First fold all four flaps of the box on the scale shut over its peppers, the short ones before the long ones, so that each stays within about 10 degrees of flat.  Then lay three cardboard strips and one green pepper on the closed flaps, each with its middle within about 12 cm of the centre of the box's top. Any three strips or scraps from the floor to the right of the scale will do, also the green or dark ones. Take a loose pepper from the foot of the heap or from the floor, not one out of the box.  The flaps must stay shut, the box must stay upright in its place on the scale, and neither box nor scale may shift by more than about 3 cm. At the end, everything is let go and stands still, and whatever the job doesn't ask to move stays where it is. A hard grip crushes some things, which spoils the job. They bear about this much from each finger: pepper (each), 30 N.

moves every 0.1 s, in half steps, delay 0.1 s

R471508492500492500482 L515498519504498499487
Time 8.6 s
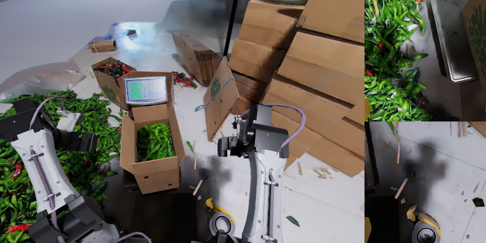C547 R554631335502588547600501496094 L407634341500589547600504493094

R443514485500486500482 L529494536506498501487
R432512481502484501491 L537494545508496500493
R429504478506484501479 L539492544508494498484
R428506476508486500479 L539492544510490498484
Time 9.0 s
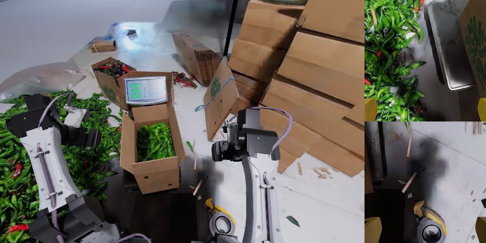C547 R545634333496589545600502505070 L411634348500587549600505492078

R422512475506484501490 L542490547510490498492
R451506483504492501500 L530492530506490499500
R451506485504494501479 L530490530508490498483
R443510485504492501479 L530490540510490500483
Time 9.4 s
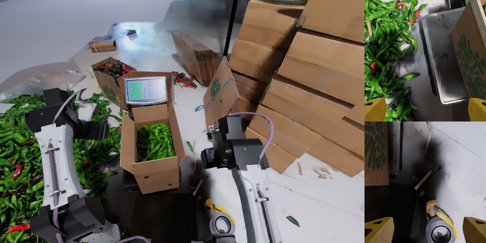C547 R532637330491589545599502517044 L418633356499584554600505495058

R426512476504486501490 L541490550510492500492
R453506485504494501500 L528494532506492499500
R453506485506494501479 L527496535506490499484
R445508484506492501479 L529492544508490500484
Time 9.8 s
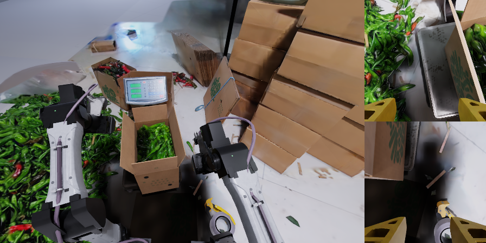C547 R522640327486589544596502526029 L424632362498582557600505496046

R429512478505486503490 L540492556510492500492
R429510480505488503486 L544492562510490500483
R430510482505490503486 L544484565512488499483
R444506489505496503500 L536478557515488501492
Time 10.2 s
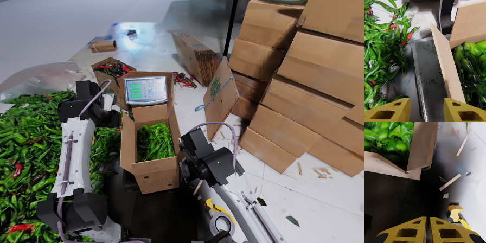C547 R507643323480588543592502539000 L433633372498580560600505498019

R442508491 L527472551516488500488
R433510494502506500500 L521472544515488503488
R422512494502508500500 L523472546515490503500
R444504499504510501500 L517474535513492501500
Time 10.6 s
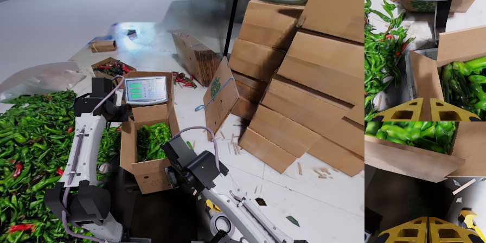C547 R495646320479589541590502543000 L438633380496577564600505501004

R446494513507512502500 L517476543513492501496
R436486524507512504500 L522474556513494501500
R428484527508510506500 L527476559511494502500
R446480550508508506500 L528484565509496502500
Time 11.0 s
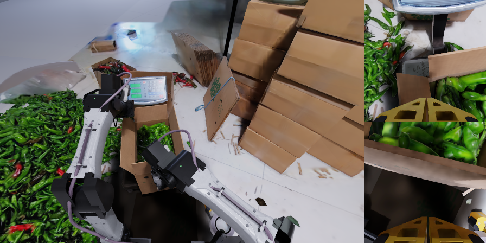C547 R487649320481589540591500542000 L441632386495575566600505503000

R466474574510508508500 L527486570509496502500
R475472576510506508500 L523486560506496501500
R482488578507502504500 L520494559504496501500
R480500579507498504500 L519494561506496501500
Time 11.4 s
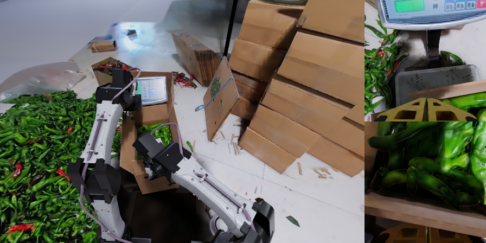C547 R481649331482589543593501537000 L446634398494575566600505503000

R480504571505496505500 L515494556509496502500
R482516556503494503500 L511502547506498501500
R482520545503494505500 L507502537504498501500
R485524539503496505500 L504500534506498501500
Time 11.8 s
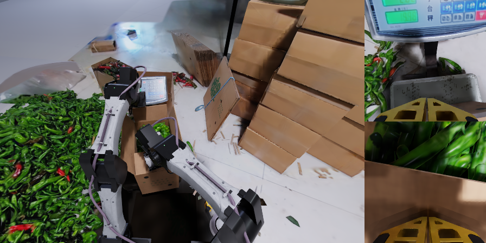C547 R479653341481587545593501537000 L448637406494575566600505504000

R493530524 L504498526506498501500
R498528511 L502498526507498502500
R499520504 L502498526509498502500
R497512503 L502498526509498502500
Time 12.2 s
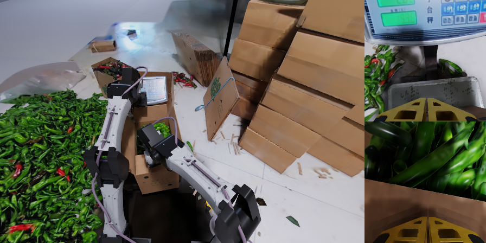C547 R478657344480587545593501537000 L448640409494575566600505504000

R497508503 L503502520
R499510502 L502510518
R499510502 L500514518
R500512502 L500516518
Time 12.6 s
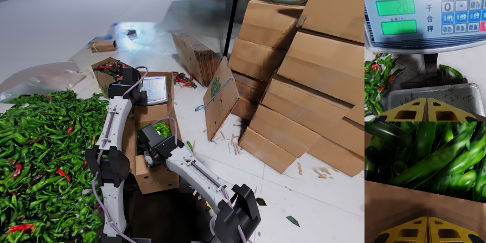C547 R478657344480587546593502538000 L448641412494573568600505504000

R500514500 L500512518
R502514500 L501508512
R502514500 L500508510
R504514499 L500504508
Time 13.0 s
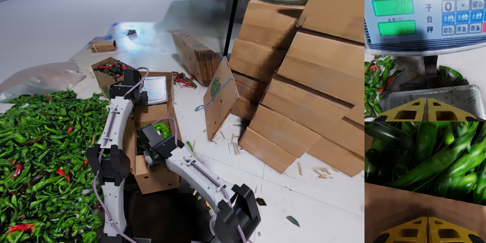C547 R478657344479586546593502538000 L448642413494573568600505504000

R503512497 L500504508
R503514497 L499504506
R503512497 L499504506
R503512497 L499502506
R503512497 L500502502
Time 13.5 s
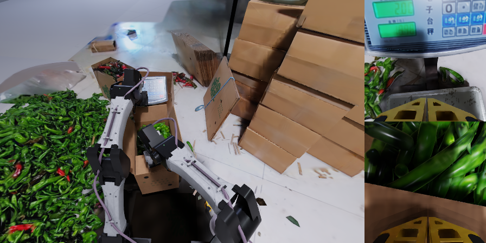C547 R477657344479586546592502538000 L448642414493573568600505505000

R503512497
R503512497
R503512497 L502496500
R503512497 L502496500
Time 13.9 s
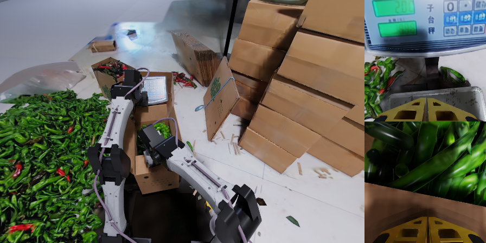C547 R477657344478586546592502538000 L448643414493573568600505505000

R503512497 L502496500
R503512497
R503512497
R503512497
R510488481 L499504496
R516462465 L501512494
R516450463 L501514485
R520444454 L503492470
R522436447510500508500 L507492459
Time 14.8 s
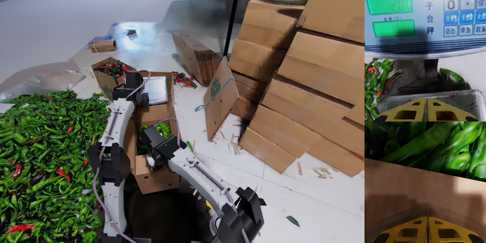C547 R482657339484590540592499539000 L449646415493572569600505506000

R529430433511500510500 L508492455
R521438450511502510500 L504488466
R529448458511502510500 L513478458
R543458455510502508500 L522468447506500501500
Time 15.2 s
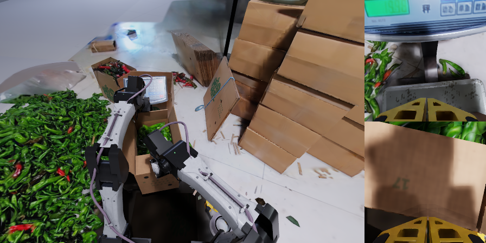C547 R487651330481589541592501540000 L450650410493575566600506505000

R553456448510502506500 L530466437506500499500
R565452470513488509500 L536472436508500498500
R572460491513476511500 L534486434508498498500
R566470501510470508500 L527496440
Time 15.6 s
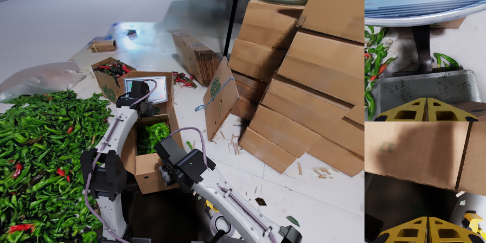C547 R500649324480589542592501540000 L457650402494574567600505503000

R544470502510464508500 L526512444
R530472503510462506500 L524526447
R518474500510468506500 L518522455
R520474499512468505500 L513530462
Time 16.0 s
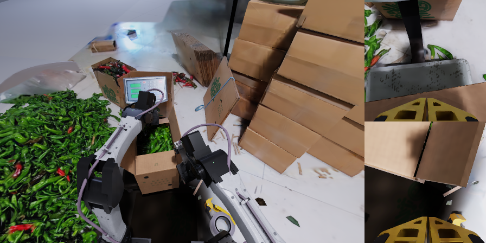C547 R508648326475588540587502549000 L462656395494574567600505503000

R529472501512470505500 L509538467
R521472501512476505500 L503528470
R514472507512474505500 L500520475
R513472513512474505500 L499528480494500501500
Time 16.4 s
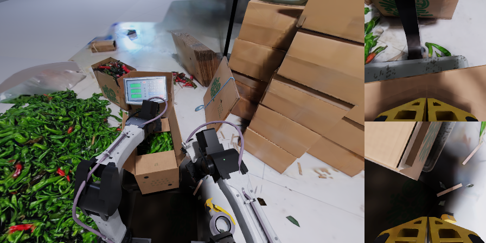C547 R514648327469587538581503558000 L464661393493570571600505505000

R515472519510476506500 L497498478492500502500
R510470524512476505500 L496468474490502500500
R504462524514478507500 L496450476494502499500
R499454529518480506500 L498424484
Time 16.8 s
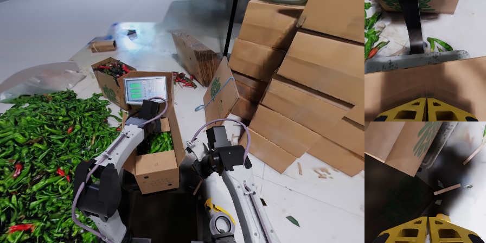C547 R518651330466588533577505564000 L463661390491574567600507505000

R493452532518484506500 L500394492507502496500
R494456536515486505500 L499372496511502495500
R495456530515490505500 L500396498513502495500
R490456537515494505500 L484412492507506496500
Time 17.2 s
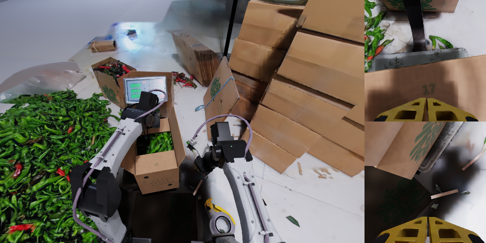C547 R519651334463587531572506569000 L463647388491574567600507505000

R488454546515496505500 L466422479500508498500
R487454550515498505500 L465414482503512497500
R485456551515498503500 L446430482501518498500
R486454553517498502500 L434454473496528499500
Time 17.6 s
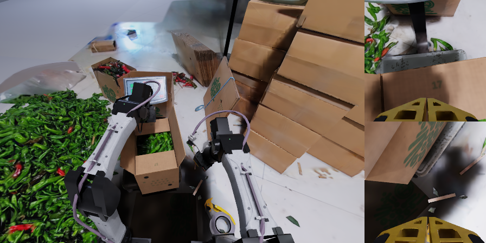C547 R519651339462588530572507569000 L458640385493577564600507503000

R486454555517498504500 L427462468494534499500
R486456553515498503500 L429460468496538499500
R484456553515498503500 L434456466498540499500
R482456552517498502500 L441462469498540500500
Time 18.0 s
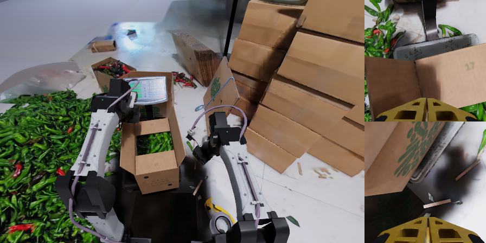C547 R518651345462587531572507569000 L444639380499582557600506494000

R483456541517498502500 L460470481500534500500
R482456537515498503500 L468482487500532500500
R484454535515500503500 L472490488498530499500
R484456535515500503500 L468488487500526498500
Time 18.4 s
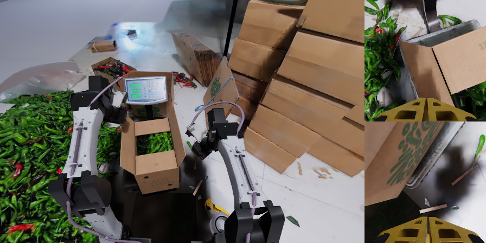C547 R518651350462587531572506569000 L435637376506585552598506480000

R483456531515500503500 L473484492501522498500
R482456529515500503500 L480484493503520497500
R484456528515500503500 L485484495503518497500
R486456526515500503500 L486486493503516497500
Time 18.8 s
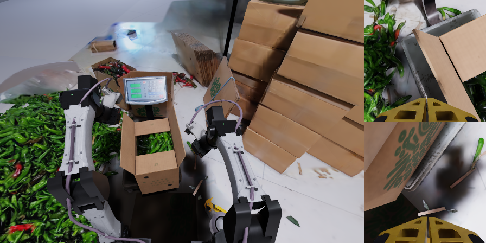C547 R517651352462587531571506570000 L430636374510586550596505473000

R486456526515500503500 L486486495503514497500
R486454526515500503500 L486486493501512498500
R484454527515500503500 L484486494501512498500
R485456522515500503500 L489488496503510497500
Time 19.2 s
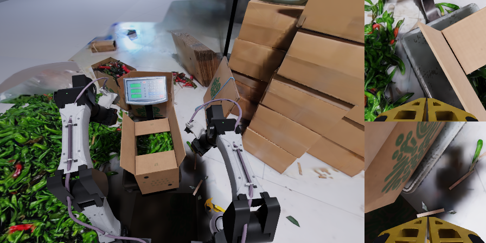C547 R517651353462587531571506570000 L428636373511587548595505469000

R486456520513500503500 L494488499505508497500
R486456518513500503500 L500488500505506497500
R486458518513500503500 L500488498505506497500
R487458515513500503500 L500488498505504497500
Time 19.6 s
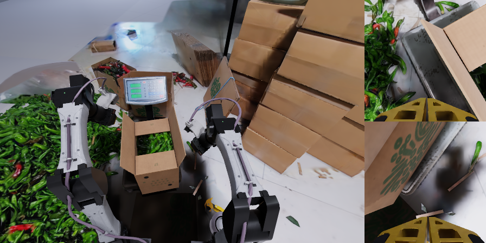C547 R516650354462586532571505570000 L427636373512587548594505467000

R490466511511502502500 L500488498505504497500
R494476508507502502500 L500488498
R497486503 L502488500
R500490502 L502490500
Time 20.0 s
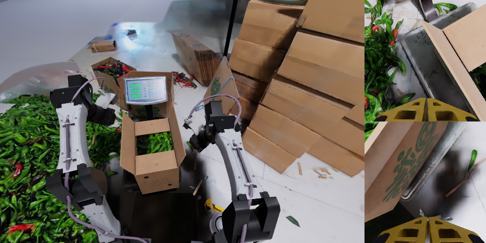C547 R515647356461585535571504570000 L427636373514586549594504466000

R500496500 L501496498
R500496500
hold
hold
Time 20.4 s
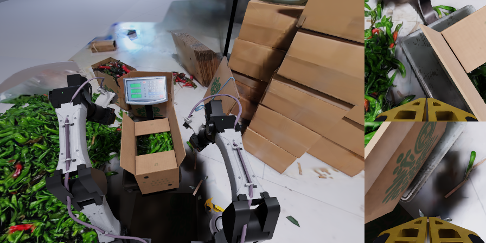C547 R515646356461585536572503570000 L427635374514586550594504466000

hold
hold
hold
hold
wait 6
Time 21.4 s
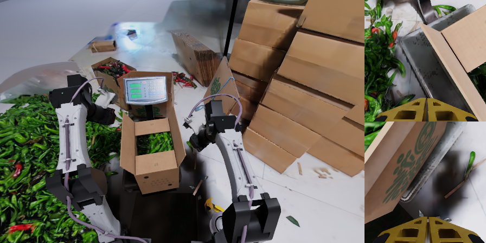C547 R515646356461584536572503570000 L427635373515586549594504466000

hold
hold
hold
hold
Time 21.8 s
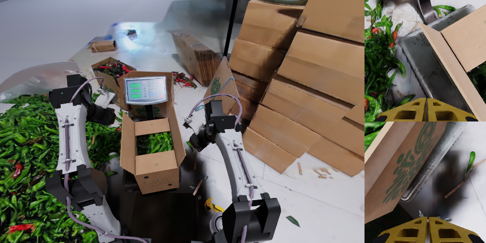C547 R515646356461584536572503570000 L427635373514586550594504466000

hold
R481500496 L499530502
R461500493 L499560502
R461502491 L501562496
R460504489 L520562497
R456504488497506497500 L538558503
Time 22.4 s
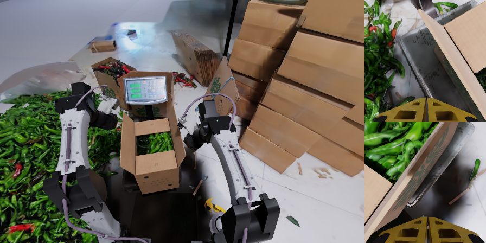C547 R508644355459583537570502572000 L427644374514585550594505466000

R465506490495506497500 L535544502
R462508488495508497500 L559522504
R461508491497508497500 L573502511
R463508492497506497500 L569494512
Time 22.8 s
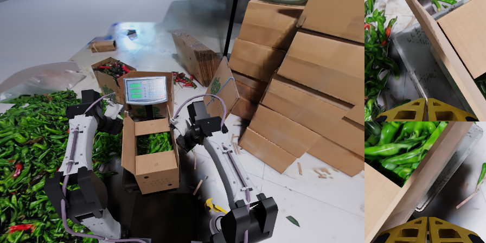C547 R499644353459583537569502572000 L434650375514586550594505465000

R463516492497508497500 L573498511
R460522495497508497500 L574504515
R468526493495508497500 L565506513
R471544491493508496500 L564522511
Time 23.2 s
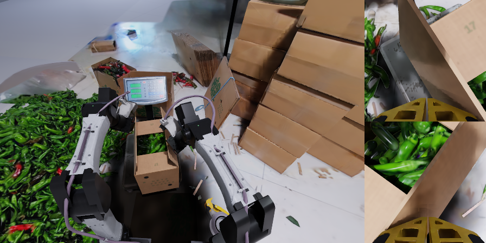C547 R491643352457582538569501573000 L447649377515585550593505464000

R473556492490508494500 L556536511496494501500
R474558488490508492500 L555540507496496499500
R484562492490508492500 L542540504
R492566494490508492500 L528540504
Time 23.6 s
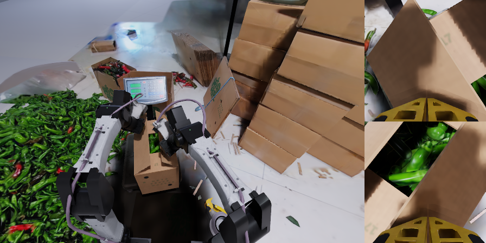C547 R485646351457582539569502572000 L454654379515585550593505465000

R499568494490508492500 L523538501
R499562494492506492500 L520530499
R501556494492506492500 L518522500
R502550493492504492500 L516518500
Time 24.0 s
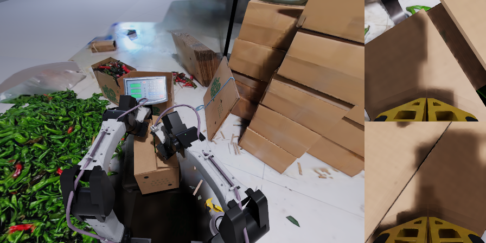C547 R483652351458582539570502572000 L456660379514586550594504466000

R505544495492504492500 L515512501
R507544494492504492500 L514518499
R507548496492504494500 L512524497
R509552496492504492500 L512530497
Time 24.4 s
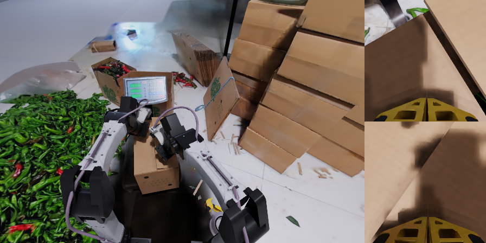C547 R482653350458582539570502572000 L457660380514584552594505467000

R511550493492504492500 L511532495492500502500
R511542493492504492500 L511532495492500502500
R511536493492504494500 L511532495490500502500
R509532496492504494500 L511530495490500502500
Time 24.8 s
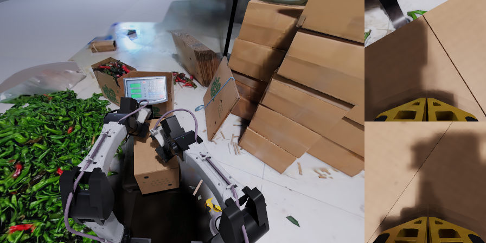C547 R482656350458582538570503571000 L457660380514583553594505467000

R509532496494504493500 L511532495490502502500
R509532496494504493500 L511530495490502502500
R511532495494504493500 L511530495490502502500
R511530493492504494500 L511530495490502500500
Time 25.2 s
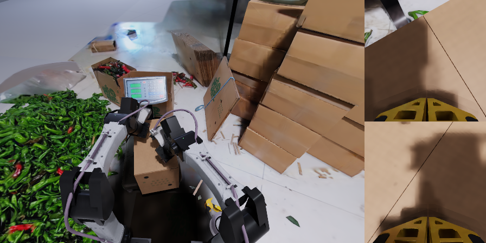C547 R482656351457582539570503571000 L457660380513583554594506467000

R509530494492502492500 L511530495490502500500
R509528494492502492500 L511530495490502500500
R509528494492502492500 L511530495489502498500
R507526496494502493500 L511530495489502498500
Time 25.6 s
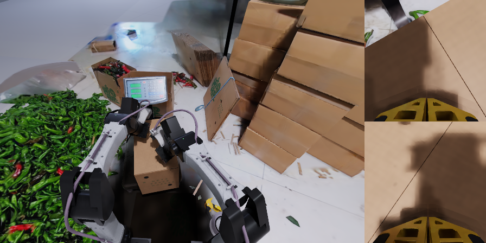C547 R482656351458582539571502571000 L457660380512584554594507468000

R507526496494502493500 L511530495489502498500
R509526496492502494500 L509530496489502498500
R509528494492502494500 L509528496491502498500
R509526496492500494500 L509528496491502498500
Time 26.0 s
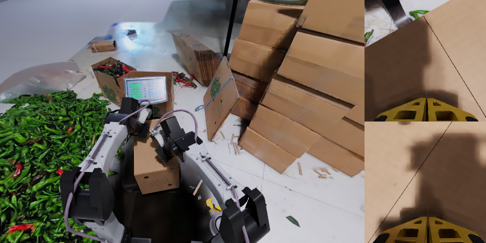C547 R482656351458582540571502571000 L457660380512584554595507468000

R509528496492500494500 L509528496489502498500
R507526496492500494500 L509528496491504498500
R507526496492500494500 L509528496491504498500
R507526496492500494500 L509528496491504498500
R507526496492500494500 L509528496491504498500
R510488500492500494500 L509490496491504498500
R511450502492500494500 L509450494491504498500
R526444531497502497514 L493430487496498499500
R532440566507504502508 L475416490510492498500
R541436587512504507500 L461404485518488498500
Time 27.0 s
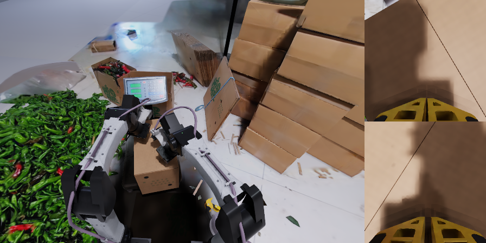C547 R486655349465588532572504569007 L457659375512589543594503467000

R526440566514500509500 L466410488520490497500
R524446564514496509506 L464406494524490498500
R527450568513494509506 L468414493524490498500
R536450582513496509500 L465422490522490499500
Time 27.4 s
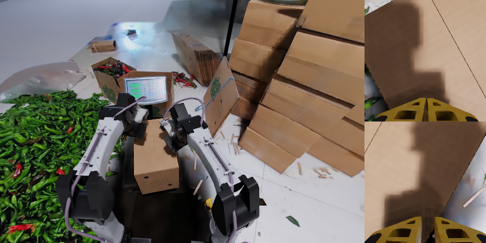C547 R495653360469589534577502564012 L454655371511590543595503470000

R526454564513496511500 L470428493520490499500
R524460564513494511507 L468434487518490500500
R525464568513494511507 L468440485518490500500
R536470582513496509500 L463438482518490500500
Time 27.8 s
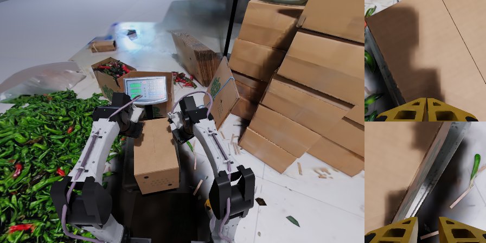C547 R502654370470589534579503562018 L451651369509589545596503474000

R525470562513496509500 L469446483516490500500
R518484559513496509506 L469452481515492501500
R514494560514496509506 L468456479513490501500
R522506573514498509500 L463454476513490501500
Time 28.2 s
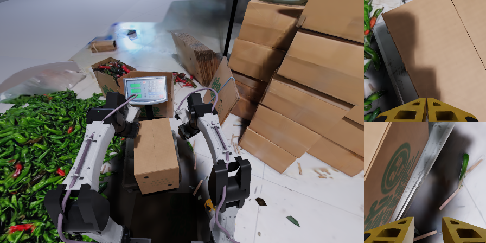C547 R508658377472590533580503560022 L448649366508588547597504477000

R516498560513498509500 L471454480515492501500
R511506553513498509500 L469454481515492501500
R503510557517498510500 L468454479513490501500
R505528554514498509500 L465454475513490501500
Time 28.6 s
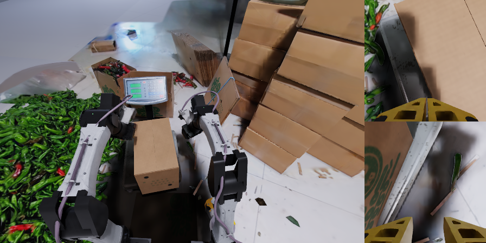C547 R512665385473589537582501557024 L444647363506588547598504481000

R506534535506498507500 L473454480515492501500
R508546533501498506507 L471454480515492503500
R507546539506500507507 L470456476513492501500
R511554545508502506500 L467456473513490501500
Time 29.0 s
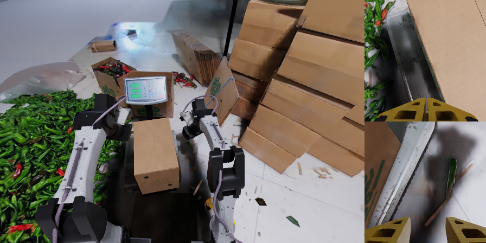C547 R514675390473589537583502556030 L441645360504587548599504484000

R508542533505500505500 L473458480513492501500
R510542535503502505500 L474458479513494503500
R512544542507502504500 L472458478513494501500
R516556548507504504500 L467456473513492503500
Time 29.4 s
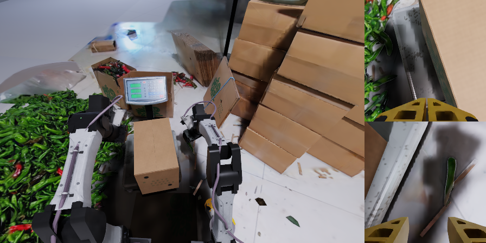C547 R515685393474589537584502555030 L438644357503588548599504488000

R515546536503504503500 L474456477515494503500
R515546538503504503506 L476458479515496503500
R515544546507506504506 L474458477513496503500
R518550551507506504500 L471460474513494503500
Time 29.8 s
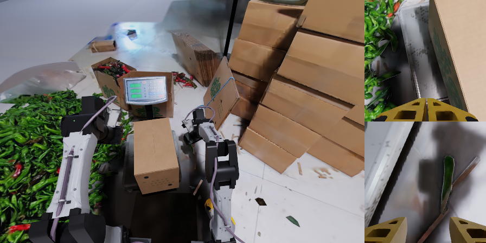C547 R516696396475590536585502553034 L435642354501587549600504492000

R516540541505506505500 L476458479513496503500
R514528542507506504500 L481458480513498503500
R512512549511504504500 L481460482513498503500
R510506549513504503500 L482458486515498503500
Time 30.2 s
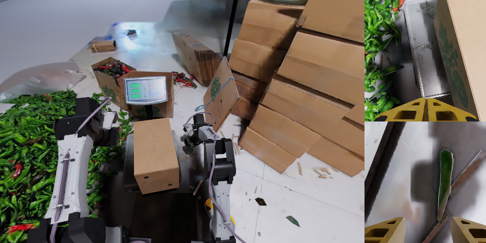C547 R518709398477591533586504550036 L432642351499588548600504495000

R510502551514504505500 L484456485515498503500
R511490553515504505500 L487458487515500503500
R509482553515504505500 L487460489515500505500
R509478553515502505500 L487458491515500505500
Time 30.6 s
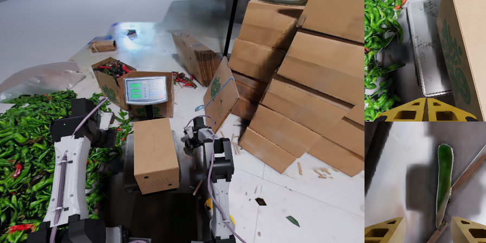C547 R520715399478592533587504549036 L430641349499587548600503497000

R506476552515502505500 L489460490515500505500
R508478552516502506500 L487462491513500503500
R508480552516502506500 L489462490513500503500
R506476550515502505500 L490462492513500503500
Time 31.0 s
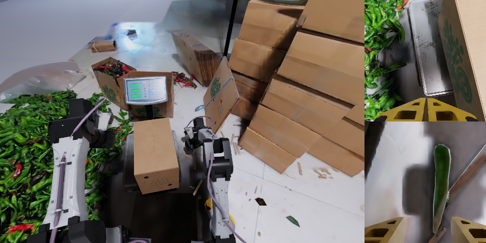C547 R520717401478592533587504549036 L430640349498587549600503497000

R505470546515502505500 L490460494515500505500
R503464547516502506500 L490460494515500505500
R501462545516500506500 L493460496515500505500
R501462545516500506500 L493460496515500505500
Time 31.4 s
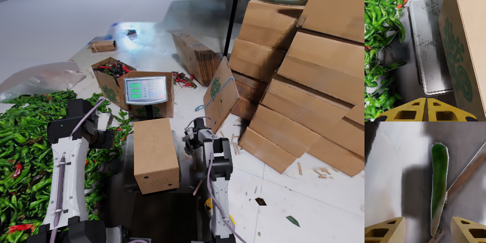C547 R520719401478592533588504548036 L429640348498588548600503498000

R501462545516500506500 L493462496515500505500
R501468537514500505500 L493464498513502503500
R499482521507500504500 L497472503511502504500
R496492507 L497482505507502502500
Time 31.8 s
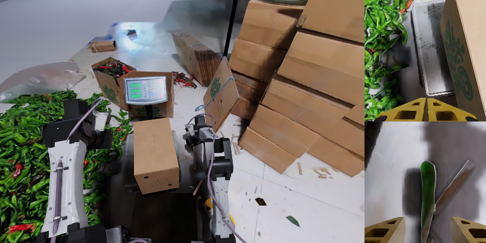C547 R521714406478590538588501547036 L429637347497585552600504498000

R494498501 L499490504
L500492502
L500496502
hold
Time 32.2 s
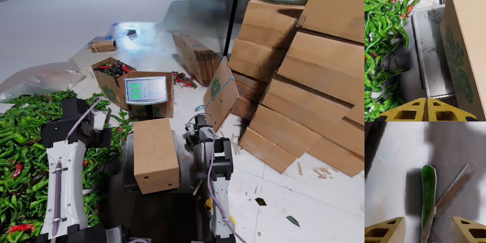C547 R521714406477589539588502548036 L428636348497584554600505497000

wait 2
R494524518
R488548534500504500500
R487554530
R490556517
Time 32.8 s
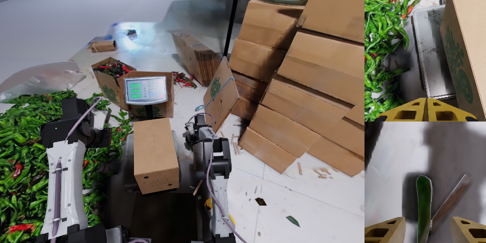C547 R520718411476588540588502547036 L428636348497584554600505497000

R490546519500504498500
R490538519
R490538511
R490542502
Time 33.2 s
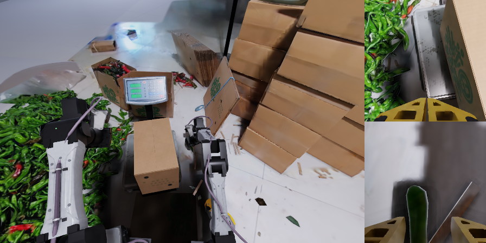C547 R520726414476588540589504545036 L428635348497584554600505497000

R490542500
R491530498
R491516496
R492512494497498497495
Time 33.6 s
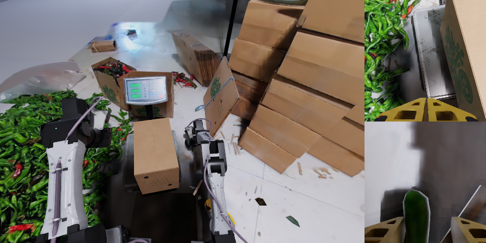C547 R520731415476588541590504544036 L428635348497584554600505497000

R492512494497498497495
R492512492497498497495
R491512490497498495495
R492512492497498497495
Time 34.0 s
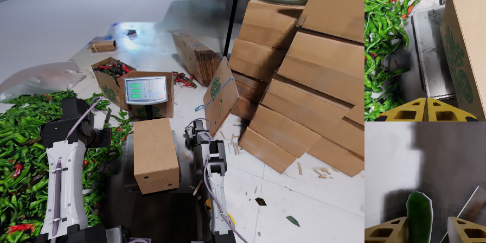C547 R520731415476588541589503544028 L428635348497584554600505497000

R494512491497500497495
R501508494497500497495
R505506495498500499495
R503506495498500499495
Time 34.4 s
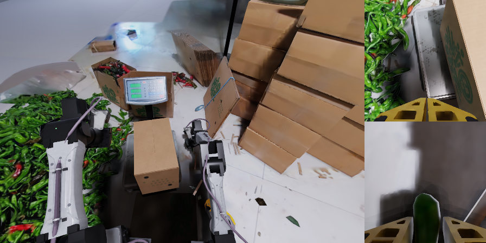C547 R519732415477588541589502545022 L428635348497584554600505497000

R502506493498500499495
R502506493498500499495
R501506494498500500495
R501506494
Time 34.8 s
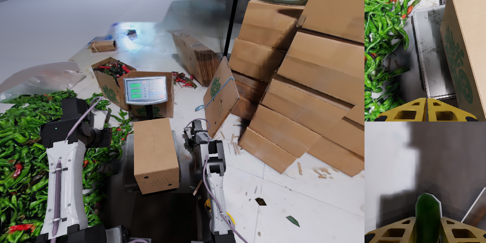C547 R519732415478589541589502545015 L428635348497584554600505497000

R501506494
R501506494
R501506494
R501506494
R501506494
R501506494
R501506494
R501506494
R501470494
R501434494
R493388489
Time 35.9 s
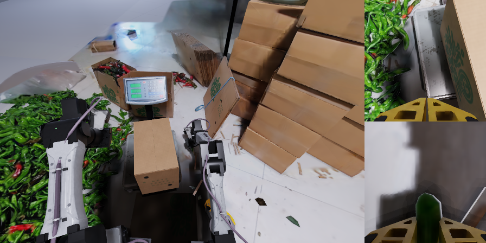C547 R519732413478590538589503545013 L428635348497584554600505497000

R487346499509500502500
R487348522517500502500
R487366538523500503500
R490402537521502503500
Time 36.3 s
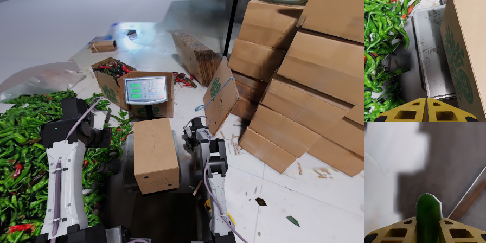C547 R518724408478592532589505545013 L428635348497584554600505497000

R495426532517502502500
R495428532517502502500
R495428532517502502500
R495428532517502502500
R496436528515502503500
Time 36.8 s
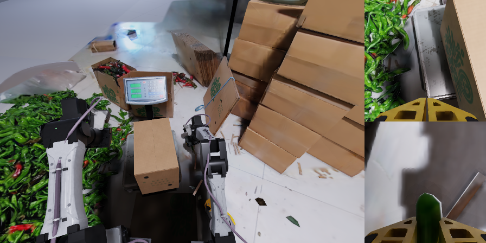C547 R518718410478591536589504545013 L428635348497584554600505497000

R497458521511500502500
R498484511
R500504502
R500510498
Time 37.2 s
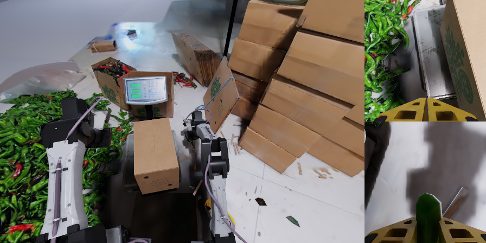C547 R518712413477589541589502545013 L428635348497584554600505497000

R500510498
R500510498
R501510498
R501512498
R500510498
R500510498
R501512496
R501514496
R501514496
R495474487
R489436478
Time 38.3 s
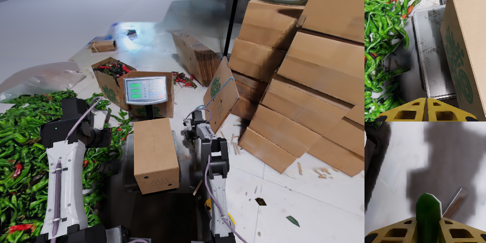C547 R518711412477589540589502545013 L428635348497584554600505497000

R482390476502500501500
R476338485513500501500
R482350502519502502500
R484348504519504502500
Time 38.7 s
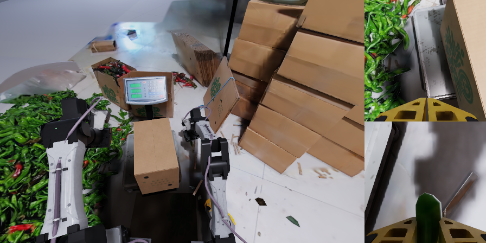C547 R514699407477590536588504547013 L428635348497584554600505497000

R487356491513504501500
R485346481509506502500
R482322486515504503500
R487354497519504502500
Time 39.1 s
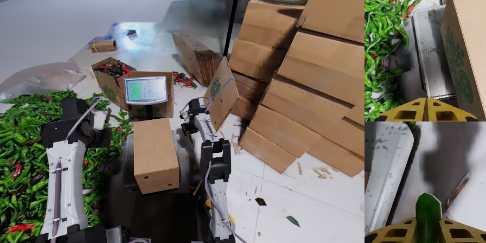C547 R511682403477591534589505546013 L428635348497584554600505497000

R490356486519504502500
R492360465513506501500
R477352446511506502500
R461338439517504502500
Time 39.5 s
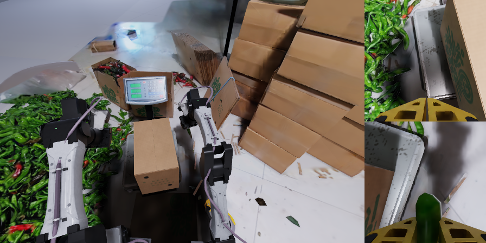C547 R509665398477590536589505546013 L428635348497584554600505497000

R445362443519504502500
R439394451517506502500
R442430456511508502500
R441458461506510501500
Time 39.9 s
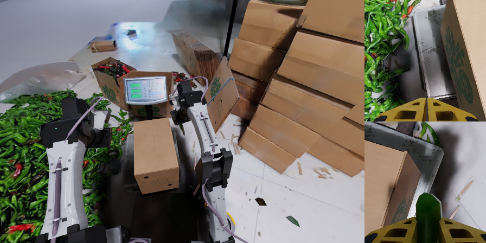C547 R496650390474588540587504549013 L428635348497584554600505497000

R440466463506510501500
R437468462507510502500
R437474460507510502500
R438480457506510501500
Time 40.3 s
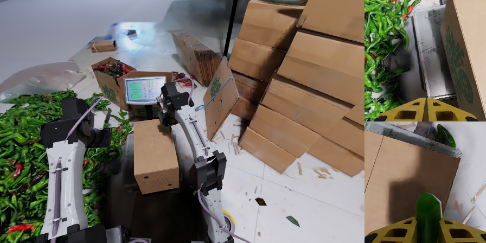C547 R483648384473587541587504549013 L428635348497584554600505497000

R440484457506510501500
R466482469506510501500
R470480468506510501500
R464480463506512501500
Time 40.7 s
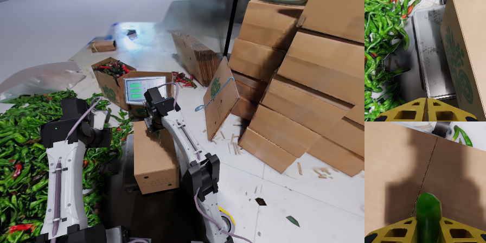C547 R472649378473587541587503549013 L428635348497584554600505497000

R452480456506510501500
R462480462506508501500
R474488469506510501500
R485494479506510501500
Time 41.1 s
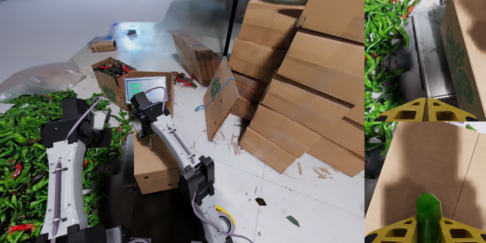C547 R462649371473587542587503549013 L428635348497584554600505497000

R489496480506510501500
R491492481506508501500
R501494485506508501500
R509496494506508501500
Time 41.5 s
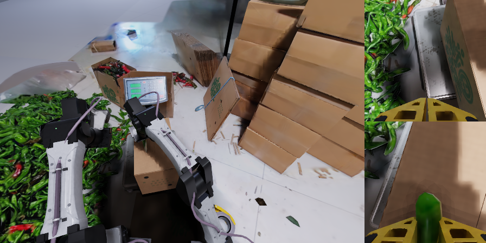C547 R459652369474587542588503548013 L428635348497584554600505497000

R514498497506508501500
R513498495504506501500
R513498495504506501500
R513494495506504501500
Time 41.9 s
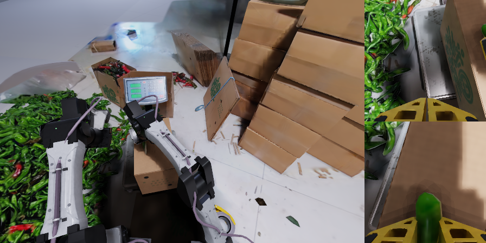C547 R458656369475587543588503547013 L428635348497584554600505497000

R511496493506504501500
R513494493504504499500
R513494493
R513494493
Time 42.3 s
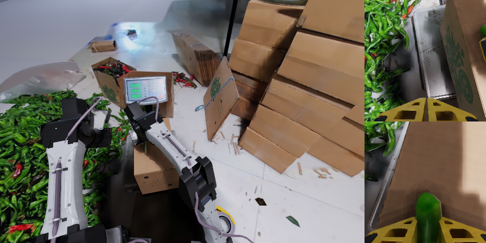C547 R458656369474586544588503547013 L428635348497584554600505497000

R511494493502504500524
R511494493502504500524
R510494498504504499512
R508494500
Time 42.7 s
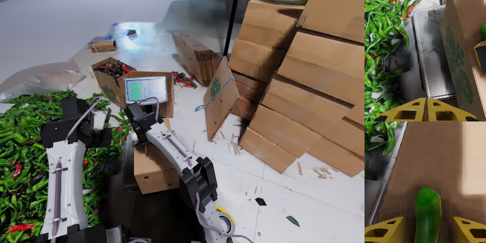C547 R459656368475586544589502546037 L428635348497584554600505497000

R504496501
R502494501
R500494500
R498494500
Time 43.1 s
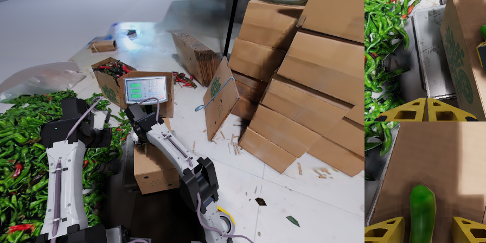C547 R460656368476586545589502545037 L428635348497584554600505497000

R498496500
hold
hold
R500460500
R501422498
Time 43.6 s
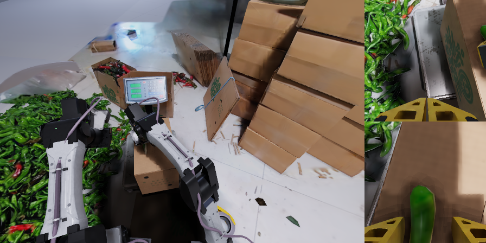C547 R461655367477587544589501545037 L428635348497584554600505497000

R520414499503506503500
R539450499501512504500
R548494495493514498500
R565496489495516497500
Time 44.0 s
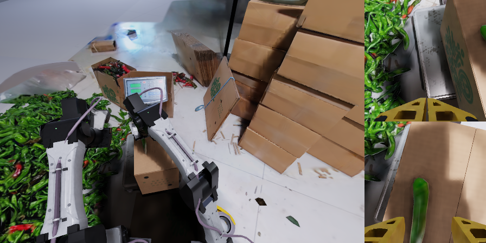C547 R463642365475585547590502543037 L428635348497584554600505497000

R585496486498522499500
R595498483498524499500
R574498491500520500500
R572502491498518500500
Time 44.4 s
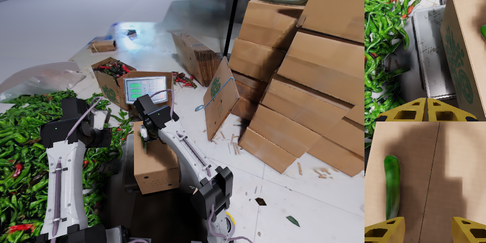C547 R475641361480586547594502535037 L428635348497584554600505497000

R575510488498520499500
R588510483495522497500
R569504490498518499500
R569502490498518500500
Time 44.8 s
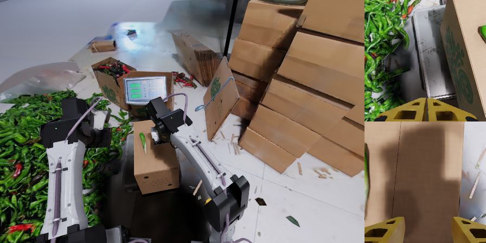C547 R487641357485586549596503526037 L428635348497584554600505497000

R577510486496520499500
R588512483496522499500
R569508490498518499500
R565516489498520499500
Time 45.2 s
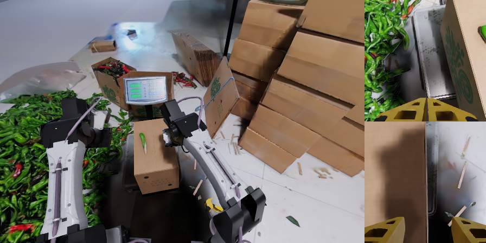C547 R500640353489586550599503515037 L428635348497584554600505497000

R569530486496522499500
R582540480493526498500
R565530487496522499500
R551542488498522499500
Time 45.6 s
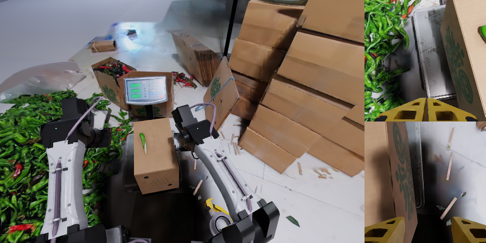C547 R511644349495586550600503505037 L428635348497584554600505497000

R544562487496522499500
R553582479491526498500
R544564485493522498500
R534564488495522497500
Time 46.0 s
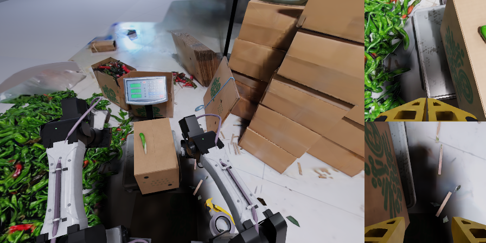C547 R517653346500587549600503495037 L428635348497584554600505497000

R526572490496522499500
R529590485493524498500
R524572488493520498500
R524570488493520498500
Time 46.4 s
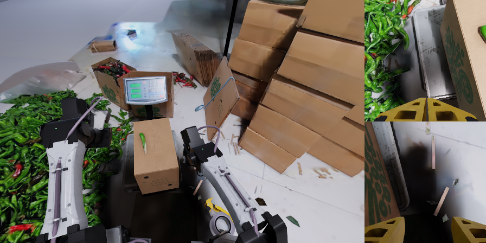C547 R519663344503587549599504487037 L428635348497584554600505497000

R524572488498522499500
R526588481495524497500
R525572484493520498500
R523570486493522498500
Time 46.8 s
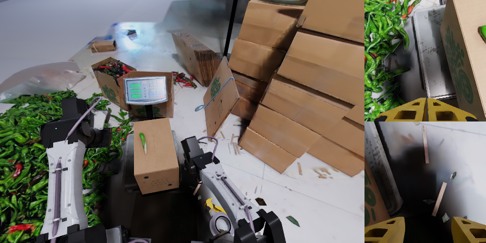C547 R521674342508587549597504477037 L428635348497584554600505497000

R520576489495526497500
R523594484493528496500
R521580485491524496500
R517584484488520495500
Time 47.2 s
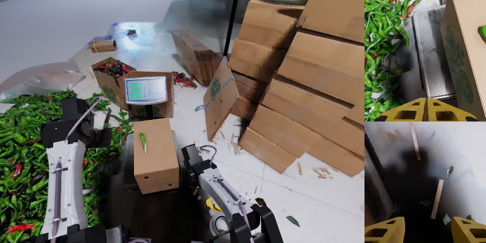C547 R524686340513587547594505465037 L428635348497584554600505497000

R514586488491520496500
R515600486490520494500
R514584482488516495500
R513572485490514494500
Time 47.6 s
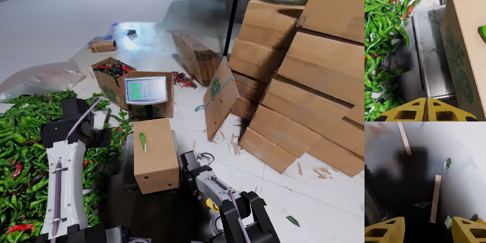C547 R525698339517588545590505457037 L428635348497584554600505497000

R510564491493514496500
R510564489491512496500
R511558485490512494500
R511550487490510494500
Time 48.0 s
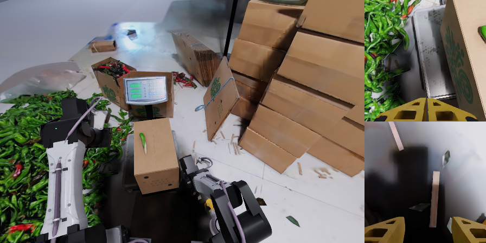C547 R525705339519588544588505452037 L428635348497584554600505497000

R509544487492508494500
R511540487492508494500
R511538487490506494500
R512538489490506494500
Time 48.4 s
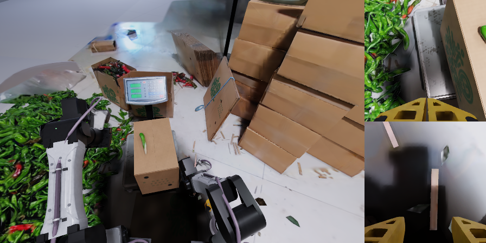C547 R525708339520588544586505449037 L428635348497584554600505497000

R510538489493506496500
R509534487493506496500
R511528485490504494500
R511524487492502494500
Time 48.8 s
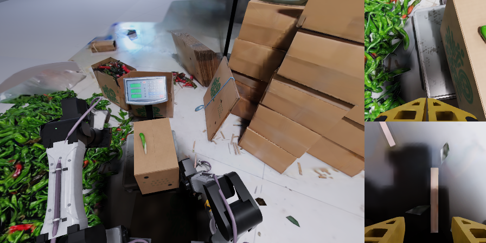C547 R525711339521588543585505447037 L428635348497584554600505497000

R510522489492502494500
R509522487492502494500
R509522487492502494500
R506516492493500496500
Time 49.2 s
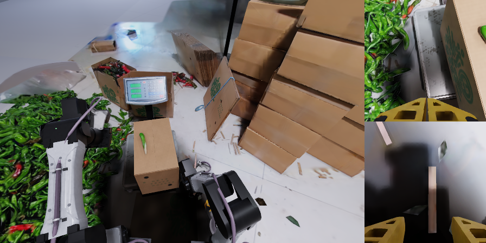C547 R525712338522588542585504447037 L428635348497584554600505497000

R505508495
R503504497
hold
hold
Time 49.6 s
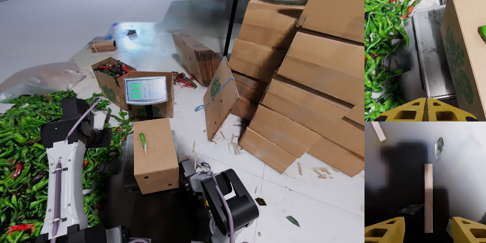C547 R526714338523589540584502447037 L428635348497584554600505497000

R513526511
R522552524
R519548520
R522552515496498499500
R520554524
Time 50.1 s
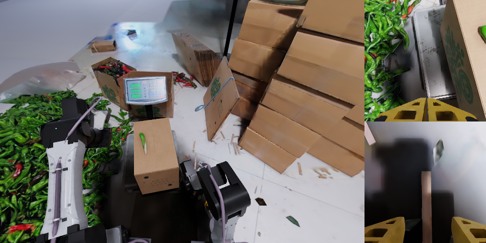C547 R528721341525588540584501446037 L428635348497584554600505497000

R519554518
R511542510
R499530513
R497528513
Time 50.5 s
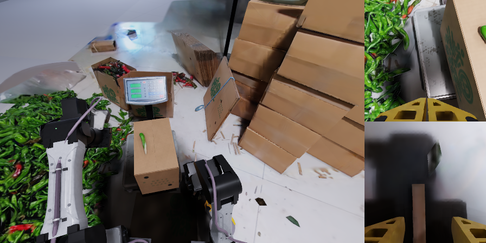C547 R532729343526588539584499445037 L428635348497584554600505497000

R496528511
R496528511
R495518512
R497516503
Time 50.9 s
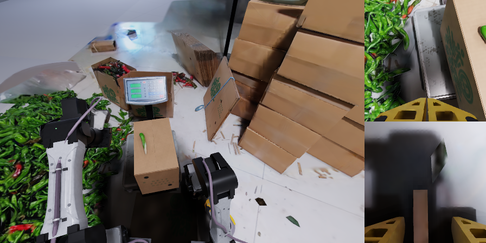C547 R532732344526587541584501446037 L428635348497584554600505497000

R496516499495498505500
R496518499495498505500
R496518499495498505495
R495518497495498505495
R497518497493498504494
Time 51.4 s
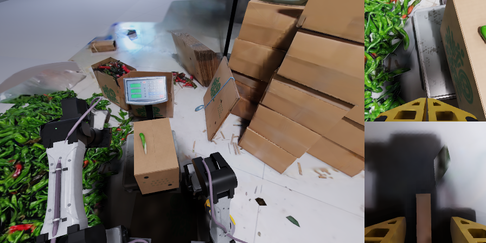C547 R532732345526587542584501445034 L428635348497584554600505497000

R496518493493498504494
R496516493493498504494
R498516490493498504494
R498516490493498504494
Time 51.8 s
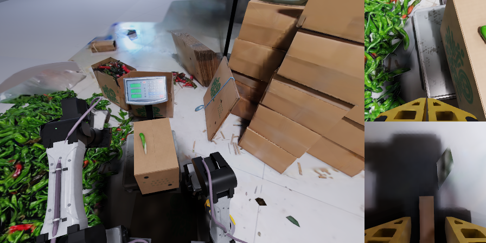C547 R531732346526587543584502446024 L428635348497584554600505497000

R498516490493498504494
R500516490493498504494
R499516488493498504494
R499516488493498504494
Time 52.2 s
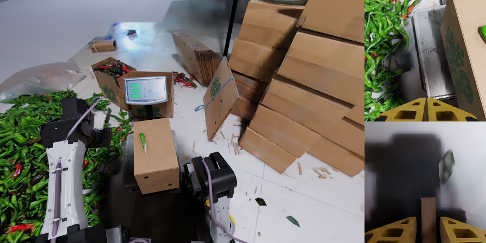C547 R531732346526587543584502446016 L428635348497584554600505497000

R501516487493498504494
R501516487493498504495
R501516485493498504495
R501516485493498504495
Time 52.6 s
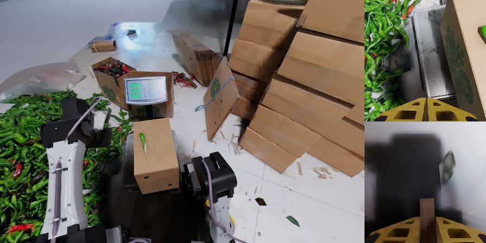C547 R531732346526587543584502446010 L428635348497584554600505497000

R501516485493498504495
R501516485492500502507
R501480485492500502500
R499442488493500504500
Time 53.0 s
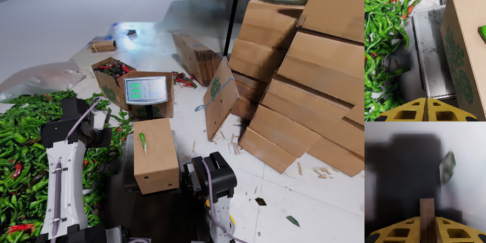C547 R531732346526587541584501446010 L428635348497584554600505497000

R494414493497492505500
R483390525512486507500
R482408537518488506500
R487442532517492504500
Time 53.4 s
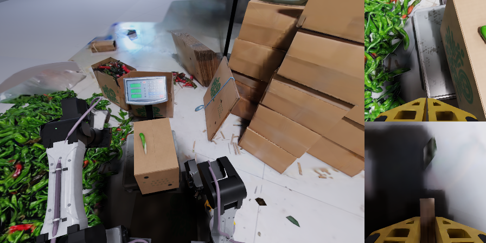C547 R532724341524591534586497449010 L428635348497584554600505497000

R491464529515496503500
R492466529513498503500
R492466529513498503500
R492466529513498503500
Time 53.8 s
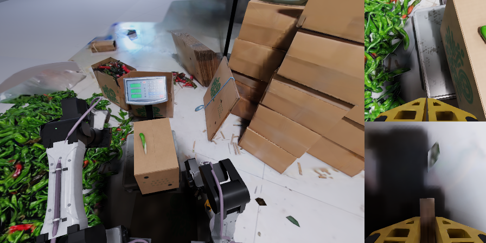C547 R531722341523591535587497451010 L428635348497584554600505497000

R492468527513500503500
R495478522511500502500
R495486515507500502500
R496492511
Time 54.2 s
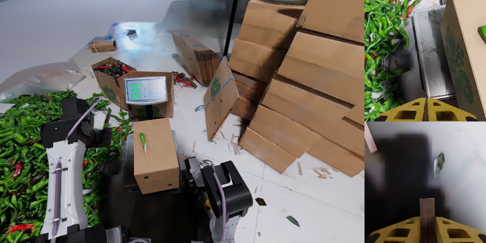C547 R531719344522589539587500451010 L428635348497584554600505497000

R498494509
R499496506
hold
hold
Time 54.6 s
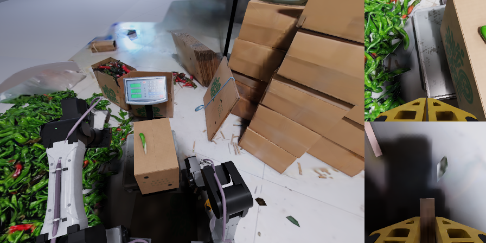C547 R530718345521589541587501451010 L428635348497584554600505497000

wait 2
R492460502500486500500
R484422504500474500500
R474384510502460500500
R469370516502454500500
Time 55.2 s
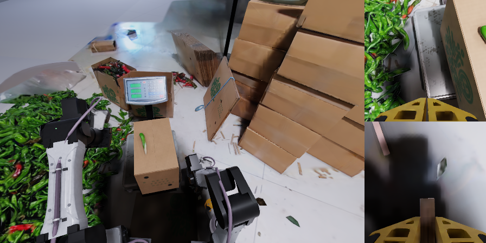C547 R529710345518589542591501458010 L428635348497584554600505497000

R467372510500448500500
R465374508500446500500
R465376508500446500500
R463374509500444500500
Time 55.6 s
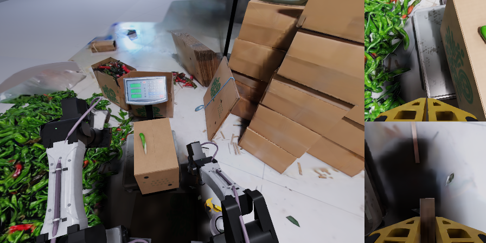C547 R525687347507589546598502480010 L428635348497584554600505497000

R463374509498444500500
R463374509498444500500
R457386510500442502500
R452400507500442502500
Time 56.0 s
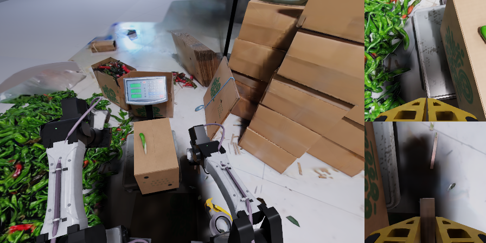C547 R521664349496589546600501506010 L428635348497584554600505497000

R435426505498444500500
R421444507494444499500
R409476505491450498500
R398494502492454500500
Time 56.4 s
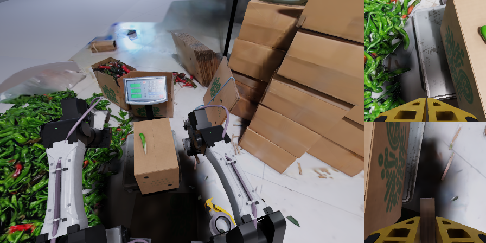C547 R513647351484587546595501532010 L428635348497584554600505497000

R397506498492458500500
R427514497492472500500
R427518497491474498500
R419522499491472498500
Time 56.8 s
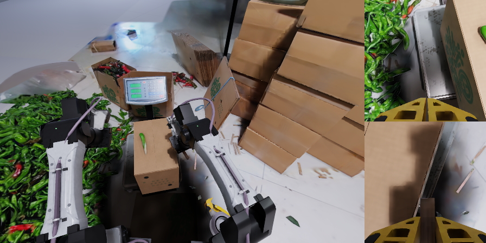C547 R499644352475587542587501550010 L428635348497584554600505497000

R407524498491468498500
R431528496491476498500
R441532496491478498500
R448534496493480498500
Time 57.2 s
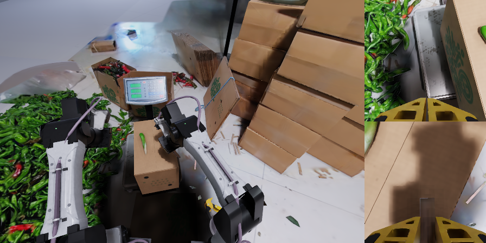C547 R488646352471588538580500561010 L428635348497584554600505497000

R444538499494480499500
R458532498494486499500
R472538496491490498500
R478542495491494498500
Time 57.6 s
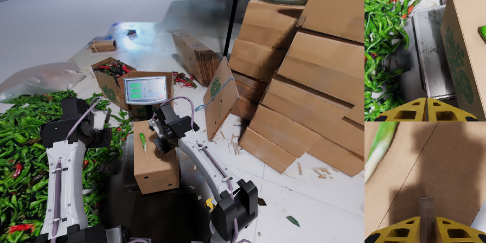C547 R484647353468587537576500565010 L428635348497584554600505497000

R480548494491494498500
R483558490489494496500
R486562485486496495500
R486560485486496495500
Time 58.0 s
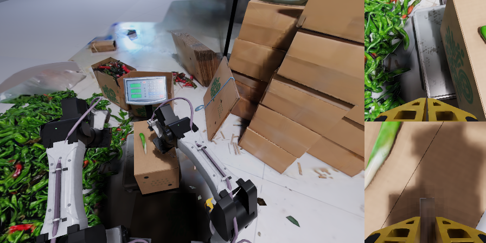C547 R482649354467586538575500566010 L428635348497584554600505497000

R488556484487496497500
R490552484489496496500
R490546484489496496500
R490538482489496496500
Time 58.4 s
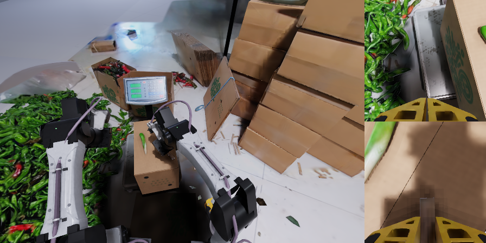C547 R482652354467587537575500566010 L428635348497584554600505497000

R490532484489496496515
R490532484489496496515
R490532484489496496508
R492532485489496496500
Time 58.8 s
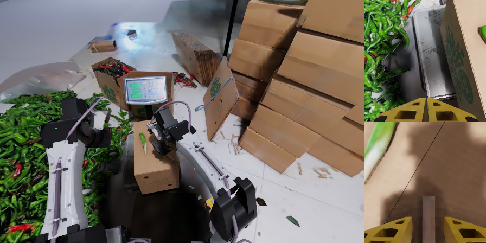C547 R481653353467587536574500567024 L428635348497584554600505497000

R496528491491498498500
R499520494493500498500
R499510496
R500508498
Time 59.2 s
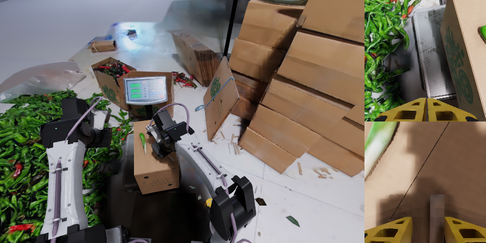C547 R481656352467588534574502567024 L428635348497584554600505497000

R500508498
R500506498
R500506498
R500506498
R500506498
R500504498
R500504498
R500504500
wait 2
R507472502
R512442505
R536438522502508501500
R556436544512516507500
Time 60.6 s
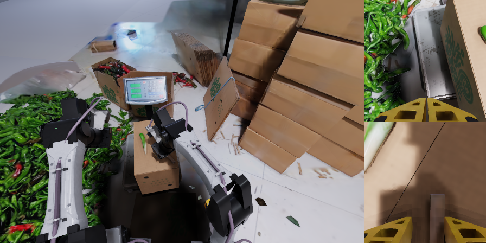C547 R482655350471592526574504567024 L428635348497584554600505497000

R555438549516518508500
R565444550516518506500
R569446549518518506500
R583450554518522506500
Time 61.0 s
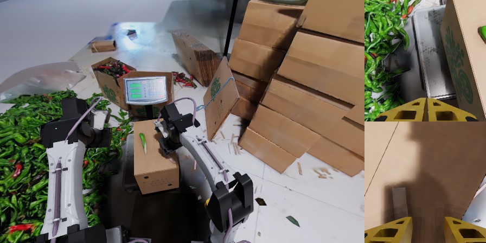C547 R490654355474592529580504560024 L428635348497584554600505497000

R585460554518522506506
R583472554517520504506
R578482551517518504500
R570508543513522503500
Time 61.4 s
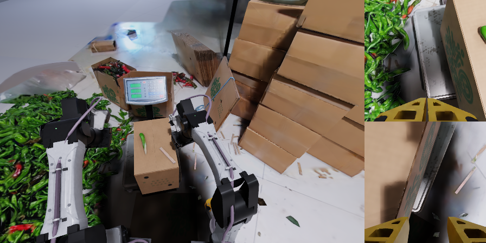C547 R503653362477591534588504548030 L428635348497584554600505497000

R562530535511524502500
R554534528510526500500
R547540524510528500500
R543542525512530499500
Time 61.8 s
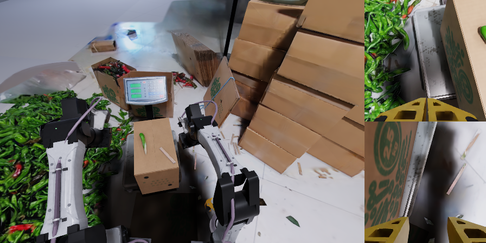C547 R511664367480591537592505538030 L428635348497584554600505497000

R544548522512530497500
R544550522512532497500
R545552524509532496500
R543556525509532496500
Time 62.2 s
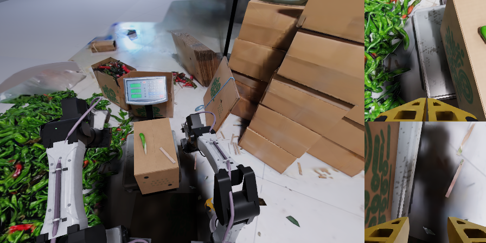C547 R514678368485590540596505526030 L428635348497584554600505497000

R543560525509532496500
R544560522509532496500
R545558524509532496500
R545558526509532496505
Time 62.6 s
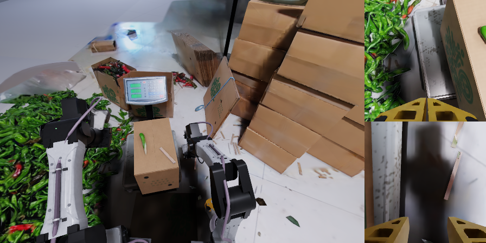C547 R516692369490590542599504514030 L428635348497584554600505497000

R545558526509532496505
R543552527509530496500
R539528524509526496500
R537516524509522496500
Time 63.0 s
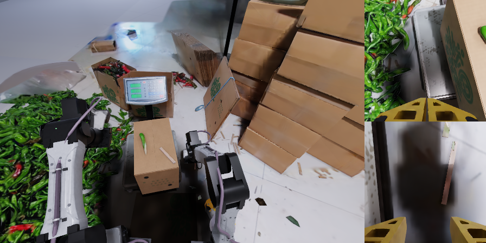C547 R519705370495591541600504504034 L428635348497584554600505497000

R536510528511520495500
R534510529511520495500
R535510525511518495500
R533502525511516495500
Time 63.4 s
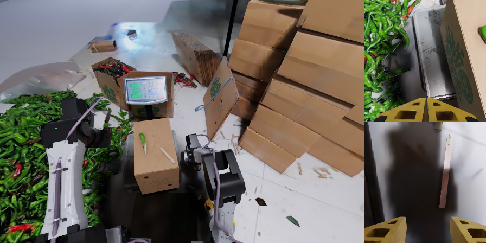C547 R520711370498591541600503497034 L428635348497584554600505497000

R531496526511514495500
R529492526511514495500
R529492526514512497500
R529492526514512497500
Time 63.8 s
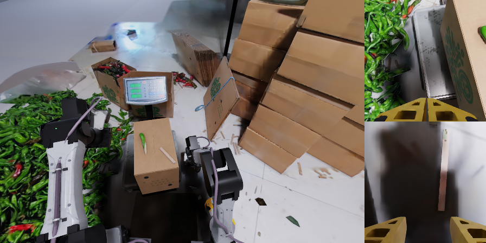C547 R521715371500591541600503494034 L428635348497584554600505497000

R530492524511512495500
R528486524511512495500
R526480525511510495500
R525474527511508495500
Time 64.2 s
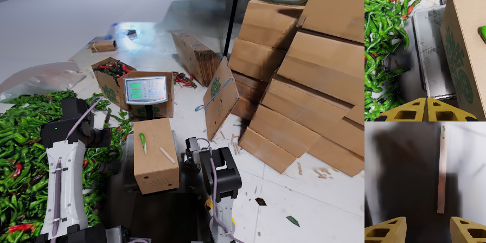C547 R521717371501591541600503491034 L428635348497584554600505497000

R525474527511508495500
R525474527513506495500
R525472527513506495500
R520474524512506497500
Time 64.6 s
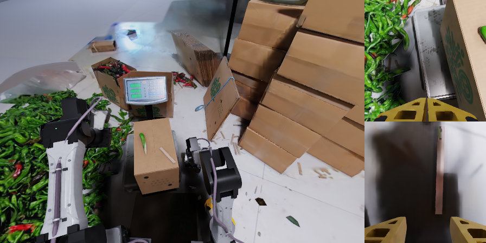C547 R523717372502591542599502489034 L428635348497584554600505497000

R512478518508504498500
R504478516508500500500
R499478515508500500500
R499480513506500501500
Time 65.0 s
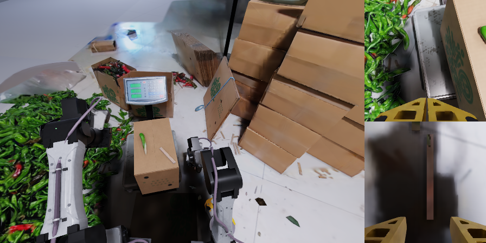C547 R525716372504590544599501488034 L428635348497584554600505497000

R498482509
R498488507
R498492507
R497496505
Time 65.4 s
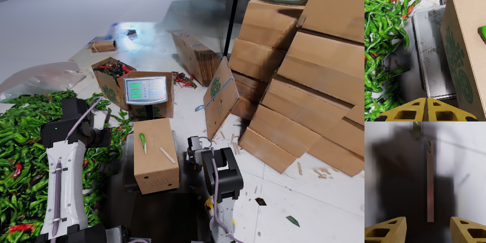C547 R525715373504589545599502488034 L428635348497584554600505497000

R497496505
R499496504
hold
hold
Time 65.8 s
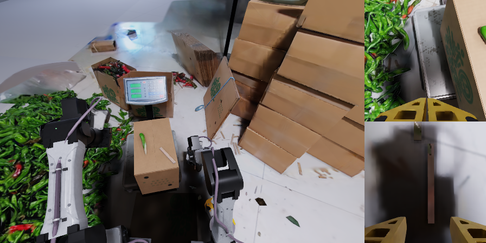C547 R525714374504589546599502488034 L428635348497584554600505497000

hold
hold
R505526513
R511552528
R512558526
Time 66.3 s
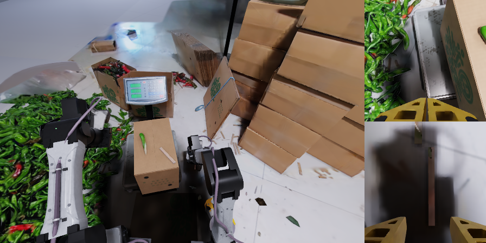C547 R525713378504587549599503487034 L428635348497584554600505497000

R513584513491498498500
R512592514489498498500
R508584515492498500500
R507574504492496500500
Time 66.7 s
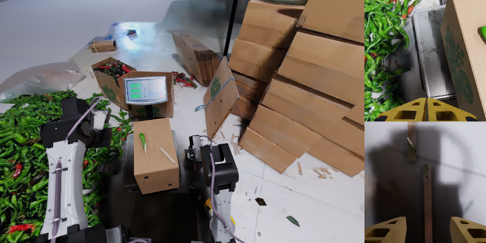C547 R527722382505587548599502486034 L428635348497584554600505497000

R503564495492496502500
R499560496494496501500
R498562490492496502500
R497566488492496502500
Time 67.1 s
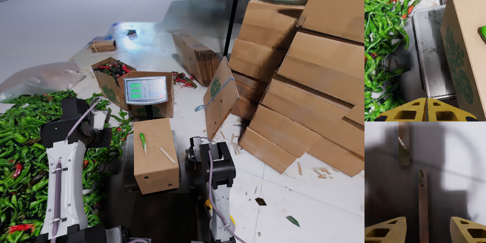C547 R528728384506587549599502486034 L428635348497584554600505497000

R497556486492496502500
R496546484492496502500
R497538486492496502500
R497536486492496502500
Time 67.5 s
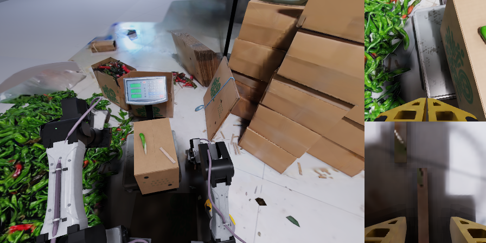C547 R528730384506587548599501486034 L428635348497584554600505497000

R496538484492496502495
R496538484492496502495
R498532484492498502494
R499524486494498501494
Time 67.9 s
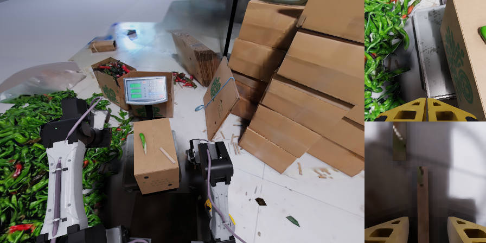C547 R528732384505588548599501486029 L428635348497584554600505497000

R501522485494498499494
R500522484494498499494
R500522484492500500494
R500522484492500500494
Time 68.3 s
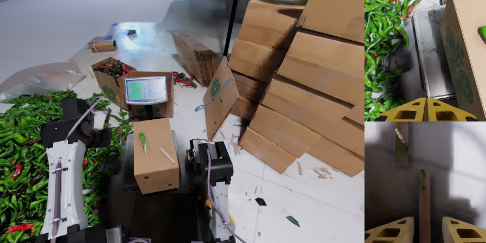C547 R528732385505587549599502487019 L428635348497584554600505497000

R500522482492500500494
R501522479492500500494
R501522479492500500494
R501522479492500500495
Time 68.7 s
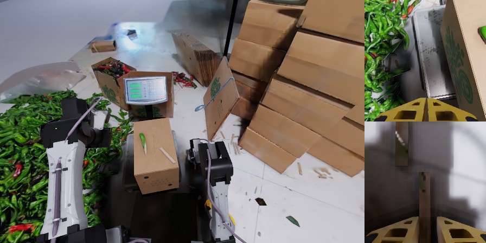C547 R528732385505587549599502487010 L428635348497584554600505497000

R499522480492500500495
R501522479492500500495
R500520482494500499495
R500520482494500499495
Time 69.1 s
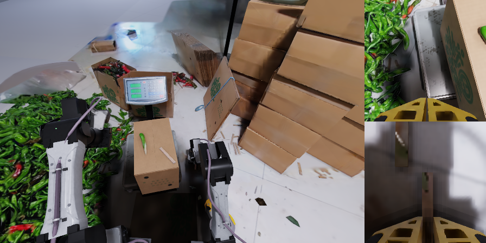C547 R528732385505587549599502487007 L428635348497584554600505497000

R499520480492500500495
R499484480492500500507
R499446480494500499500
R493410479496492501500
R484374494504486501500
R482380519515488503500
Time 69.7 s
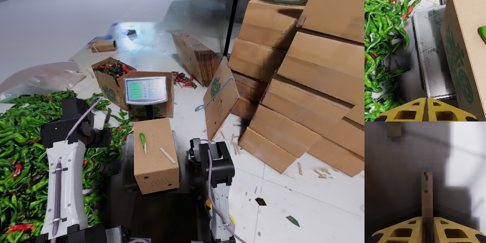C547 R528729377505593537599499489007 L428635348497584554600505497000

R486398534521492503500
R491428529519496502500
R492442525515496501500
R492442527516498500500
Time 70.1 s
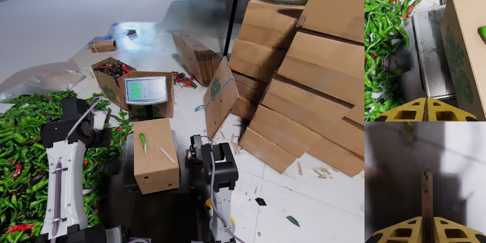C547 R528724378503592539600500492007 L428635348497584554600505497000

R492440527517498502500
R496444526515498503500
R497456521513500501500
R497476513506500501500
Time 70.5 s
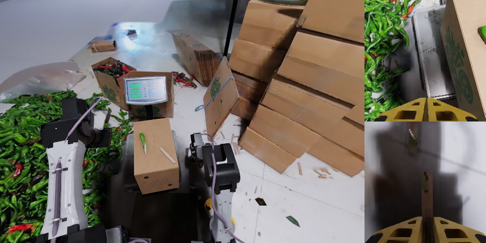C547 R527717381502590544600501492007 L428635348497584554600505497000

R499492506
R499496506
R499496506
R499496506
R499496504
R499498504
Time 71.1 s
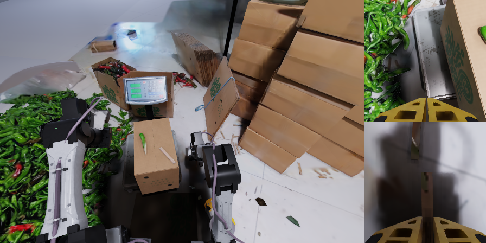C547 R527717381502589545600502492007 L428635348497584554600505497000

hold
hold
hold
R490462494500490500500
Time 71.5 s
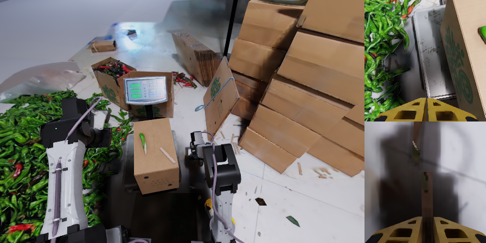C547 R527716382502589546600502492007 L428635348497584554600505497000

R483424488500482500500
R473380492504472501500
R463354501509466502500
R457352500509462502500
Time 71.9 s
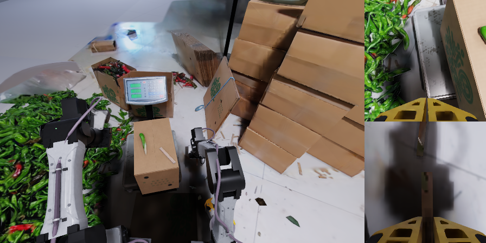C547 R526705379499590543600501499007 L428635348497584554600505497000

R457360494504460501500
R457368492504460501500
R459368491504460501500
R456366490504458501500
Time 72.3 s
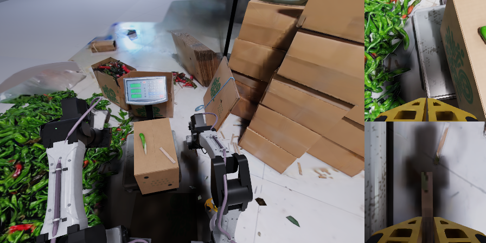C547 R521681378492590543599501516007 L428635348497584554600505497000

R457364492505458503500
R446372488507454502500
R437380484507452502500
R421418478505456503500
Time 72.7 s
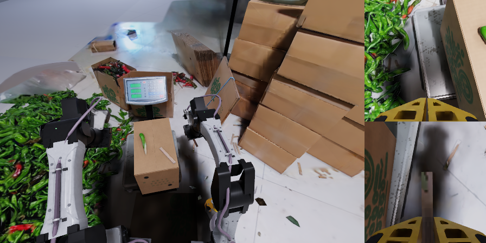C547 R515657376483590541594502535007 L428635348497584554600505497000

R412454478503462503500
R411488472496468501500
R440504481494478499500
R439516484494482499500
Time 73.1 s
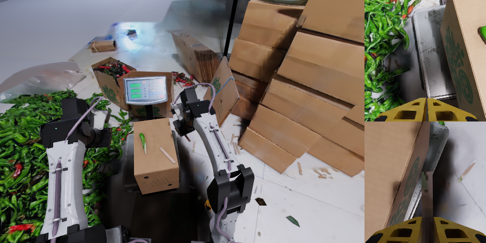C547 R500644371473587541584501554007 L428635348497584554600505497000

R432530481491482498500
R416536475489478498500
R436534482491484498500
R447538486491486498500
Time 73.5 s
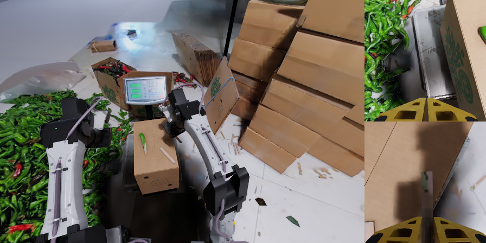C547 R489644368469587538578501562007 L428635348497584554600505497000

R454542488491488498500
R452548487491488498500
R459550491491490498500
R476562493489494496500
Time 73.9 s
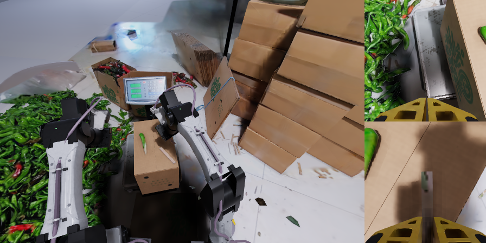C547 R483644366466586538575500566007 L428635348497584554600505497000

R486570495488498495500
R492570494486498495500
R494562491488498495500
R494556493491500496500
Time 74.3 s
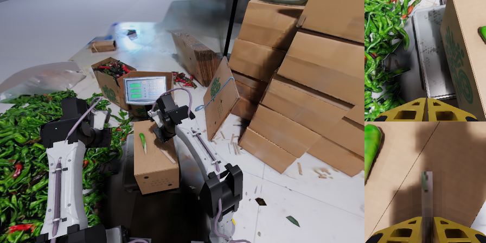C547 R481649366466587536574501567007 L428635348497584554600505497000

R494556493491500496500
R496552491491500496500
R498542490491500496500
R500536490491500498500
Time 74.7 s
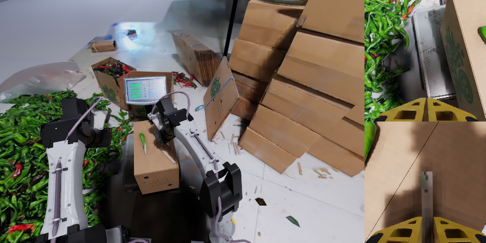C547 R481653366467588535574501567007 L428635348497584554600505497000

R498530492493500498500
R498530492493500498515
R498528492493500498515
R498528490493500498508
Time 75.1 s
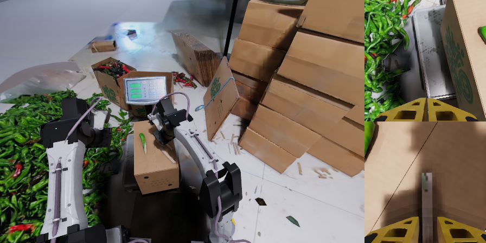C547 R481654366467588535574501567021 L428635348497584554600505497000

R498522492493500498500
R499514496
R500510498
R500508498
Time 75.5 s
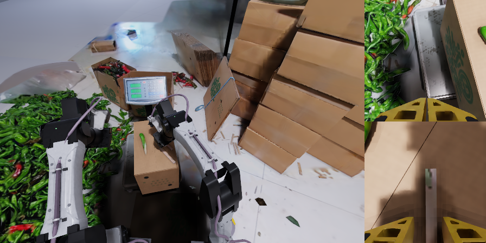C547 R481656365468589533574502567021 L428635348497584554600505497000

R500508500
R500506500
R500506500
R500506500
R500506500
R500506500
R500506500
R500506500
R500504500
R500504500
R500504500
R500504500
R505472505
R510442508
R532436529504508501500
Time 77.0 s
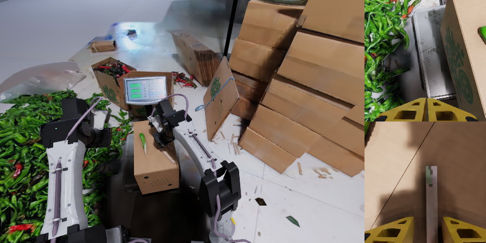C547 R481656364469590530574503567021 L428635348497584554600505497000

R548436554512516505500
R558448554512518505500
R565464556511520504505
R566470554509518504505
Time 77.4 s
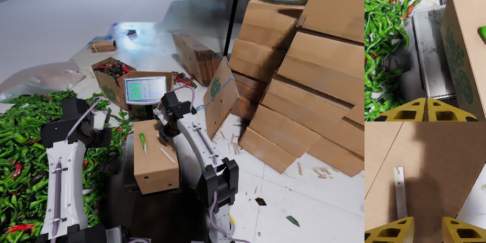C547 R489651371472591532579503561024 L428635348497584554600505497000

R572470559509520502500
R554468545509514502500
R550478546511514502500
R554488547511516502500
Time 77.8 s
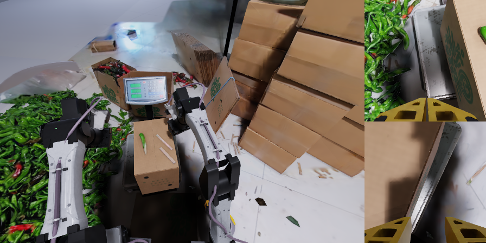C547 R498652377475591533585504553026 L428635348497584554600505497000

R567496558511520502500
R554490547511516502500
R545504543511518502500
R541516544513522501500
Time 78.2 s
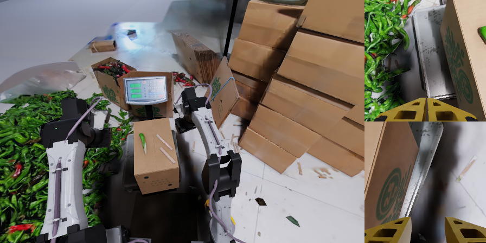C547 R506656383478591535588504547026 L428635348497584554600505497000

R546538538508528500500
R552556529501532498505
R548560528503532497505
R543566527503530497500
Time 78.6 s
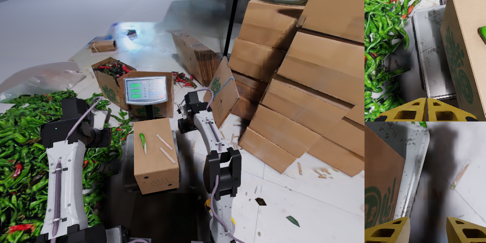C547 R510666390480589541593504536030 L428635348497584554600505497000

R537544518501524496500
R539546517501524496500
R539550526505526497500
R543564527503528495500
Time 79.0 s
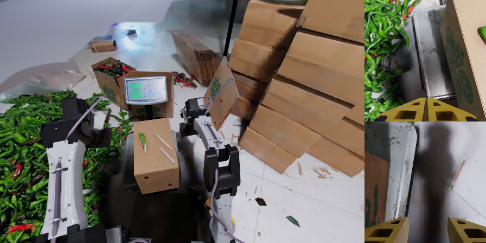C547 R512675392483589542596505528030 L428635348497584554600505497000

R539550515501522496500
R539550517501522496500
R539548524505524495500
R544562529505528495500
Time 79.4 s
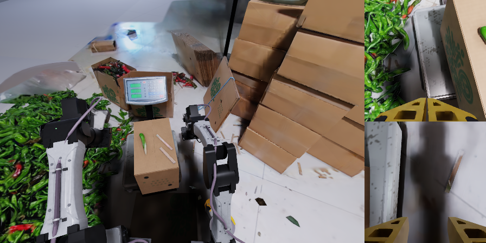C547 R514686395487589543598505520030 L428635348497584554600505497000

R539550517501524496500
R541550517501524496500
R541548527505526495500
R542556529505526495500
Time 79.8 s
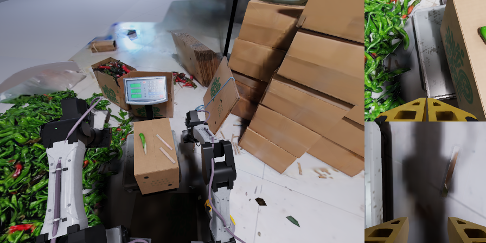C547 R517697397491589544599505510030 L428635348497584554600505497000

R539548517501522496500
R539540515503520495505
R536526520505520495505
R534522521505518495500
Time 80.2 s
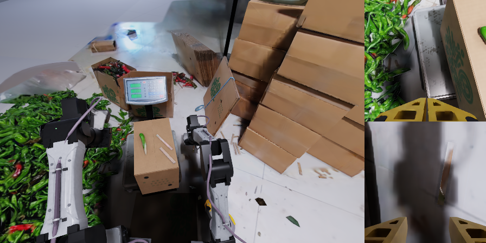C547 R520707399495590544600504502034 L428635348497584554600505497000

R533522517505518495500
R532510521507516494500
R531502519507514494500
R529500520507512494500
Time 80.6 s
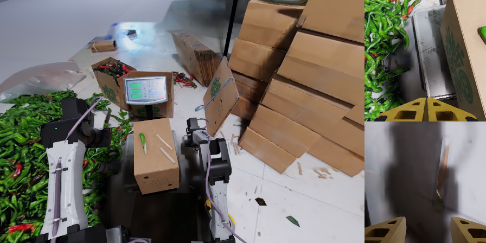C547 R521713400498590543600504497035 L428635348497584554600505497000

R528498522509512496500
R528498522509512496500
R528498522507512496500
R528496516505510495500
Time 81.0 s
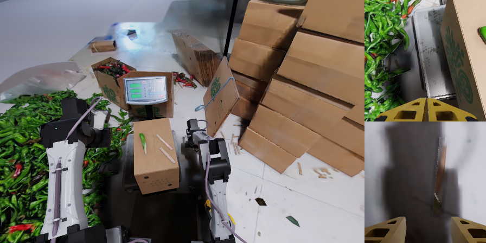C547 R522716400499590543600504494035 L428635348497584554600505497000

R527488518507510494500
R524478521509508496500
R522476522509508496500
R522476522509506496500
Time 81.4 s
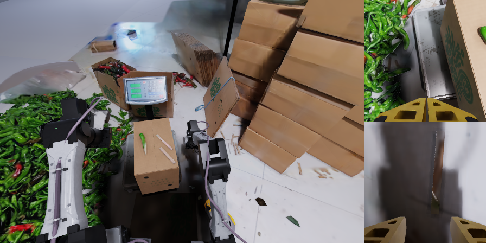C547 R522718400500591542600504493035 L428635348497584554600505497000

R522476522509506496500
R519476520509506496500
R512478518507504496500
R504478516506502499500
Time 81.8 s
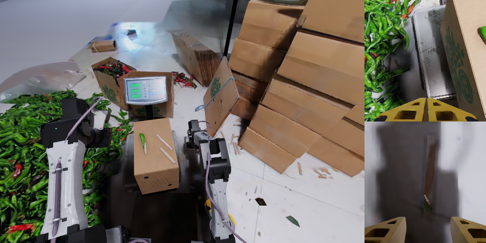C547 R525717401502590543600502491035 L428635348497584554600505497000

R498482511
R499488504
R498492500
R498492500
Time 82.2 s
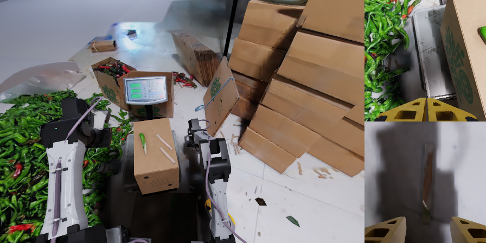C547 R525716402503589545599502490035 L428635348497584554600505497000

R498492500
R498494500
R498494500
R498494500
R498494500
R498494500
R498494500
R498494500
R502520516502502500500
R506546532502504500500
R505550530
R511588522494506499500
R516612517489508498500
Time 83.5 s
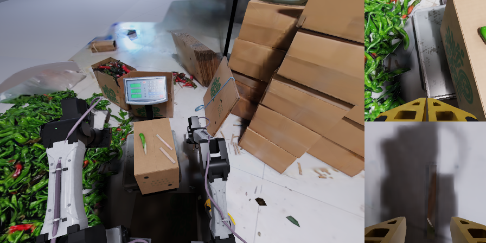C547 R525715408503587550599503489035 L428635348497584554600505497000

R517606512489508498500
R515592503491506498500
R510576500493504498500
R508568500
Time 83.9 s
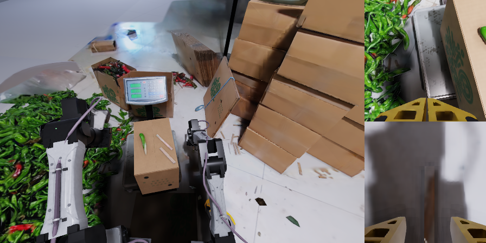C547 R526725411504588547599503487035 L428635348497584554600505497000

R509572496493502498500
R508578492493502498500
R510572489493502498500
R509562487491502498500
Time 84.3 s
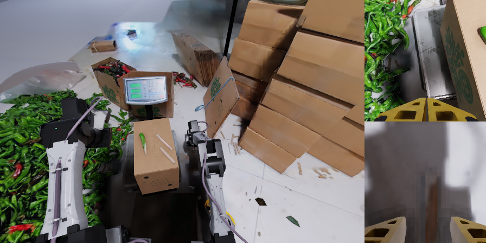C547 R526728413504587548599503486035 L428635348497584554600505497000

R509552487491502498500
R509548487493502498500
R509550486491502498495
R510552483491502498495
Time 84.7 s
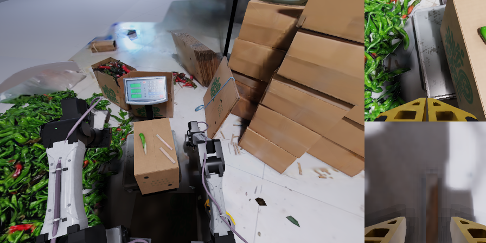C547 R526730413504587548599503486033 L428635348497584554600505497000

R509546486493502498494
R506528490496500499494
R503528487494500499494
R501528485494500499494
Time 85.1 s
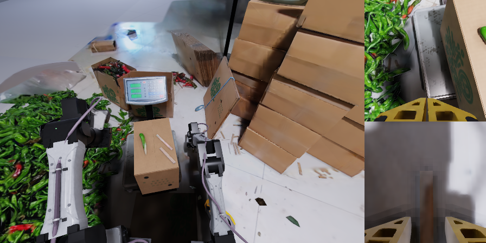C547 R527732413505588548599502485025 L428635348497584554600505497000

R499528486494498499494
R498526484494498501494
R498526484492498502494
R498526482492498502494
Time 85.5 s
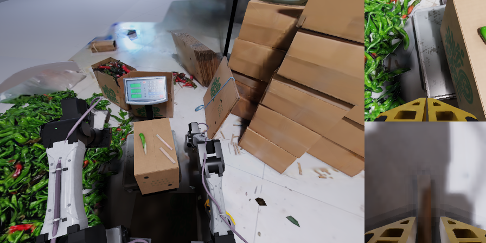C547 R527732413506587549599502485016 L428635348497584554600505497000

R495526481492498502494
R497526480492498500495
R497526480492498500495
R497526480492498500495
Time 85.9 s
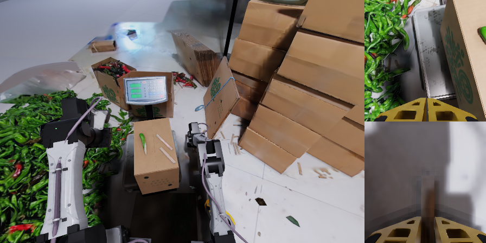C547 R527732414506587549599502485009 L428635348497584554600505497000

R497526480492498500495
R497526480492498500495
R497488480492498500507
R497448478492498500500
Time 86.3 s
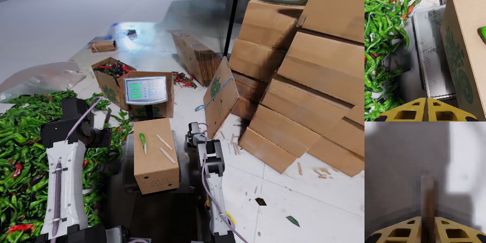C547 R527732414506587549599502485009 L428635348497584554600505497000

R488410476494492499500
R479374480498484500500
R478376501509484502500
R479382524517488504500
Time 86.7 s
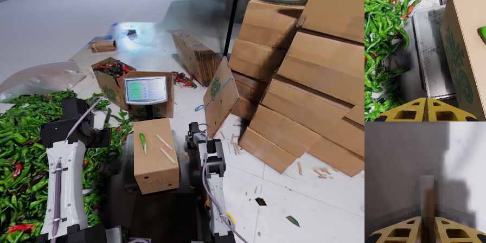C547 R528730406506592538599499487009 L428635348497584554600505497000

R482396529519490504500
R485408524517492504500
R485410524517494502500
R485410524517494502500
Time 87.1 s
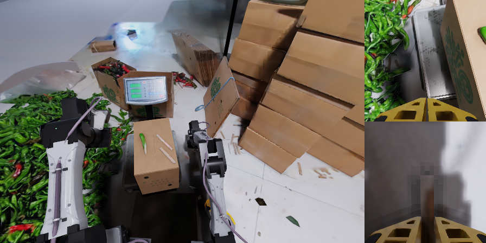C547 R527728406505592539599500489009 L428635348497584554600505497000

R488414526517496502500
R491428523515496503500
R493452514511498502500
R495480505
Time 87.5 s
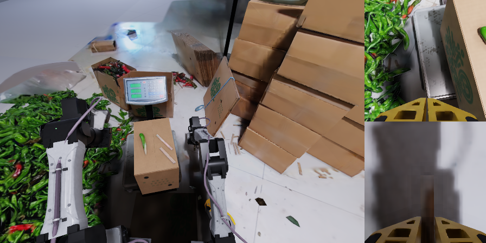C547 R526717410503589545600501490009 L428635348497584554600505497000

hold
R498504499
hold
hold
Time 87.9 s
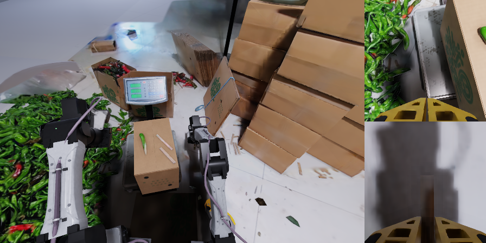C547 R527717409503589545600501490009 L428635348497584554600505497000

hold
hold
hold
hold
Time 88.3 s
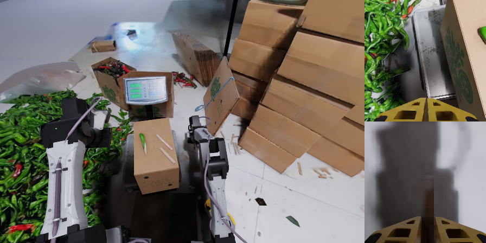C547 R526717410503589546600502490009 L428635348497584554600505497000

R490460492500490500500
R479420482500482500500
R468376477502472500500
R461350483507466502500
R458348481507464502500
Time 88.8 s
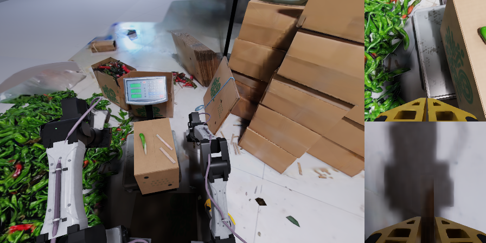C547 R523702405498590545600501501009 L428635348497584554600505497000

R458356481505462503500
R458352487507462502500
R456344490511462504500
R456338490513462503500
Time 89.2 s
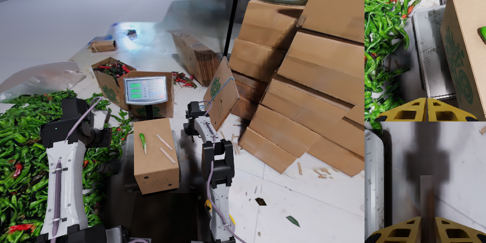C547 R518684401491591541599502517009 L428635348497584554600505497000

R456338486513462503500
R448348471513458503500
R441362459512454505500
R431404453509458504500
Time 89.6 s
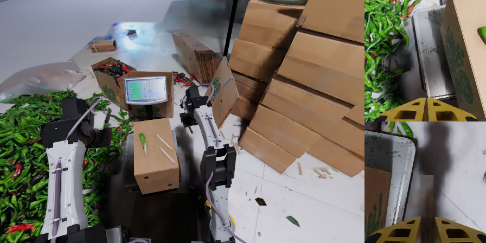C547 R510657394481590540592502538009 L428635348497584554600505497000

R425430460509464504500
R424458457505470503500
R445470470503480503500
R444478474503484503500
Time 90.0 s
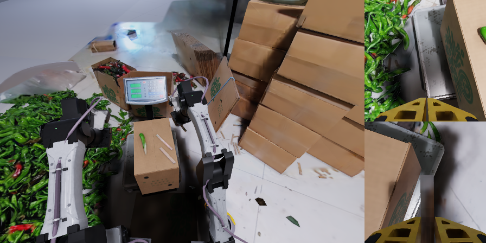C547 R498650389474588539585502552009 L428635348497584554600505497000

R438486474503484503500
R423490471502480501500
R441490475502484501500
R450500479502486501500
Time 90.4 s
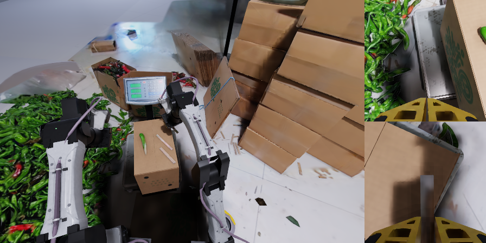C547 R486649383469588536579502562009 L428635348497584554600505497000

R459506483500488502500
R462512480500488502500
R467512483500490502500
R480516486498494500500
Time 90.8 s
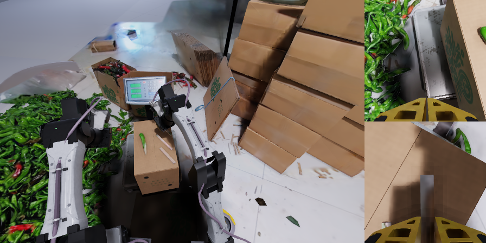C547 R479651381467587536575502566009 L428635348497584554600505497000

R492518494
R497520497
R499518496
R499516496
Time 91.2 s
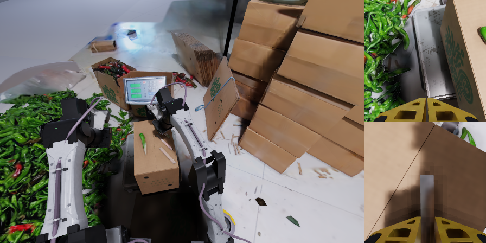C547 R478654381467588535574502567009 L428635348497584554600505497000

R497514497
R497514495
R497514495
R497514495
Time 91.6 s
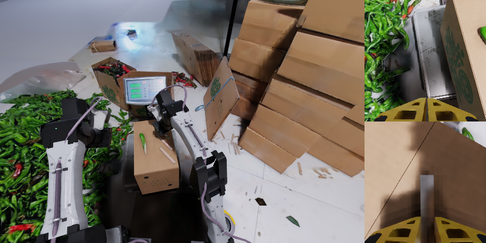C547 R478655380466587536574501567009 L428635348497584554600505497000

R497514497
R497514497496498499515
R497514497496500499515
R497514497496500501509
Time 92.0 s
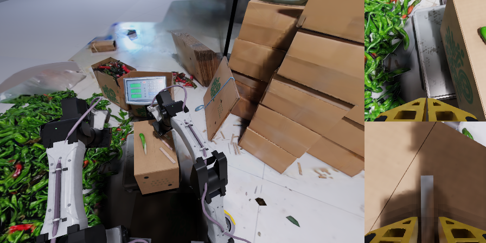C547 R478655380466587536574501567019 L428635348497584554600505497000

R500510498
R500506500
R502506500
R502506500
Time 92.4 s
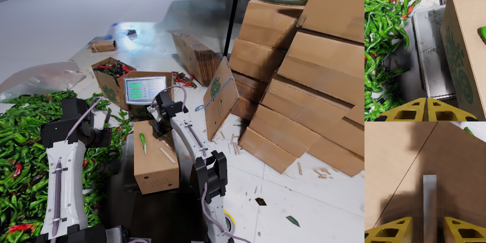C547 R478656380466587536574502567024 L428635348497584554600505497000

R502506500
R502506500
R502506500
R502506500
R500504500
R500506500
R500504500
R500506500
R500504500
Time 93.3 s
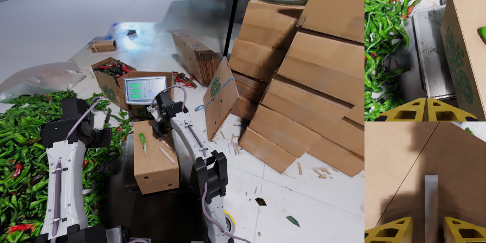C547 R477656380465587535574502568024 L428635348497584554600505497000

R500504500
R500504500
R500504500
R507470496
R513434493
R539412484507510502500
R563402481518520506500
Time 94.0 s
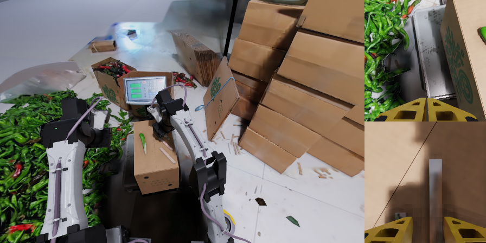C547 R479653376467590529574505567024 L428635348497584554600505497000

R582408466518524506500
R586402463522524505500
R576410467521522503500
R561436479516518500500
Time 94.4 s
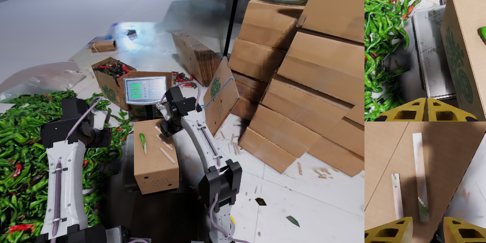C547 R491642369467587536580505560024 L428635348497584554600505497000

R554450485514518499500
R552458485512516499500
R550456486512516499500
R546452487514514499500
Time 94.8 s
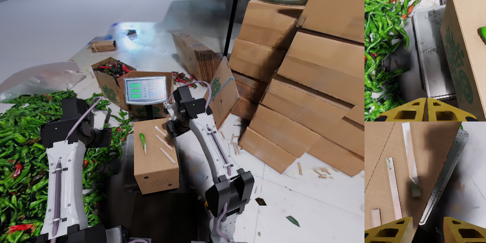C547 R497639366468587539583506555024 L428635348497584554600505497000

R540454486514512499500
R536462487512510497500
R535464490512510497500
R531466493512510497500
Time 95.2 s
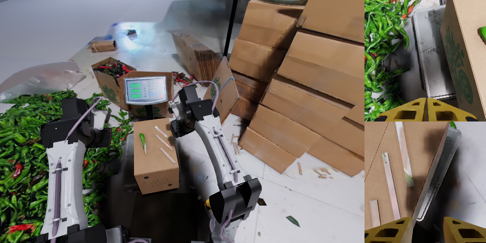C547 R500636364469586541585506553024 L428635348497584554600505497000

R531466493512510497500
R533464492512510497500
R529466493511510495500
R524470496511508495500
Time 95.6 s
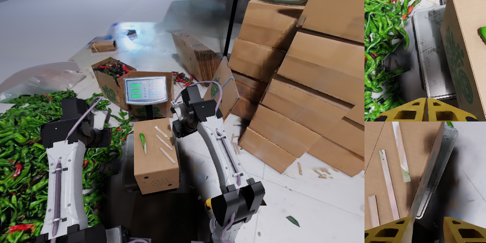C547 R502635363469585542586506551024 L428635348497584554600505497000

R520472497511506495500
R518472498509506496500
R518472498510506498500
R518472500512506497500
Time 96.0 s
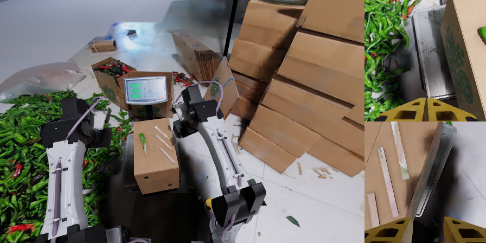C547 R503635362470586542586506550024 L428635348497584554600505497000

R515472503512506497500
R511480504508504498500
R505492505
R501496506
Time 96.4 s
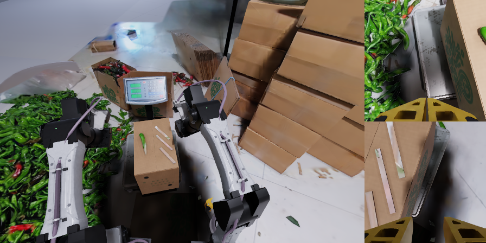C547 R505632361473585546588502548024 L428635348497584554600505497000

R497496505
R497496505
R497496505
R497496505
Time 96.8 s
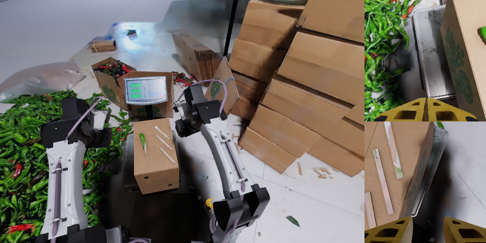C547 R505632361473584546588502548024 L428635348497584554600505497000

R497498503
R497502503
R499504502
R499504502
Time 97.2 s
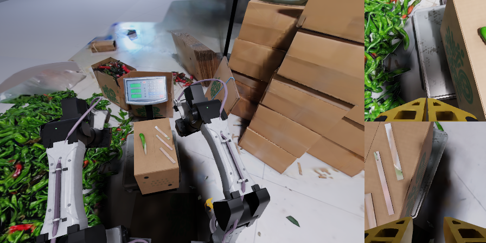C547 R505631362472584547588502548024 L428635348497584554600505497000

R499504502
R499504502
R500504500
R500504500
hold
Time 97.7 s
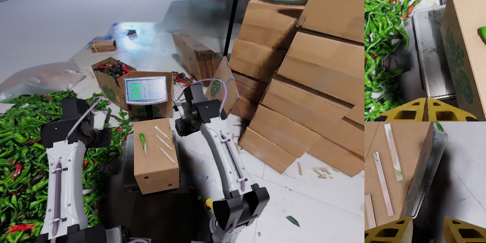C547 R505631362473584547588502548024 L428635348497584554600505497000

hold
hold
hold
hold
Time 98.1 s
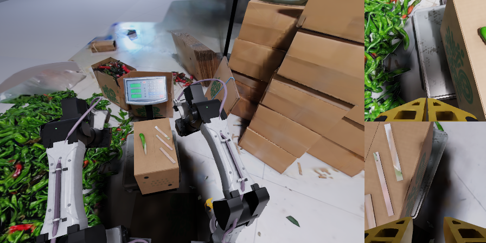C547 R505631362473584547588502548024 L428635348497584554600505497000

hold
hold
hold
hold
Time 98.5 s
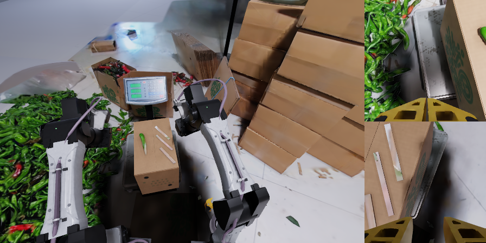C547 R505631362473584547588502548024 L428635348497584554600505497000

hold
hold
hold
hold
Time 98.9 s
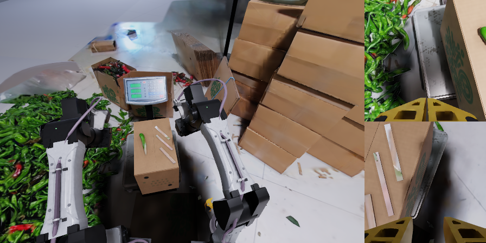C547 R505631362473584547588502548024 L428635348497584554600505497000

done
